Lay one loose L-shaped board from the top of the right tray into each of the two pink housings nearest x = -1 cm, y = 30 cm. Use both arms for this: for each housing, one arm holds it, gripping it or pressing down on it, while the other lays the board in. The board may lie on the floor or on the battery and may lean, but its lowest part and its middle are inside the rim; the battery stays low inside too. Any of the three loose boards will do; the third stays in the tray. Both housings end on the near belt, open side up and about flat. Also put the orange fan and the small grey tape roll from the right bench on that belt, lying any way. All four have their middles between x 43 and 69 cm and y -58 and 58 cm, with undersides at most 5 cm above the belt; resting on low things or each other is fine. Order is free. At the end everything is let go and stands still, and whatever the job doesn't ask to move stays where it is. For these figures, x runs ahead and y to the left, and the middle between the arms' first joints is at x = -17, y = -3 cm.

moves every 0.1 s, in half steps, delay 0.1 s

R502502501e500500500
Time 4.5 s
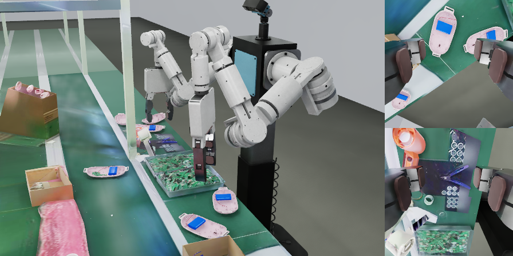C520 R455690800497600501594502534101e490644765 L513663584506600504535494594102e548621568

R509506505500500494500e497500503
R514510507500502487500e494498506
R522514510502504484500e491498507
R527518514501504479500e490498509
R533522514499502474500e484496513
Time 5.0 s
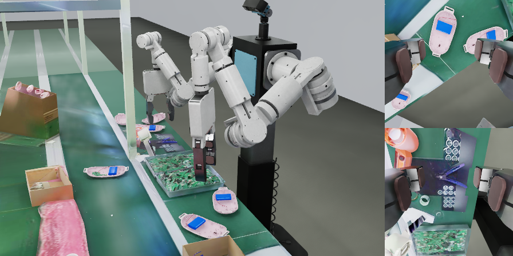C520 R458693801508600500594492532101e489644766 L513663584506600504535494594102e548621568

R539522514498504471500e481496517
R545522516499504468500e481496518
R550522516497502463500e478494520
R553520513495502460500e477492523
R555516512494500459500e475492527
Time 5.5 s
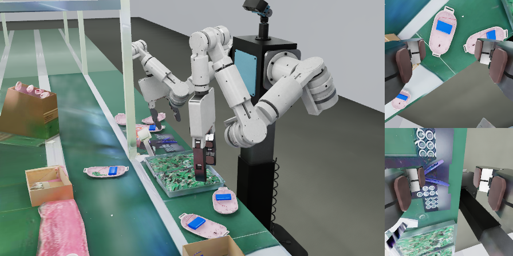C520 R470699804538593497589465531101e484642771 L513663584506600504535494594102e548621568

R557510508492498457500e475492529
R557506506490496456500e471492532
R557500506486494457500e472490535
R554496503484492456500e471490538
R551490501482490457500e470490540
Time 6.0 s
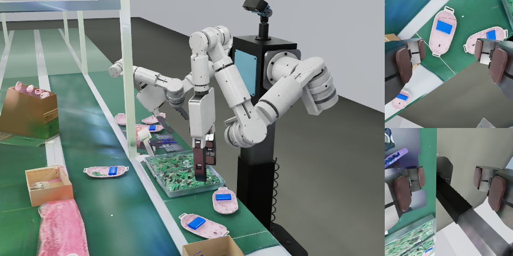C520 R485701805570570490568438539101e477640780 L513663584506600504535494594102e548621568

R546486502479486458500e472488543
R538482501478484462500e472488543
R532480501474482465500e473488545
R525478503471478468500e474488548
R518478502470476472500e476490549
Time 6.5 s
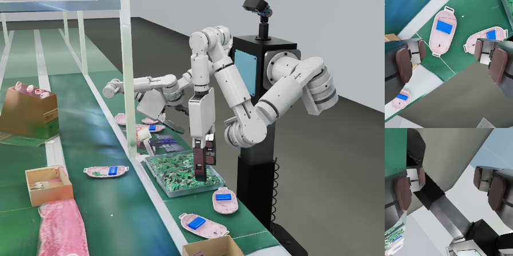C520 R494697805591540491537431562101e469637791 L513663584506600504535494594102e548621568

R511480504468474478500e478490549
R504482506466474483500e480490548
R496484505465474490500e482490549
R489486502463472495500e484490550
R483488506464472500500e484490550
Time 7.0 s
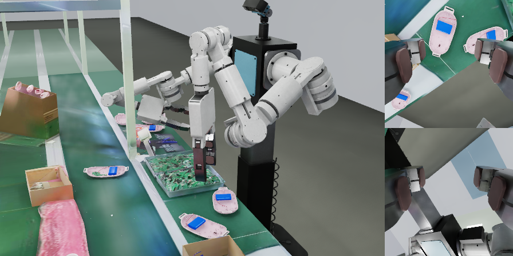C520 R495692804596527503511453587101e464634804 L513663584506600504535494594102e548621568

R478492509466472505500e487492548
R473494505467474509500e492498550
R467496490461476513500e492500550
R462498493465478519500e494494547
R457498495468482523500e494494547
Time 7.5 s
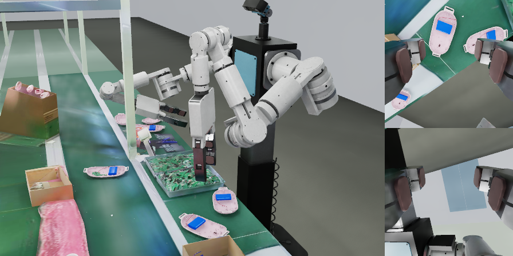C520 R488691803591539514493482598101e461632816 L513663584506600504535494594102e548621568

R455496494470484523500e496494541
R454494492471484526500e497494537
R452492491473486526500e497496537
R452490491477490528500e498496533
R454490492480492527500e501498532
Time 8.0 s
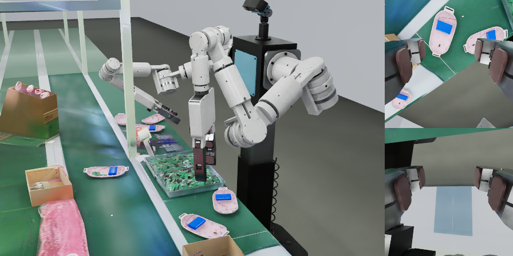C520 R476689800578562512482504598101e460631826 L513663584506600504535494594102e548621568

R457488495480492525500e500498530
R459488496483494524500e501498526
R463488495485496522500e501498522
R469488497489498519500e502500518
R475492497493498514500e502498513
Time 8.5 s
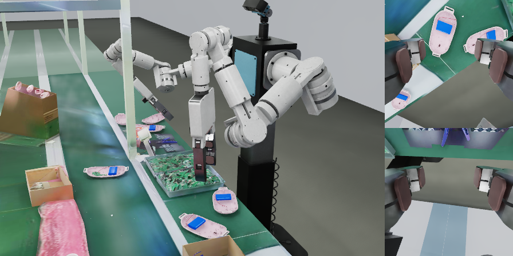C520 R466685798563578504476515596101e460630832 L513663584506600504535494594102e548621568

R483494500494498511500e501498509
R490496503498498506500e501500504
R495500502e499500502
hold
hold
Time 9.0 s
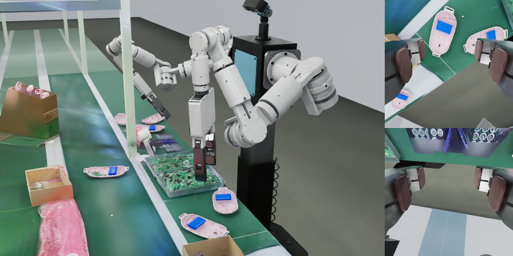C520 R464684798560580502475517595101e460630833 L513663584506600504535494594102e548621568

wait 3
R497502501501502503500e502502501
R487510500508510507500e503508499
R477520500515518512500e505512493
R466526500519526518500e506520489
R456530499522534523500e510526484
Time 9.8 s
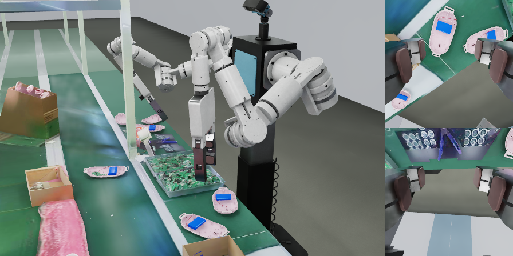C520 R458688799552585504487504599101e461632832 L513663584506600504535494594102e548621568

R448532498525542526500e511532483
R441532498523550530500e514534480
R439528499523558532500e516538480
R438524501521564531500e518538479
R437520503517568530500e519538477
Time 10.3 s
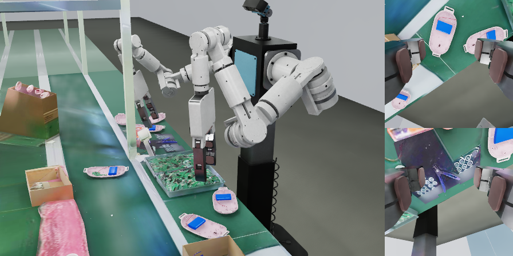C520 R442695800529596504538485591101e465641827 L513663584506600504535494594102e548621568

R443516505513570528500e521538478
R449512507509570527500e523538478
R455508511506568525500e522536480
R465504515503564520500e521532482
R473504516500558517500e519526483
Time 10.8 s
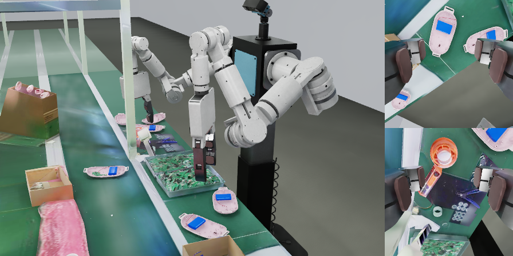C520 R428698803507600501588493547101e469649822 L513663584506600504535494594102e548621568

R480502514500548513500e516522487
R489502513499536508500e512516490
R493502508500522506500e508510495
R497502503499508502500e504506499
hold
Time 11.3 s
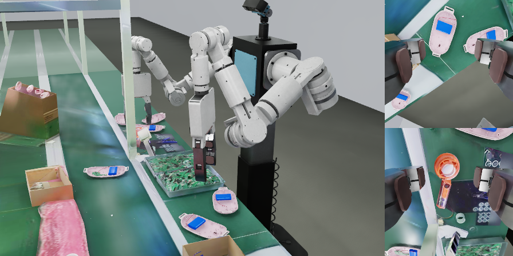C520 R425699806500600500598500521101e472653820 L513663584506600504535494594102e548621568

hold
hold
hold
R496532499500496500500e515520505
R490596505500488500500e544552518
R496612511500486500500e554558522
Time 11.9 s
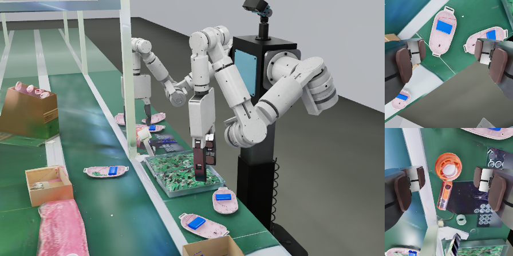C520 R423707806499600499597501526101e474656821 L513663584506600504535494594102e548621568

R505560510501494498500e531532514
R505514504
hold
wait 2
R500500500500500500495
R500500500500500500495
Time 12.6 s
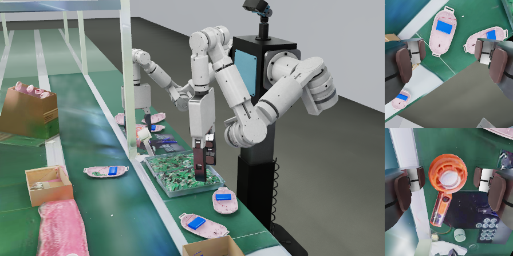C520 R424715807501600500596500529091e480662823 L513663584506600504535494594102e548621568

R500500500500500500489
R499500502500500500489
R500500500500500500489
R500500500500500500489
R500500500500500500489
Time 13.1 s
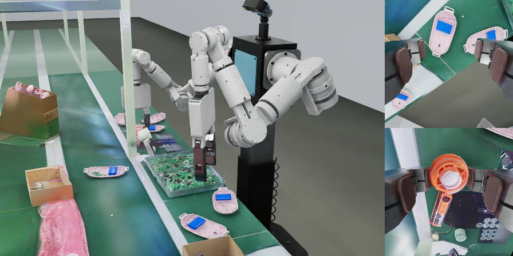C520 R423715806500600499596500529060e480662823 L513663584506600504535494594102e548621568

R500500500500500500489
R500500500500500500489
R500500500500500500489
R500500500500500500489
R500500500500500500489
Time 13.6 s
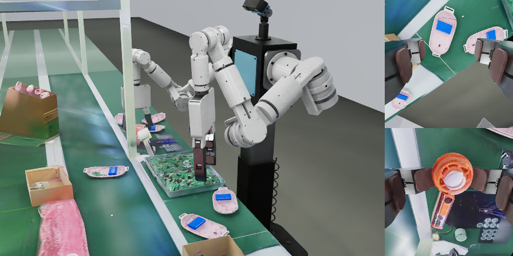C520 R423715806500600499596500529030e480662823 L513663584506600504535494594102e548621568

R500500500500500500489
R500500500500500500495
R500500500500500500495
R500500500500500500495
R500500500500500500505
R500492500
R500484500
R500476500
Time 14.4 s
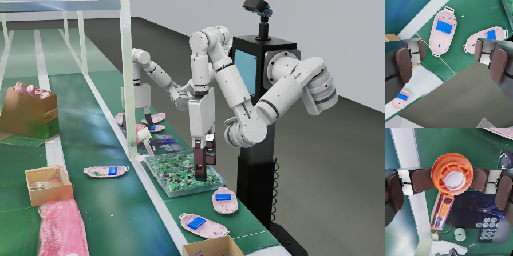C520 R423714807500600500596500529030e479661822 L513663584506600504535494594102e548621568

R500472500
R498470499
R498478499
R498490499
hold
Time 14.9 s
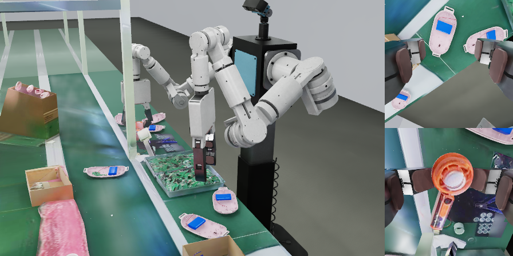C520 R423708807500600500596500528030e476658821 L513663584506600504535494594102e548621568

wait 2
R488502493e498498499
R457506478497498503500e489488500
R422512463494498506500e480478503
R396514453491498507500e473466505
R383516453488498509500e468460505
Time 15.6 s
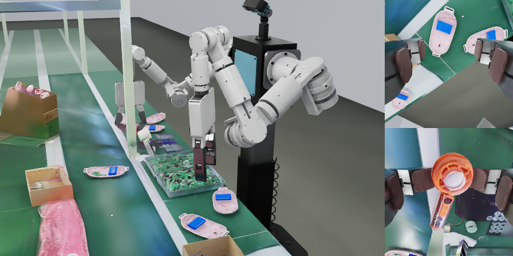C520 R409710799497600494595505530030e473654821 L513663584506600504535494594102e548621568

R383516459488500509500e470458506
R395514468490504509500e473460505
R414510479493504508500e479468505
R448508492496502505500e486480503
R479502499e496492501
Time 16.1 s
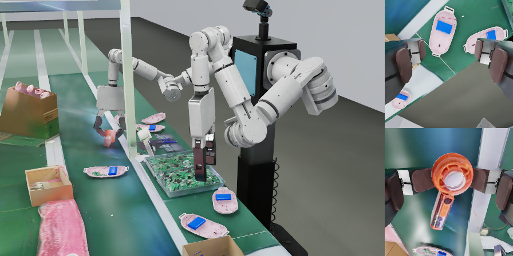C520 R384714790489598486595515527030e467645822 L513663584506600504535494594102e548621568

hold
hold
hold
hold
R500500500500500500540
R502500501500500500540
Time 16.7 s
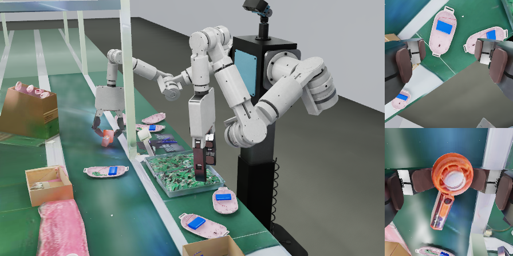C520 R384714791489598486595514527039e466645822 L513663584506600504535494594102e548621568

R500498500500500500540
R500500500500500500539
R500500500500500500526
R500498500500500500508
hold
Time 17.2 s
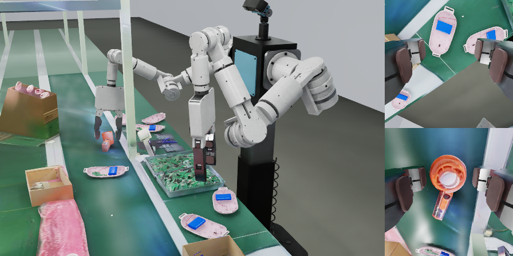C520 R384714791489598486595514527101e466644822 L513663584506600504535494594102e548621568

hold
R500486500
R500474500
R498470499
R498470499
R500478500
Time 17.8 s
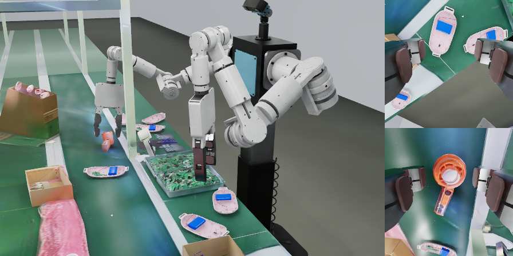C520 R384708791489598486595514527101e465642822 L513663584506600504535494594102e548621568

R502478501
R501474503
R502470501
R504470501
R504470501
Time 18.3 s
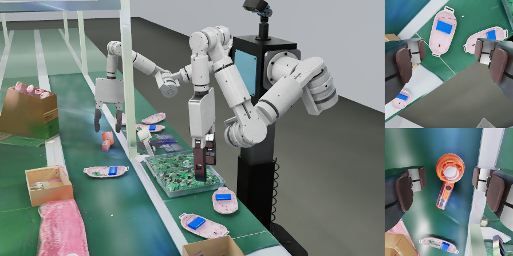C520 R385702791489598486595514528101e463639822 L513663584506600504535494594102e548621568

R502478501
R500490500
hold
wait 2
R503500497e500500500
R519502483501502498500e503506497
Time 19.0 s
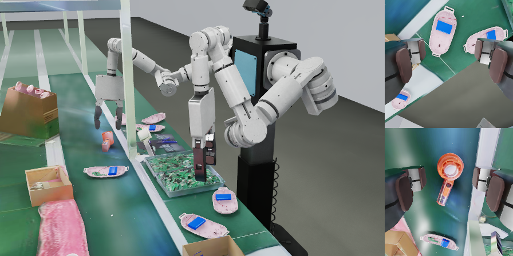C520 R385699791489598486595515527101e463639821 L513663584506600504535494594102e548621568

R540504466501504496500e508514490
R558506451502504494500e512522485
R578508439503506492500e517526483
R594512434505506493500e520532480
R609516435506504494500e525538479
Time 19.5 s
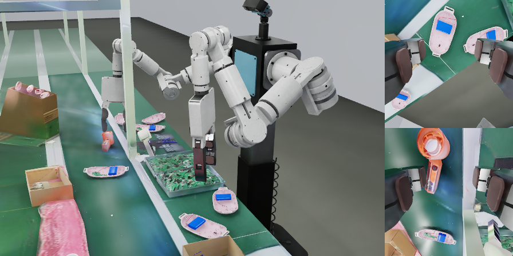C520 R402700779493599489597509521101e466643818 L513663584506600504535494594102e548621568

R620518439506504494500e527538478
R622518446506502494500e528536476
R620518457508502495500e528534476
R615516465508502495500e527530478
R603512474508500496500e524526481
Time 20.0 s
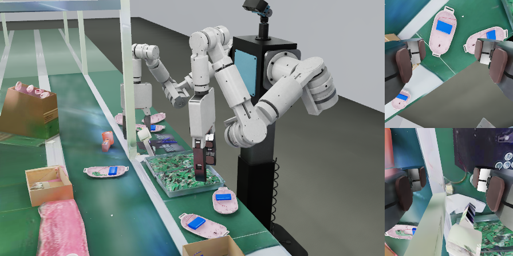C520 R433704766499600496599502516101e472652813 L513663584506600504535494594102e548621568

R586510485505498498500e523522485
R563508491505498498500e519518490
R538506495e511510493
R514502497e504506499
hold
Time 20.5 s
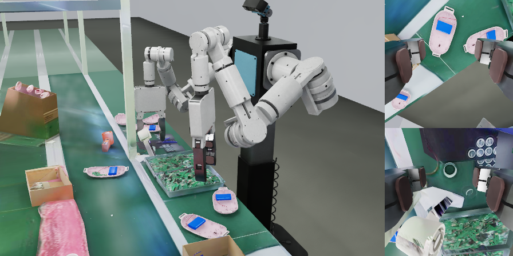C520 R447706764500600499599500517101e476656810 L513663584506600504535494594102e548621568

hold
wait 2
R500512500
R500524500
R501528503
R501528504
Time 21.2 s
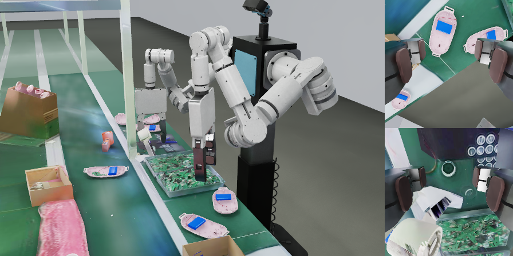C520 R448709763501600499598499518101e478658811 L513663584506600504535494594102e548621568

R501530503
R501528503
R501526503
R501524503
R501518503500500500481
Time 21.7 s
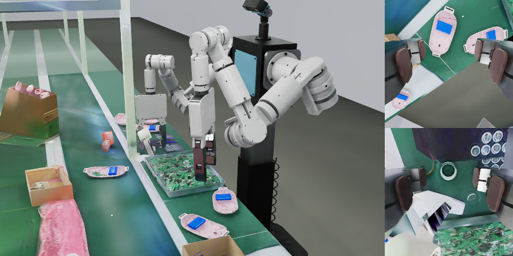C520 R448716763501600499598500518101e480661814 L513663584506600504535494594102e548621568

R500514500500500500481
R500508500500500500490
R500504500500500500482e509508493
R499504502500500500495e510508491
R503504499500500500483
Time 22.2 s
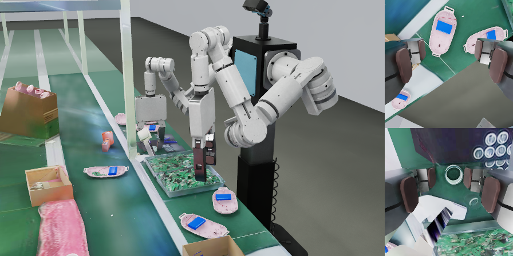C520 R447718764500600500598500518042e482662815 L513663584506600504535494594102e548621568

R501504498500500500495
R501504498500500500488
R500502500500500500496
R499502502500500500490
R500502500500500500496
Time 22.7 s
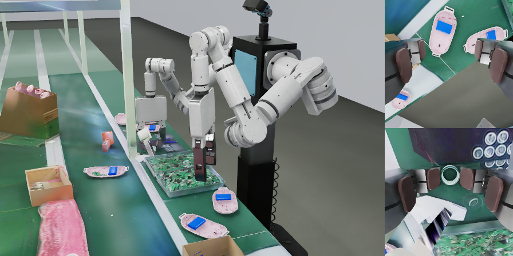C520 R447719764500600500599500517021e482663815 L513663584506600504535494594102e548621568

hold
R500500500500500500506
R500500500500500500510
hold
hold
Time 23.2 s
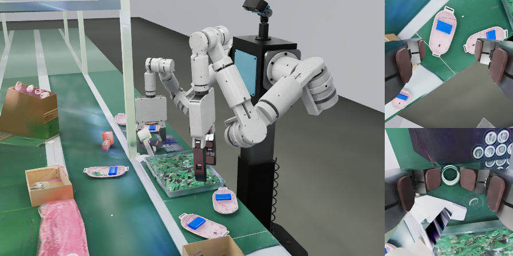C520 R447719764500600500599500517017e482663815 L513663584506600504535494594102e548621568

R500500500500500500505
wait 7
R500498500
hold
R500496500
R500496500e507504488
R500492500e505504485
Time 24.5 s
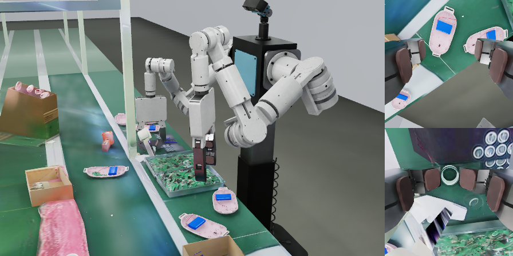C520 R447719764500600500598500518021e482663814 L513663584506600504535494594102e548621568

R501488498
R500484500
R500480500
R500474500
R499470497
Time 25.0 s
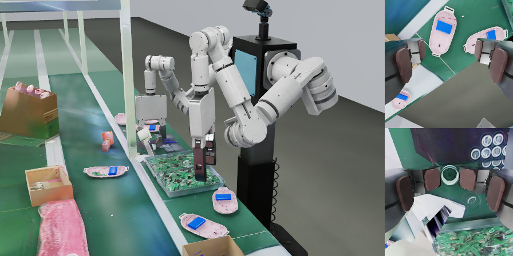C520 R448715765500600500598500517021e482662811 L513663584506600504535494594102e548621568

R499470497
R499478497
R500478500
R500474500
R499470497
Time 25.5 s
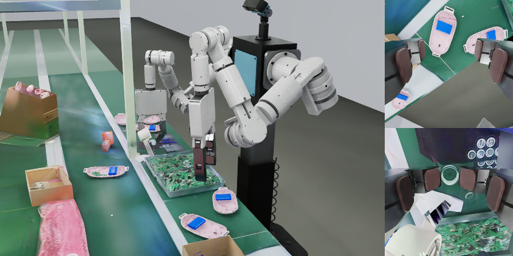C520 R448708765500600500598500517021e479659808 L513663584506600504535494594102e548621568

R499470497
R499476497
R498488499
hold
hold
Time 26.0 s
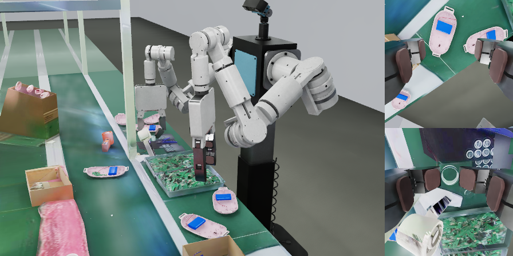C520 R447704764500600500598500517021e478657806 L513663584506600504535494594102e548621568

hold
R518498492497500497500e503502499
R558496474491502488500e509508499
R601492462485502482500e515516499
R627486461483500477500e520522499
R630482471485498477500e522522497
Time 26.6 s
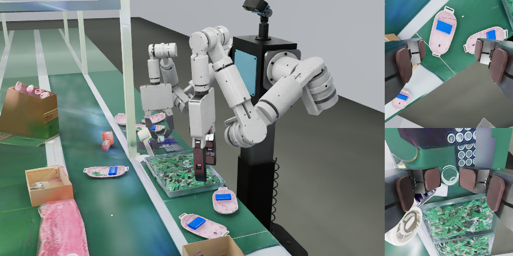C520 R466702757512599491598489516021e480659805 L513663584506600504535494594102e548621568

R610480485489498483500e518518496
R568488495493498489500e513512498
R526496499e506506500
R504498499
hold
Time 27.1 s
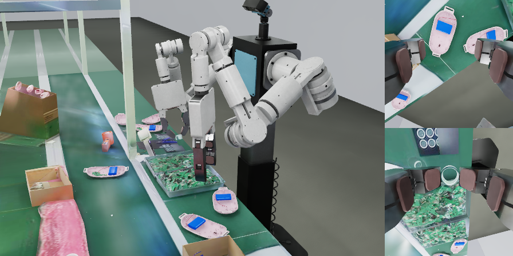C520 R482699755521597486597481518021e483661804 L513663584506600504535494594102e548621568

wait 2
R498500487498502499500e499498496
R494500447497510497500e497494484
R485500396494520494500e494484470
R467500356492530493500e490476456
R445506331493536495500e490470445
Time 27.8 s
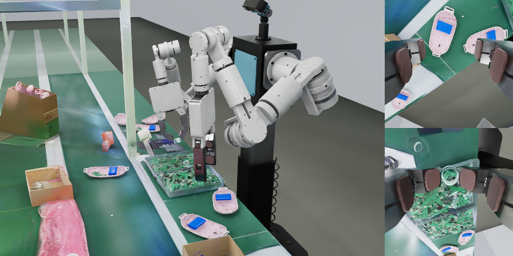C520 R478699736523595478597478505021e482659799 L513663584506600504535494594102e548621568

R422516318493538502500e493464438
R398522318493540508500e495462437
R378526332495540515500e497460437
R366526355496536522500e499460440
R367520381497530525500e503462446
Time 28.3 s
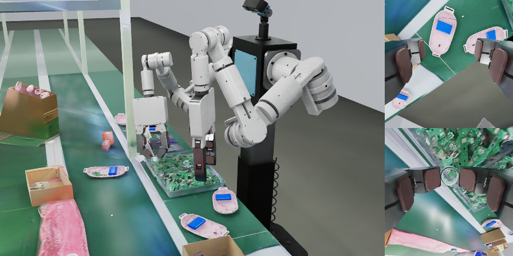C520 R449705690503594466594486470021e480650784 L513663584506600504535494594102e548621568

R380512409497524525500e504466455
R406506438497516520500e503476467
R442502466500508513500e503484480
R479500488e502492490
R496500499
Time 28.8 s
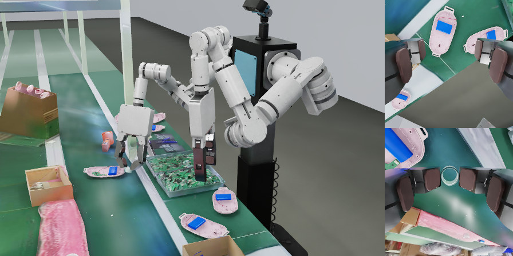C520 R429706676485593466591499458021e481644776 L513663584506600504535494594102e548621568

hold
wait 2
R497512497
R496522492
R496528492
R496524492e490496511
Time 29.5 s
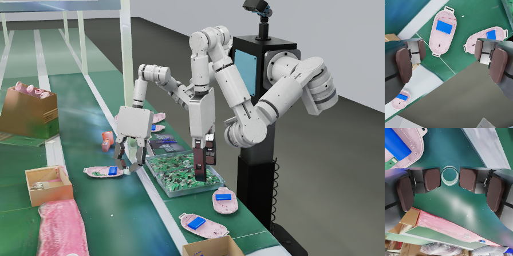C520 R427709674485593465591499458021e481644776 L513663584506600504535494594102e548621568

R496524492e484492513
R491526495
R494518498
R499510497
R499510497
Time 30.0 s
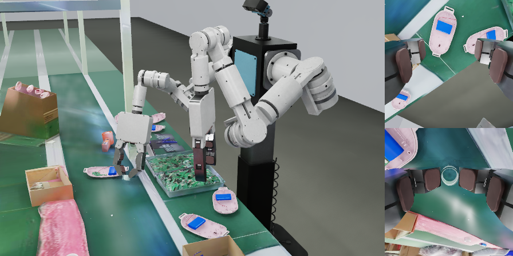C520 R427714672485593465591499458021e480643777 L513663584506600504535494594102e548621568

R498506499500500500540e488492510
R500502500500500500540e484490513
R494500504500500500521
R497498501500500500507
hold
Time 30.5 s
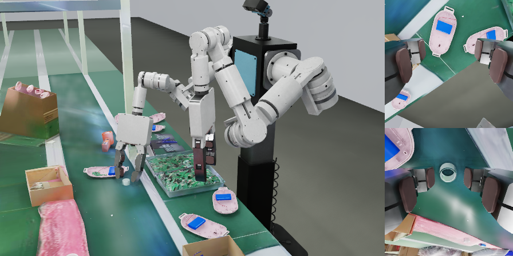C520 R428715672485593465591499458067e478642778 L513663584506600504535494594102e548621568

hold
R501488504500500500516
R504476508500500500514e486486510
R504472508500500500505e483484511
R499472508
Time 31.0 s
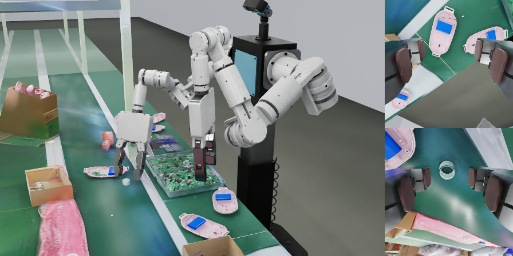C520 R428711672485593465591499458081e477641779 L513663584506600504535494594102e548621568

R500476506
R504476508500500500523
R505474508500500500523
R504472508500500500508
R503472510
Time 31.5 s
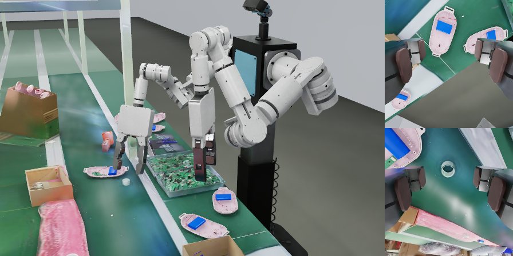C520 R429705675485593466591499458101e475639780 L513663584506600504535494594102e548621568

R504472508
R504476508
R501486503
R500496500
hold
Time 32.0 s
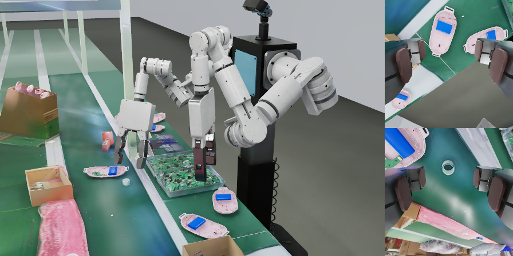C520 R430701676485593466591499458101e474637781 L513663584506600504535494594102e548622568

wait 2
L499502502e500502500
L503508503504504499500e504506499
L508518507507510498500e510514497
L510526512511514498500e512520496
L513534516516520497500e517526494
L516540521518522496500e522532493
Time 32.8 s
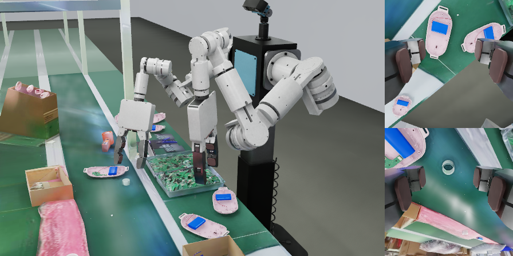C520 R430701676485593466591499458101e474637781 L514668586508599511545486588102e551626568

L520544522520524497500e525536494
L523546525523526500500e530540494
L525550526525528501500e537544492
L525552526529530502500e539544493
L526550527530528505500e543546494
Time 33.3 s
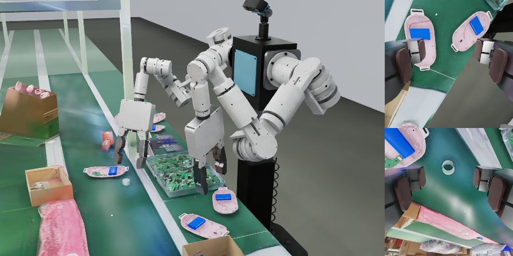C520 R430701676485593466591499458101e474637781 L520680593513594531567469567102e559636566

L528548527529528508500e547546494
L526548527530528511500e549546494
L527546525531526514500e553544496
L526544522531524515500e555542496
L525542520527524518500e555538496
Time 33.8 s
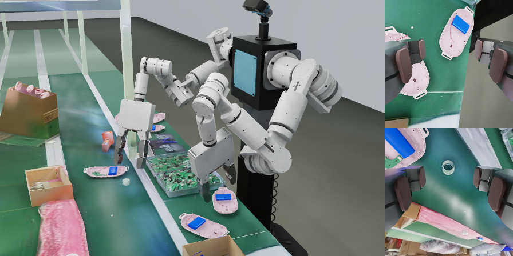C520 R430701676485593466591499458101e474637781 L526691600513584552586464537102e571647565

L524538517527522520500e554536498
L523536513524518522500e554532498
L522534510522516521500e554530498
L519530507520514522500e551524500
L518526504518512521500e549522501
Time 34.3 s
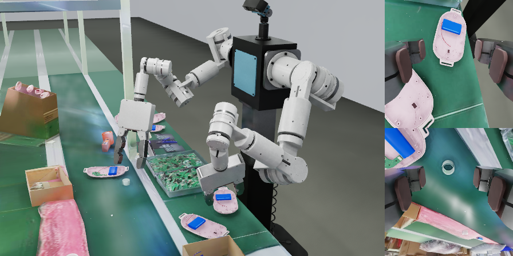C520 R430701676485593466591499458101e474637781 L531700603508573568597478513102e585655564

L516524502516510521500e547520500
L515522499514508520500e542516501
L513520498510506519500e538514501
L510516497507504515500e532510501
L508512496506504513500e523506500
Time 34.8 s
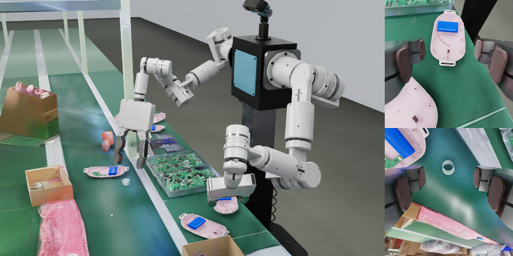C520 R430701676485593466591499458101e474637781 L534705603500566575600496503102e595659564

L508508496504502508500e517504500
L504506499502502505500e511502500
Le504502499
hold
hold
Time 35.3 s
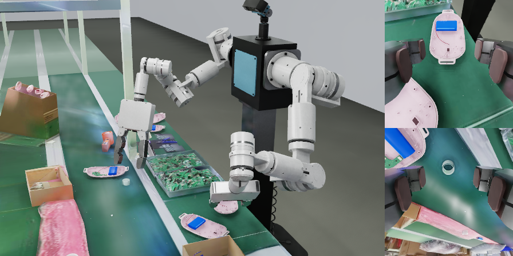C520 R430701676485593466591499458101e474637781 L535706603499564577600501501102e598661565

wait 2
L498522518e504514512
L492560550e512538536
L493566559e515542542
L500534534e511522523
L501508509
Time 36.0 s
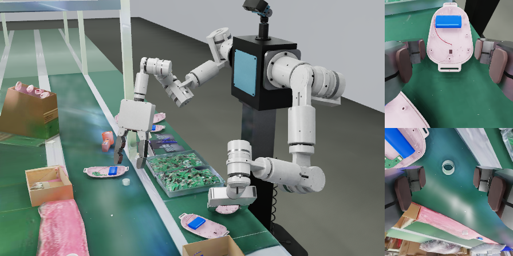C520 R430701676485593466591499458101e474637781 L534716612498564577600501502102e600665570

hold
hold
hold
L500500500498498499466
L500500500500498500466
L502500501500500500488
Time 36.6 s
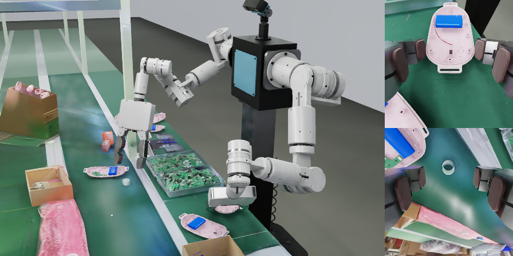C520 R430701676485593466591499458101e474637781 L534716612498564577600501502084e600666570

hold
hold
hold
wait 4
L500492500
L500484500
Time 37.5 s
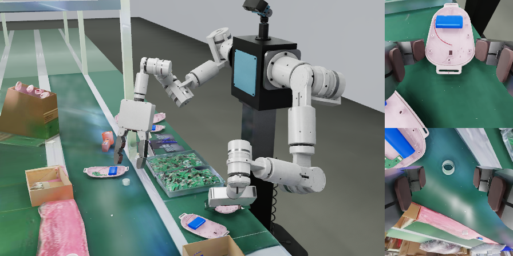C520 R430701676485593466591499458101e474637781 L534716612498564576600500502084e600665570

L498478499
L498476499
L498474499
L498472499
L498470499
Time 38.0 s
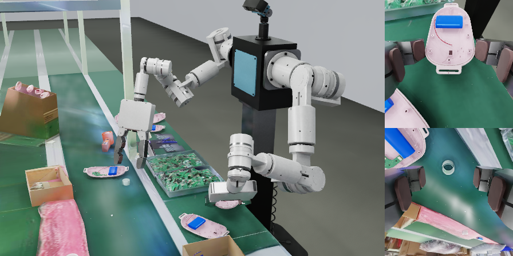C520 R430701676485593466591499458101e474637781 L534710612499564577600500502084e599664569

L501472498
L499476497
L498488499
hold
hold
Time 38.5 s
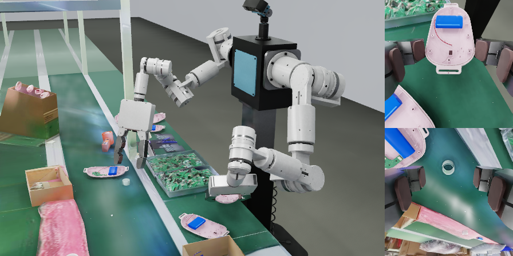C520 R430701676485593466591499458101e474637781 L534705612498564576600500502084e597663569

hold
L474500512498498499500e486500503
L408498547494492500500e450500514
L337486592489486502500e412498525
L305464620488486509500e391490535
L323448623491488514500e396484534
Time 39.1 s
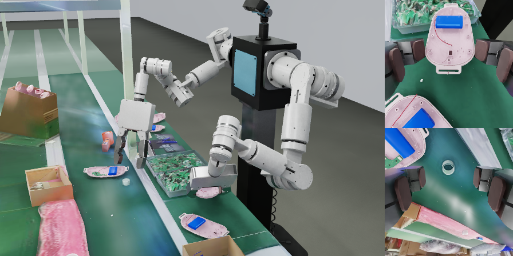C520 R430701676485593466591499458101e474637781 L505703627490569571599501512084e586662572

L384452590494494511500e429484525
L456476539e469490510
L491496507
hold
hold
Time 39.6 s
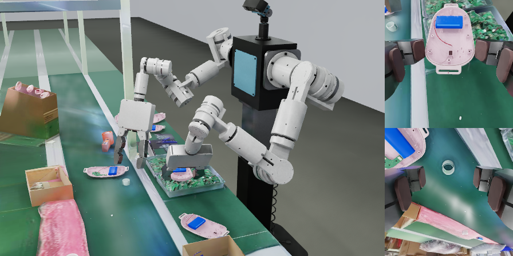C520 R430701676485593466591499458101e474639783 L490696639485571569599507515084e574660576

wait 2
R500500500496504499500e501508509
R506504496487512495500e500526530
R513510494477520487500e501546556
R520510499468528482500e507564581
R528502506463534478500e514574603
R539494516461536473500e523576617
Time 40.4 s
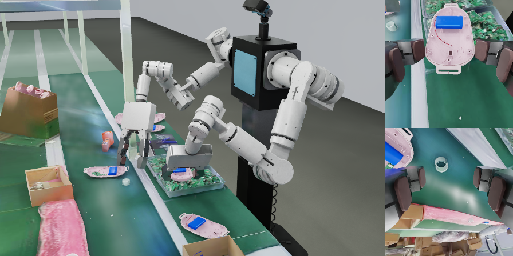C520 R434701675487585448579477443101e476649797 L490696639485571569599507515084e574660576

R550484527460536470500e533572627
R560476535462532469500e543564628
R567470539467528469500e546550619
R564466540472522473500e544538606
R555472535480516480500e536524581
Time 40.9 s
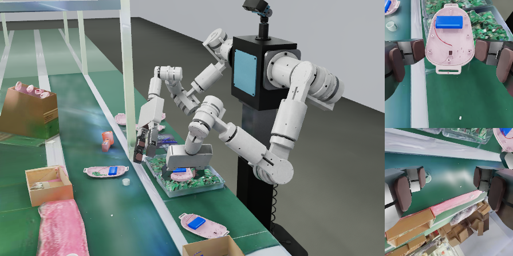C520 R449693682491567426550439439101e484663824 L490696639485571569599507515084e574660576

R534482523490510488500e523512549
R514492509495502496500e508504518
hold
hold
hold
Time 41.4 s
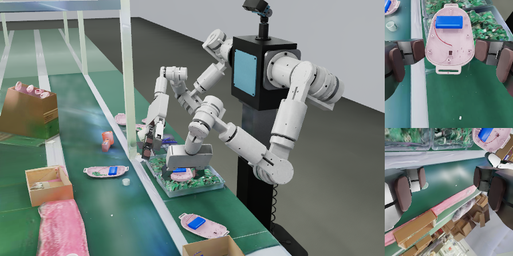C520 R454690684491563423544433440101e489667833 L490696639485571569599507515084e574660576

hold
R509504499497504490500e508506501
R534512495491512467500e533524503
R560518492482524438500e567546509
R574522495475536412500e603562516
R573522503469544393500e634566523
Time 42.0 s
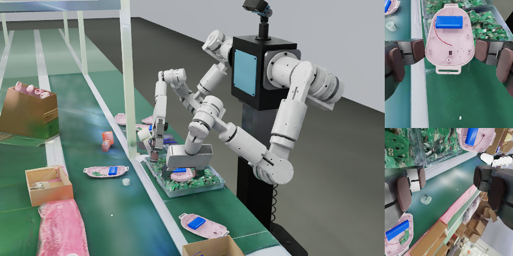C520 R466694684505551414490415448101e506675836 L490696639485571569599507515084e574660576

R559520519467552380500e656560527
R535524538469556374500e669548528
R511530557471558376500e671530526
R490540573473556386500e663512525
R481548582478550403500e641498522
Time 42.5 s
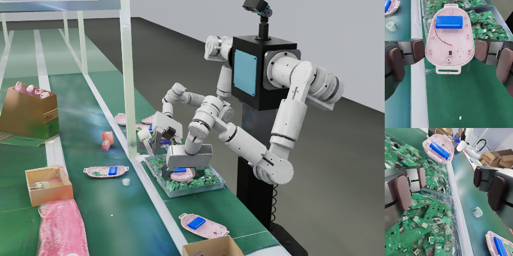C520 R471699694499523403407465493101e538684841 L490696639485571569599507515084e574660576

R481546574484538426500e607492516
R490532552490524458500e565492509
R494514521495510483500e528496504
R499504504
hold
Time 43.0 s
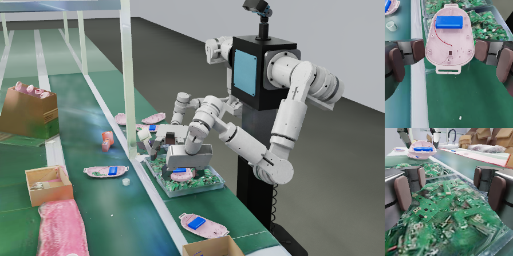C520 R468706705487517402401501513101e557683844 L490696639485571569599507515084e574660576

hold
hold
R501504498500500500460
R501508496500500500460
R501508496500500500493
R501508496500500500481
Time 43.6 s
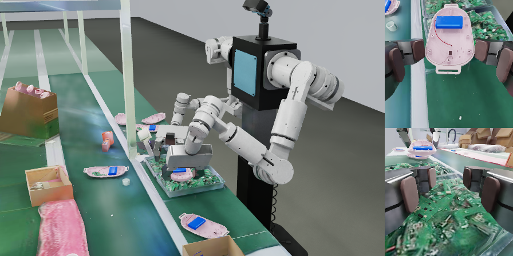C520 R468707705487517402401501513022e557684844 L490696639485571569599507515084e574660576

R501508498500500500518
R501506498
R499504497
R499504497
R501504498
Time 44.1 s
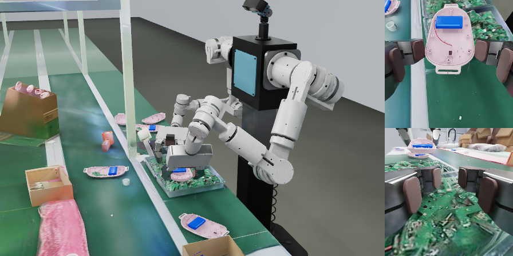C520 R468709704487517402401501513042e557684843 L490696639485571569599507515084e574660576

R500504500
R500504500
R500506500
R500506500
R500506500
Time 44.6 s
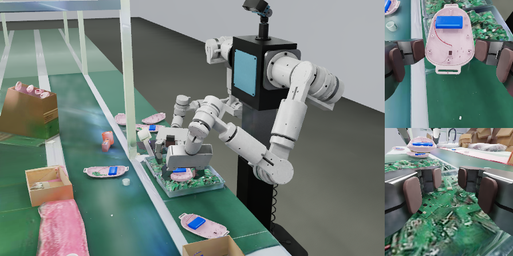C520 R469710704488517402401501513043e557684843 L490696639485571569599507515084e574660576

R500504500
R500504500
R500504500
R500504500
R500504500
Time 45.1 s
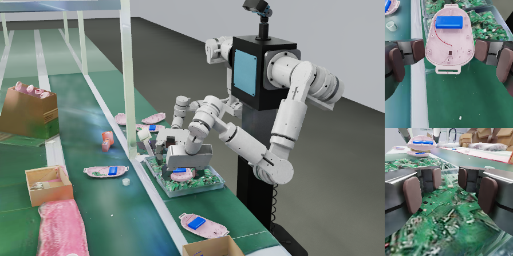C520 R469711704488517402401501513043e557684842 L490696639485571569599507515084e574660576

R498504499
R500504500
R500506500
R500504500
hold
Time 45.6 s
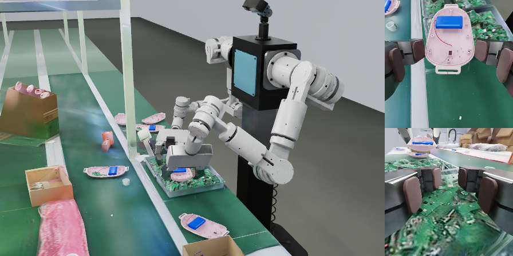C520 R469711703488516402401502513043e557684842 L490696639485571569599507515084e574660576

hold
hold
R499502502501500503476
R500500500501500503476
hold
hold
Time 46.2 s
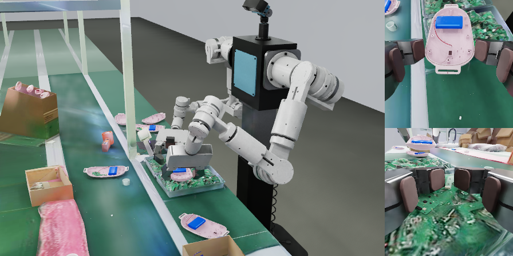C520 R468711703487517402401500513018e557684842 L490696639485571569599507515084e574660576

hold
hold
hold
hold
hold
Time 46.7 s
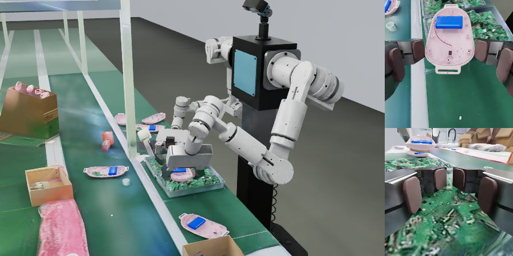C520 R468711703487517402401500513017e557684842 L490696639485571569599507515084e574660576

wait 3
R499490502
R500476500
R500482500
R500480500
R500476500
R500472500
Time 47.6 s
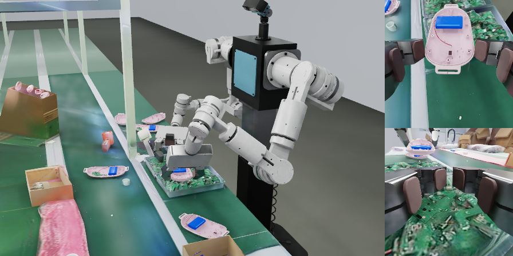C520 R468705704487516402401500514017e557684843 L490696639485571569599507515084e574660576

R500472500
R500478500
R500478500
R500474500
R500472500
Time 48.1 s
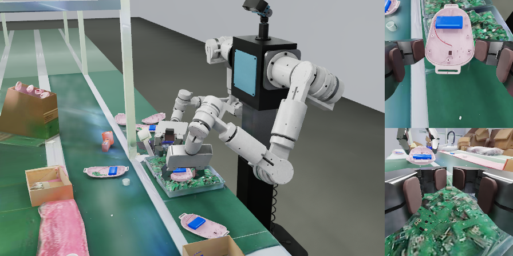C520 R467699704486516402401500514017e557684844 L490696639485571569599507515084e574660576

R500472500
R501474498
R501474498
R502472501
R500476500
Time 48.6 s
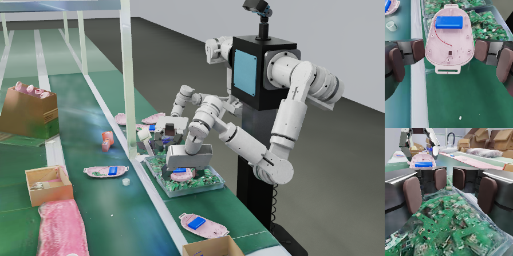C520 R468692704486517402401501514017e556683844 L490696639485571569599507515084e574660576

R500488500
hold
hold
hold
L485500524502502501500e485500512
L448506590505506498500e446498544
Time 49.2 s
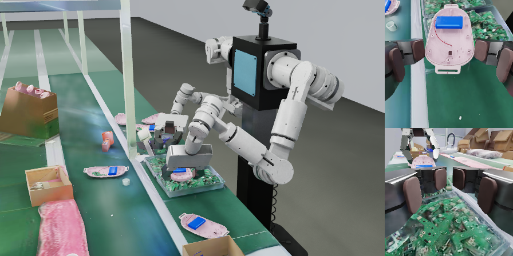C520 R468691704486516402401501514017e556683845 L489697640485571569599506515084e569659580

L414508667505512498500e400490583
L401504719502518501500e377474610
L413502732495522502500e375456621
L436498700490522505500e396448611
L463494629491516507500e437462575
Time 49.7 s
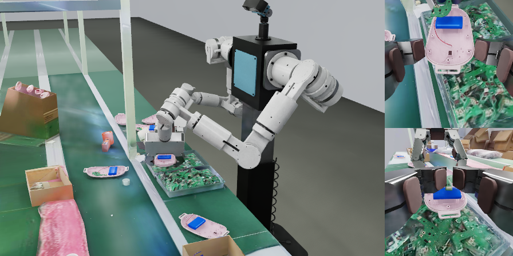C520 R468691704486516402401500514017e556683845 L467699690495571570600507500084e549655599

L488496551497506503500e476484530
L498498510
hold
hold
hold
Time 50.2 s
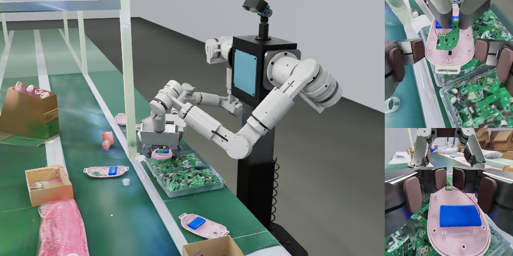C520 R468691704486516402401500514017e556683845 L465699697496573569600508497084e542651606

hold
R500506500
R500514500
R500520500
R501520498
R500518500
R500514500
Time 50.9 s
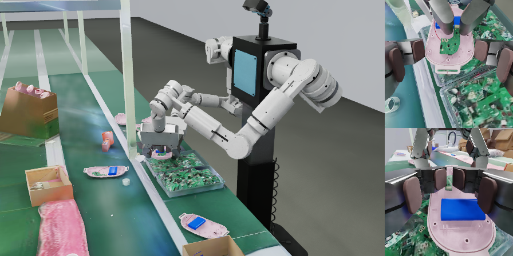C520 R468695704487517402401500513017e556683845 L465699697496573569600508497084e542651606

R500506500500500500527
R500500500500500500527
R500500500500500500509
hold
R501488504500500500520
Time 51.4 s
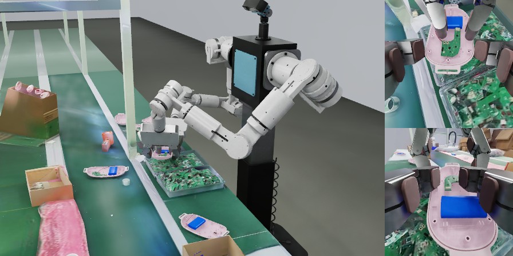C520 R469696704487517402401500513044e556683845 L465699697496573569600508497084e542651606

R500478511500500500517
R501480509500500500506
R501480509500500500540
R501476509500500500540
R500474511500500500516
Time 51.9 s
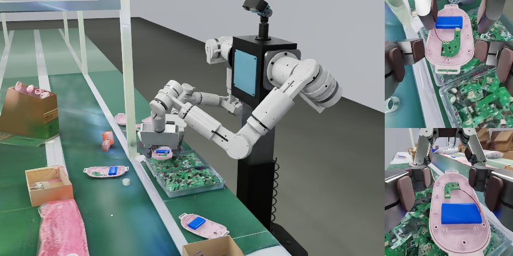C520 R469690705487516402401501513100e556683846 L466699697496573569600508497084e542651606

R501478509
R501490504
hold
hold
hold
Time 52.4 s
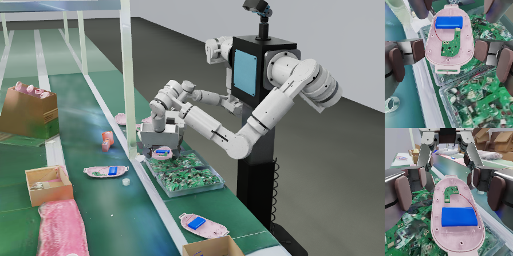C520 R469687706487516402401501513100e556683847 L466699697496573569600508497084e544651603

L492508476503494499500e508504484
L467522409510480497500e532512441
L437534324517464495500e559514396
L420534252520450497500e582508368
L420518217518444502500e595498367
L438502233512450507500e589492390
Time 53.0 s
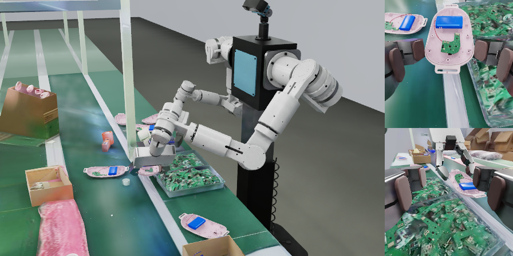C520 R469687706487516402401501513100e556683847 L449704650472562573595506531084e555652584

L465496315506466506500e561490431
L489498426501486503500e527496474
L500502487
hold
hold
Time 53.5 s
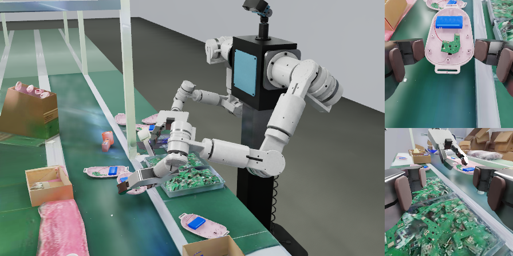C520 R469687706487516402401501513100e556683847 L444703626459559570589508546084e565651573

hold
L492516497e494500504
L477552492e480496514
L471580492e469492521
L481568495e475494516
L494530500e488498509
L497506501
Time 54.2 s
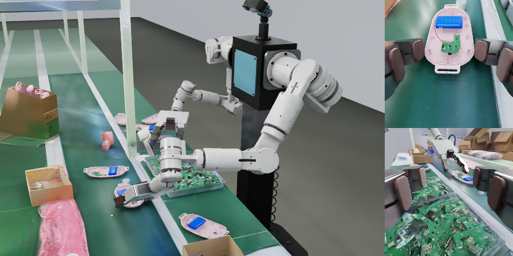C520 R469687706487516402401501513100e556683847 L442716625460560570589507545084e561650575

L489508507e492496505
L499502504
L500500500
hold
hold
L500500500500500500531
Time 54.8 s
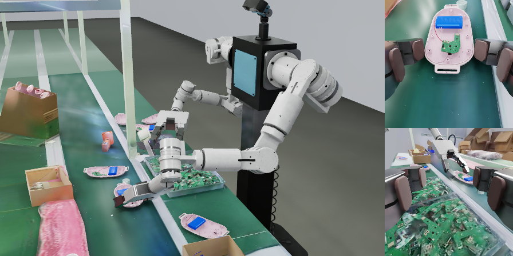C520 R469687706487516402401501513100e556683847 L440717625460559570589507545084e560650575

L500498500500500500531
L500498500500500500514
L500500500
L500500500
hold
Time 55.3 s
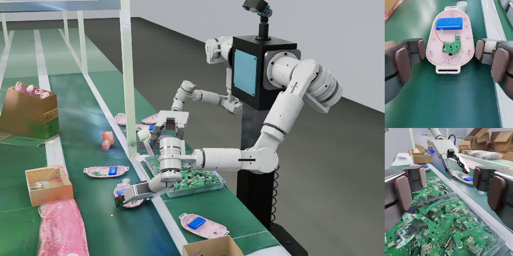C520 R469687706487516402401501513100e556683847 L440716625459559570589507545102e561650575

hold
hold
L505492493
L507482486
L504486489
L504486489
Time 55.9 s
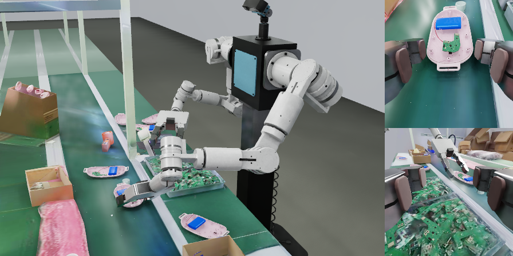C520 R469687706487516402401501513100e556683847 L442715623460559570589507545101e561649574

L509482486
L509480482
L507484486
L503480491
L502474494
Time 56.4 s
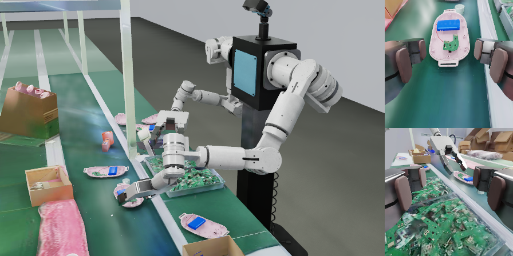C520 R469687706487516402401501513100e556683847 L444711620460559570589507545102e563648572

L502472494
L502472494
L502478494
L501488498
hold
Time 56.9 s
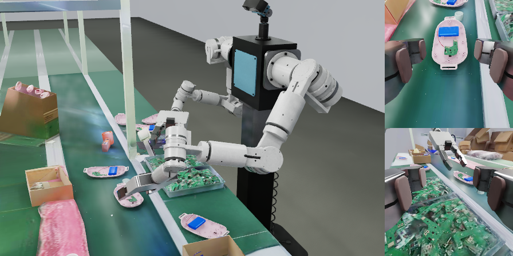C520 R469687706487516402401501513100e556683847 L444705619460559570589507545102e562647571

hold
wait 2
L503504499498500493500e490494503
L513514498495500479500e465478513
L527518495488498462500e437460526
L545512487481494448500e417438540
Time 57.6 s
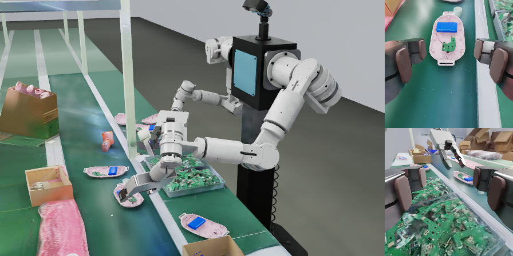C520 R469687706487516402401501513100e556683847 L448708617470568567588494546102e556641574

L558492474474492442500e410420548
L569474463468488442500e411408553
L569454457466486447500e426410552
L557450459470488459500e443420545
L536460473479492475500e466448528
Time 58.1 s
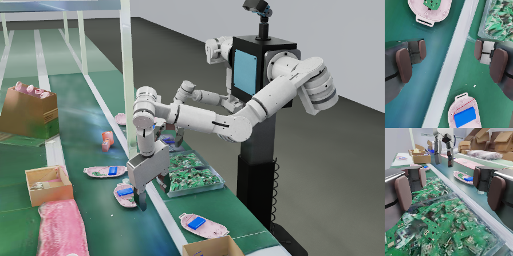C520 R469687706487516402401501513100e556683847 L466702607504590543571467562102e538623584

L514482492493496491500e490482511
L503496499
hold
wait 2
L519514494490502492500e497508509
L569542480467502473500e488522532
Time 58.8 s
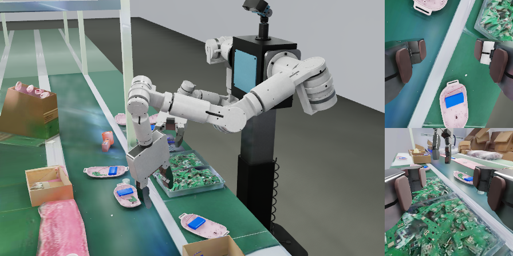C520 R469687706487516402401501513100e556683847 L469701605509592538568467565102e533620590

L616556463443502458500e483540558
L625540450424504457500e481550576
L600506449418504468500e482548583
L562478463428504482500e487536576
L530476483454504492500e492522552
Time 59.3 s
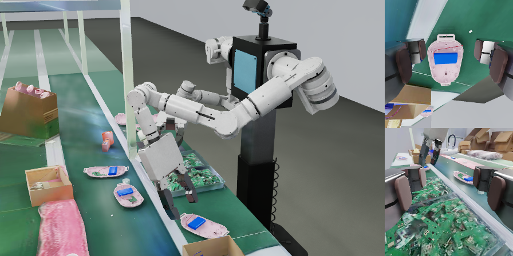C520 R469687706487516402401501513100e556683847 L496706593539589477560494579102e530627603

L508490496482502498500e496508524
hold
hold
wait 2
L510526489e510520489
L529576468e532556469
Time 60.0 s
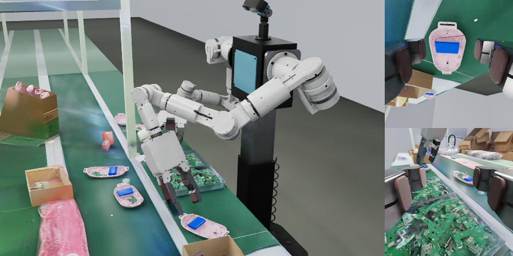C520 R469687706487516402401501513100e556683847 L497706592539587470561500579102e530631607

L535588462e540564466
L525548479e523534483
L508510496
hold
hold
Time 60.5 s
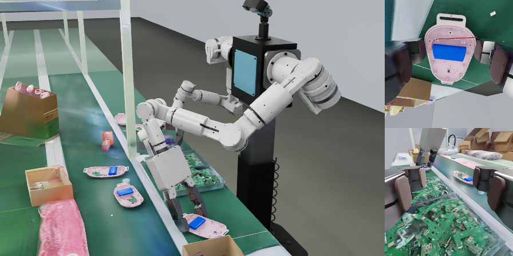C520 R469687706487516402401501513100e556683847 L502717587540587470561500579102e535639603

hold
L500500500500500500469
L500500500500500500469
L500500500500500500489
hold
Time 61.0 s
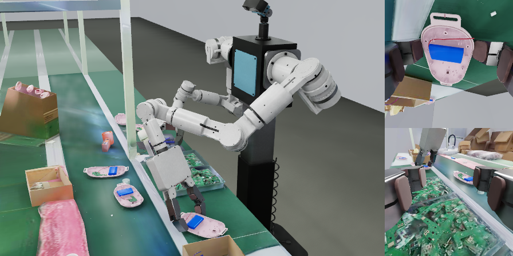C520 R469687706487516402401501513100e556683847 L502717587540587470561500579083e535639603

hold
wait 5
L500492500
L498484499
L498478499
L500474500
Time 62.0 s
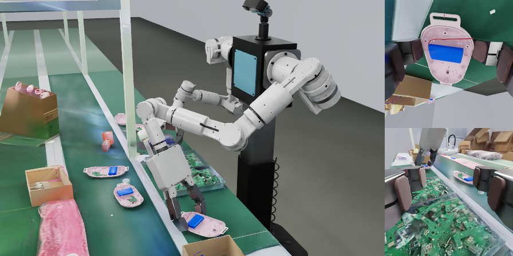C520 R469687706487516402401501513100e556683847 L502715587540586469561500579083e535638603

L500480500
L498490499
hold
hold
hold
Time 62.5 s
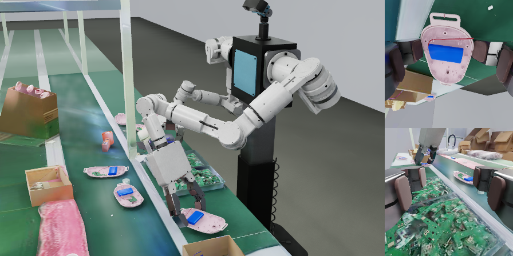C520 R469687706487516402401501513100e556683847 L502712587540587470561500579083e534637603

hold
L499500504502496501500e500500500
L496498511501490504500e499500502
L494496521499482508500e499500502
L488496532498474512500e498498506
L486494539499466515500e497498508
L484490545501460515500e497496509
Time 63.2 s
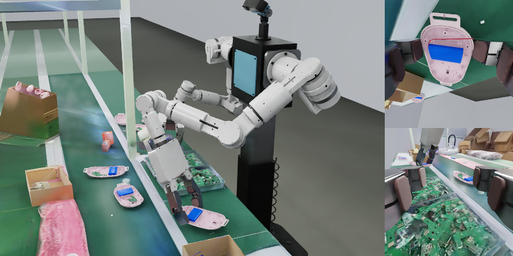C520 R469687706487516402401501513100e556683847 L500711593538589476543506590083e534637604

L482488549501458515500e496496511
L481486553500456513500e496494511
L481486553500454513500e494494511
L482484549502456511500e496498511
L484484545503460510500e496498511
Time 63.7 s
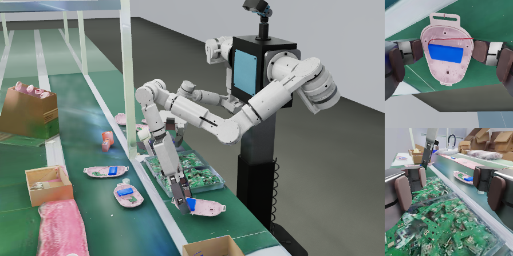C520 R469687706487516402401501513100e556683847 L495708606533594491502509600083e533636606

L485484541502462507500e497496509
L488486534502468505500e497496508
L491490524501478503500e498498506
L495494515501488503500e499500504
L498496506e499502502
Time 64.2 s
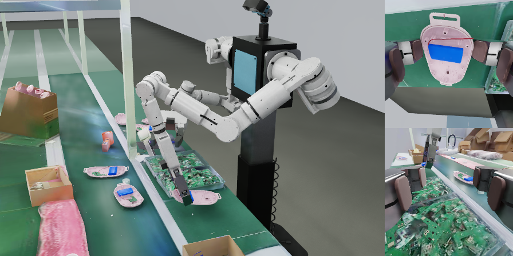C520 R469687706487516402401501513100e556683847 L492704614530595500476507597083e532635608

hold
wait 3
L499500502500498500500e499500502
L497500508500490500500e499500502
L495500513499482502500e501502504
L496498518499474502500e501504504
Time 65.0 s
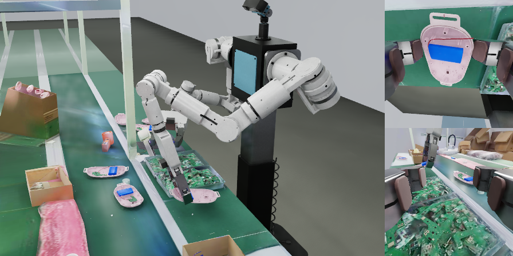C520 R469687706487516402401501513100e556683847 L491704616529596503466507594083e532635609

L493496525499466502500e500502506
L490494528502460501500e499502508
L489494530502456501500e500504511
L488494532503452499500e500506511
L487492536503450499500e500506511
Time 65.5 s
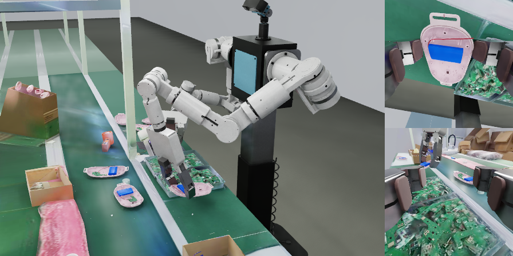C520 R469687706487516402401501513100e556683847 L489703622526596514435507576083e532636611

L490490535501448496500e502506511
L490490535502448494500e502506511
L488490534505448493500e502506511
L489492530505452493500e503506510
L490492528505454493500e503508510
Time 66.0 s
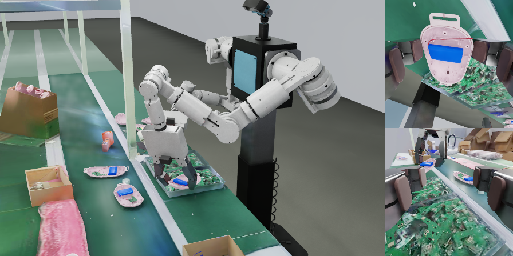C520 R469687706487516402401501513100e556683847 L486700631521594527408510537083e533638614

L491490524503458492500e503506510
L492492521503464492500e501504509
L494494517505472493500e502504507
L495496513504480495500e501502504
L497496508501488496500e501502504
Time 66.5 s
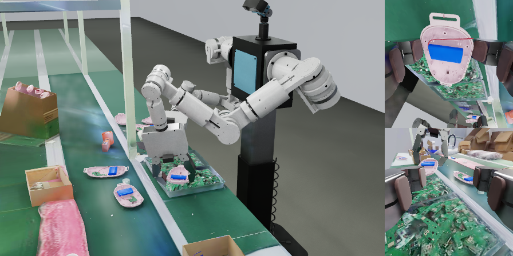C520 R469687706487516402401501513100e556683847 L484698636517592535402516508083e533639615

Le501502503
hold
hold
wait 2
R508508495500496500500e492502499
R532528482503484499500e467504498
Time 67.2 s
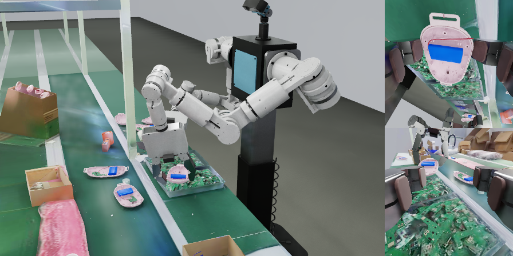C520 R470688706488516402401501512100e552683847 L484698636517592536402516506083e533639616

R561552473507468498500e435506498
R582566474506458500500e408506496
R587566489506450500500e389500494
R583558511505448498500e375492493
R562534535503450499500e372480494
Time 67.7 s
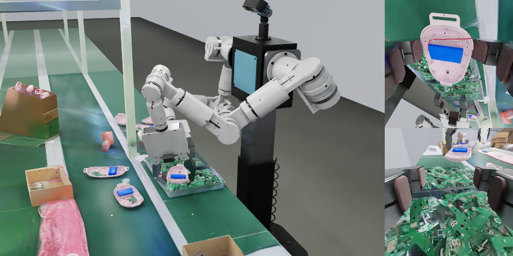C520 R491703703527521406404502473101e532682846 L484698636517592536402516506083e533639616

R542514554498454499500e377472493
R520494563496460501500e387466495
R503480561494470498500e405464497
R492476550494480498500e430470498
R491484531496488501500e458480498
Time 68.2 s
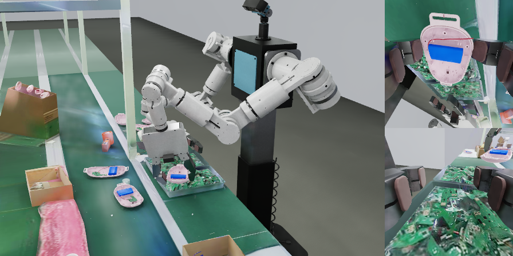C520 R498701717557517419418501443101e507676845 L484698636517592536402516506083e533639616

R494492511e484492498
hold
hold
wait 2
R500508500500500500460
R502516501500500500460
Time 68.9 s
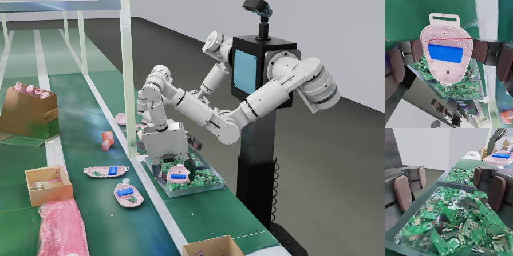C520 R497701718558516420419500441049e503674844 L484698636517592536402516506083e533639616

R502512501500500500493
R503512499500500500481
R503514499500500500517
R502514501
R502512501
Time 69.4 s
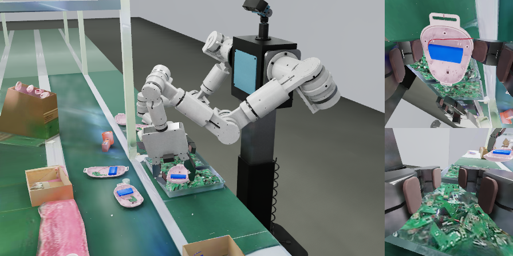C520 R497704719558516420419499441042e503674844 L484698636517592536402516506083e533639616

R503512499
R503510499
R502508501
R502506501
R502506501
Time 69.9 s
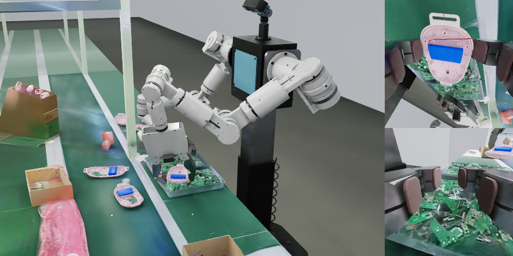C520 R497707719558516420419499441043e504675843 L484698636517592536402516506083e533639616

R502506501
R501508498
R500506500
R500504500
R500506500
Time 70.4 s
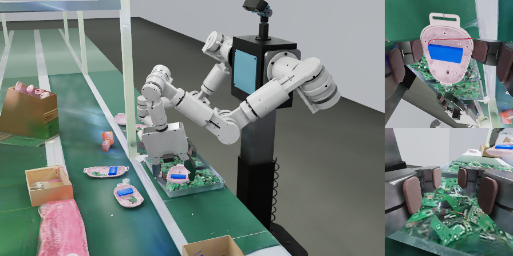C520 R498708719558516420419500441043e504675843 L484698636517592536402516506083e533639616

R500506500
R500504500
R500504500
R500504500
R500504500
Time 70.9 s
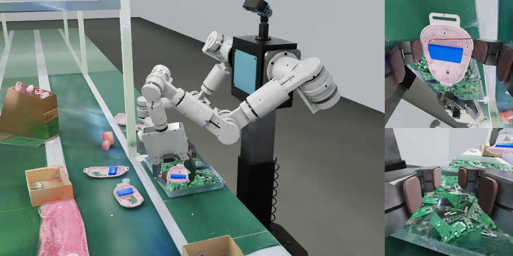C520 R498710719558516420419500441043e504675843 L484698636517592536402516506083e533639616

R500504500
R501504498
R501504498
R500504500
hold
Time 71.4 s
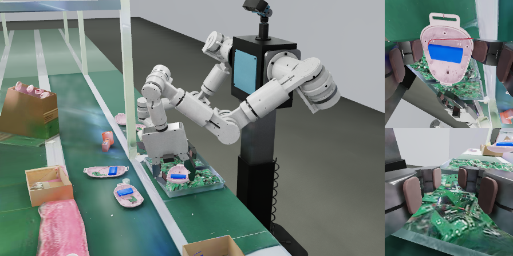C520 R498711719558516420419500441043e504675842 L484698636517592536402516506083e533639616

hold
hold
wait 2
R500502500500500500475
R500502500500500500475
hold
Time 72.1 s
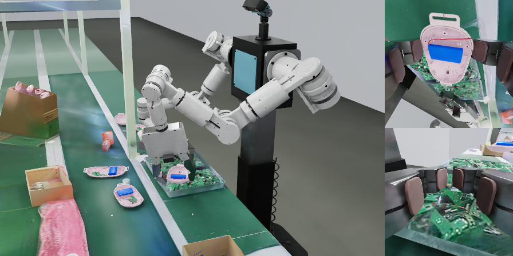C520 R498711719558516420419500441014e504675842 L484698636517592536402516506083e533639616

hold
hold
hold
R500500500500500500506
hold
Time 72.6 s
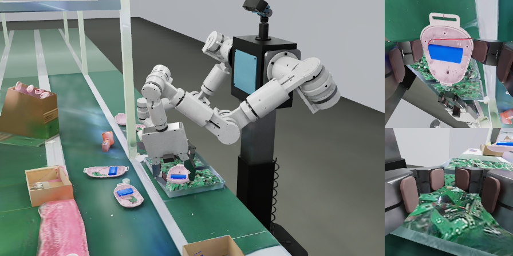C520 R498711719558516420419500441016e504675842 L484698636517592536402516506083e533639616

hold
hold
hold
R500488500
R500476500
R502482501
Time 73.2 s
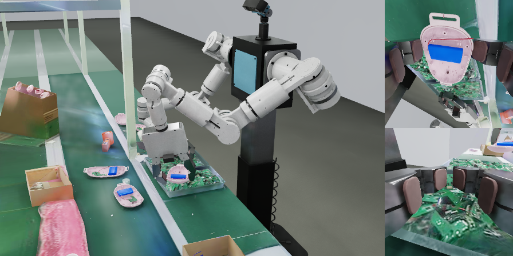C520 R499709718559516421420500441017e504675843 L484698636517592536402516506083e533639616

R500482500
R500474500
R499470502
R499472502
R500480500
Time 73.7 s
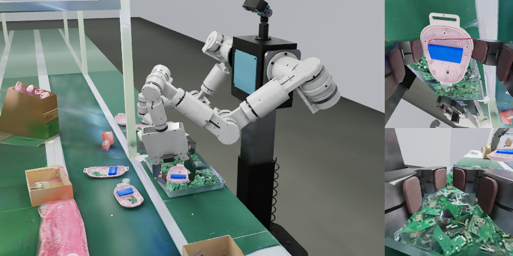C520 R499703719559516421420500440017e504675844 L484698636517592536402516506083e533639616

R500480500
R500474500
R500472500
R500472500
R500476500
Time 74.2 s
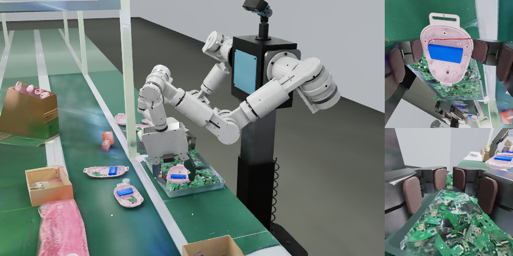C520 R500696719559516421420500440017e504674846 L484698636517592536402516506083e533639616

R497476501
R497474501
R500476500
R500488500
hold
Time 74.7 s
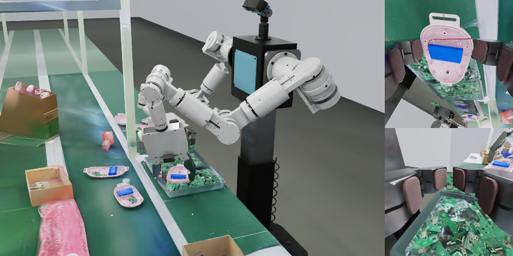C520 R500691719559516421420500440017e503673847 L484698636517592536402516506082e533639616

hold
hold
L495500509e500502500
L480494531499500504500e498496499
L464488564498502506500e494492500
L461486594496502505500e490484498
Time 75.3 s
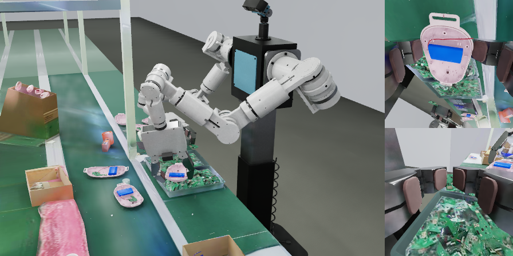C520 R500691719559516421420500440017e503673847 L480697643515592536401515505082e532638616

L475488621e488480498
L497494642499502497500e487478500
L525504647499502491500e487476502
L552512643498500487500e487478502
L571520626497498484500e489480502
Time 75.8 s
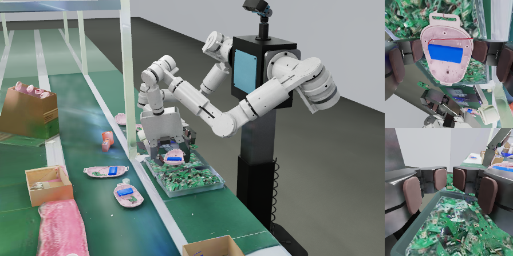C520 R500691719559516421420500440017e503673847 L482696681520591535402520504082e529632616

L576524600496496482500e490484503
L566522569495496483500e492486504
L541514538497498490500e495492502
L516506514e500498500
hold
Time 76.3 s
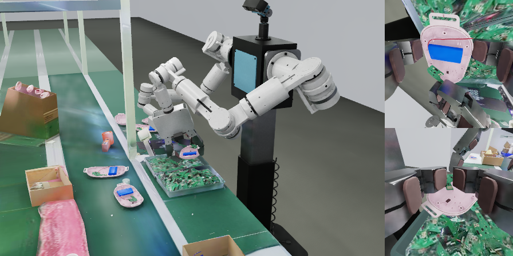C520 R500691719559516421420500440017e503673847 L496700698529589534405531501082e527629617

hold
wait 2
R500506500
R500514500
R500518500
R500520500
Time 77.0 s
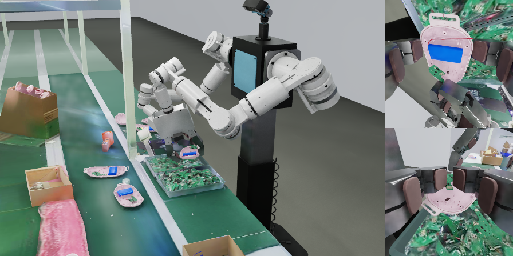C520 R498693719559516421420500441017e503673847 L496700698529589534405531501082e527629617

R500518500
R502514501
R500506500500500500526
R500500500500500500526
R500500500500500500509
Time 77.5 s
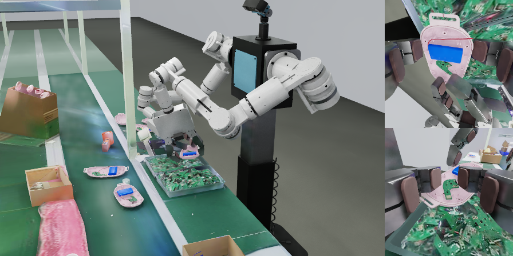C520 R498695719558516420419500441044e503674847 L496700698529589534405531501082e527629617

hold
R499488504500500500520
R495478507500500500518
R495480507500500500506
R494480506500500500540
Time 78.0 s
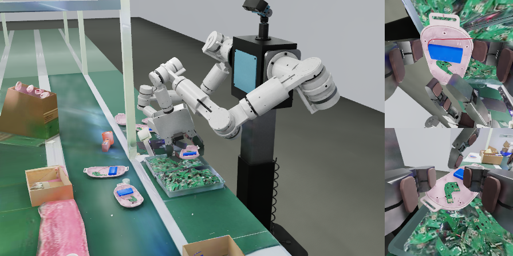C520 R498693720559516421420500441061e503673847 L496700698529589534405531501082e527629617

R493476508500500500540
R492474510500500500516
R495478509
R497490503
hold
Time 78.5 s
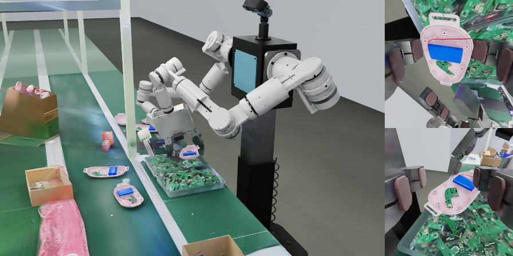C520 R497687721559516421420500440100e502672848 L496700698529589534405531501082e528629616

hold
hold
L489500490502498501500e503502492
L461502460505490504500e508510473
L428506418508480507500e519520447
L401510370511472510500e529528427
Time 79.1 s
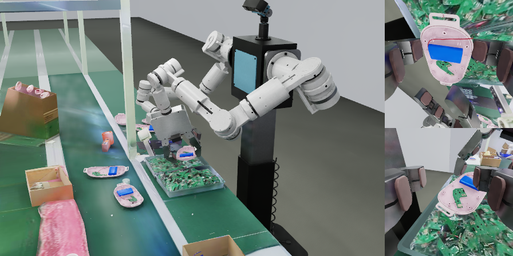C520 R497687721559516421420500440100e502672848 L487701689524589539404528496082e530631610

L386516322512466513500e540532413
L388520276510460514500e552530404
L404520237505456517500e562528399
L430518215502454518500e571528400
L462516207498456518500e573524410
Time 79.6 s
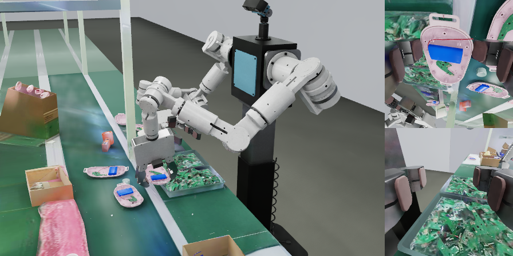C520 R497687721559516421420500440100e502672848 L461705629494588548408514464082e543638588

L491512220494460517500e571518422
L514506258493466512500e561510437
L522500317493474508500e547504453
L518500392496484505500e529504474
L509500458499494502500e512504491
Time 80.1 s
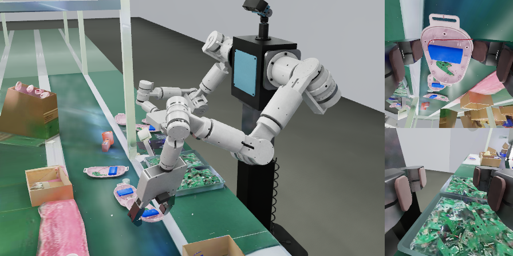C520 R497687721559516421420500440100e502672848 L463706574473589538420502440082e556641573

L503500492
hold
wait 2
L494520500e501506503
L484558496e502512505
L487568495e504514508
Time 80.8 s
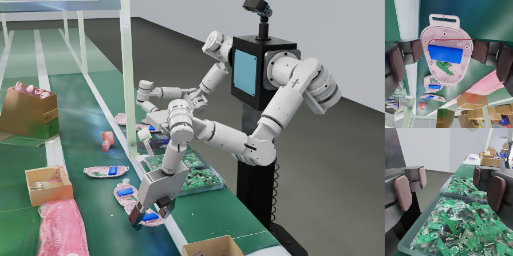C520 R497687721559516421420500440100e502672848 L461711572472588538421501439082e557641572

L497538497e502508505
L500510500
hold
hold
hold
L500498500500500500532
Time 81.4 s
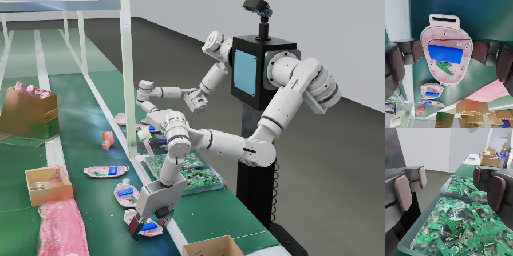C520 R497687721559516421420500440100e502672848 L461717572473588539421503439082e557643573

L500498500500500500532
L500500500500500500515
L500498500
hold
hold
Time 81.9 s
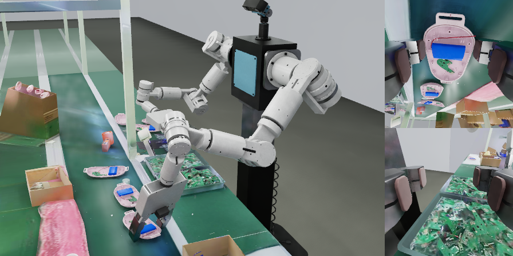C520 R497687721559516421420500440100e502672848 L461717572473588538421502439101e557642573

L504488495
L507478492
L505474491
L506474489
L506472489
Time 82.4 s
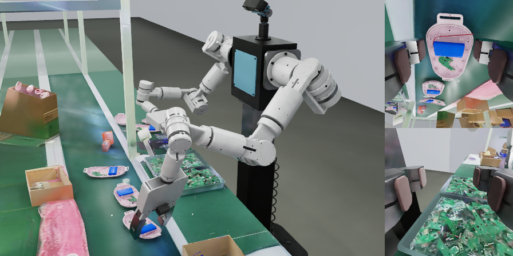C520 R497687721559516421420500440100e502672848 L462712571473588539420502440101e557641572

L503482492
L502482494
L503476497
L501470496
L499470497
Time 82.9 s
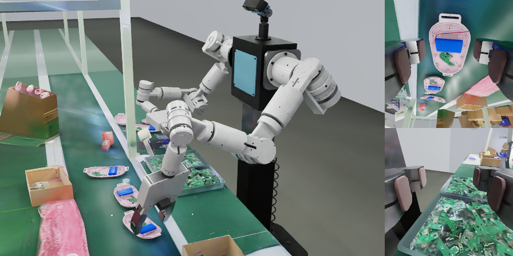C520 R497687721559516421420500440100e502672848 L463705570473588539420502440101e556638570

L499470496
L501478498
L501490498
hold
hold
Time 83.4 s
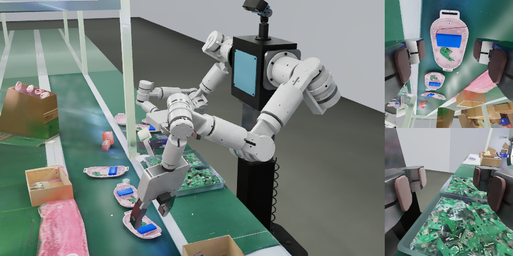C520 R497687721559516421420500440100e502672848 L463702569473588538420502440101e556636569

hold
hold
hold
hold
hold
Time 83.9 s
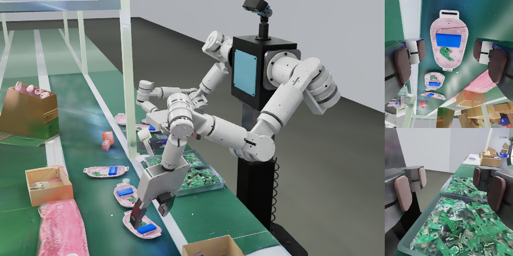C520 R497687721559516421420500440100e502672848 L463702569473588538420502440101e556636569

hold
hold
hold
hold
hold
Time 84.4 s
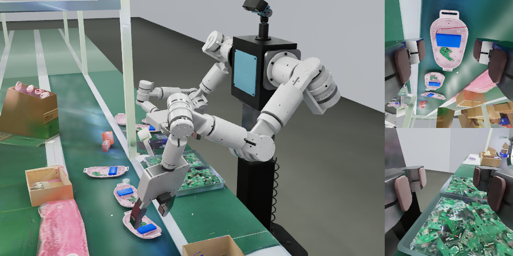C520 R497687721559516421420500440100e502672848 L463702569473588538420502440101e556636569

hold
hold
hold
hold
hold
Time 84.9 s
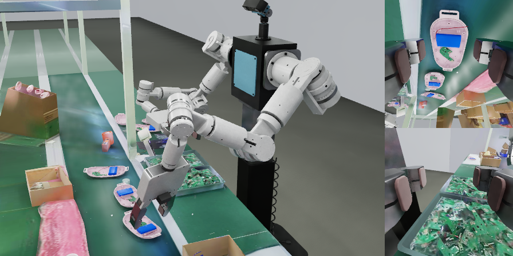C520 R497687721559516421420500440100e502672848 L463702569473588538420502440101e556636569

done
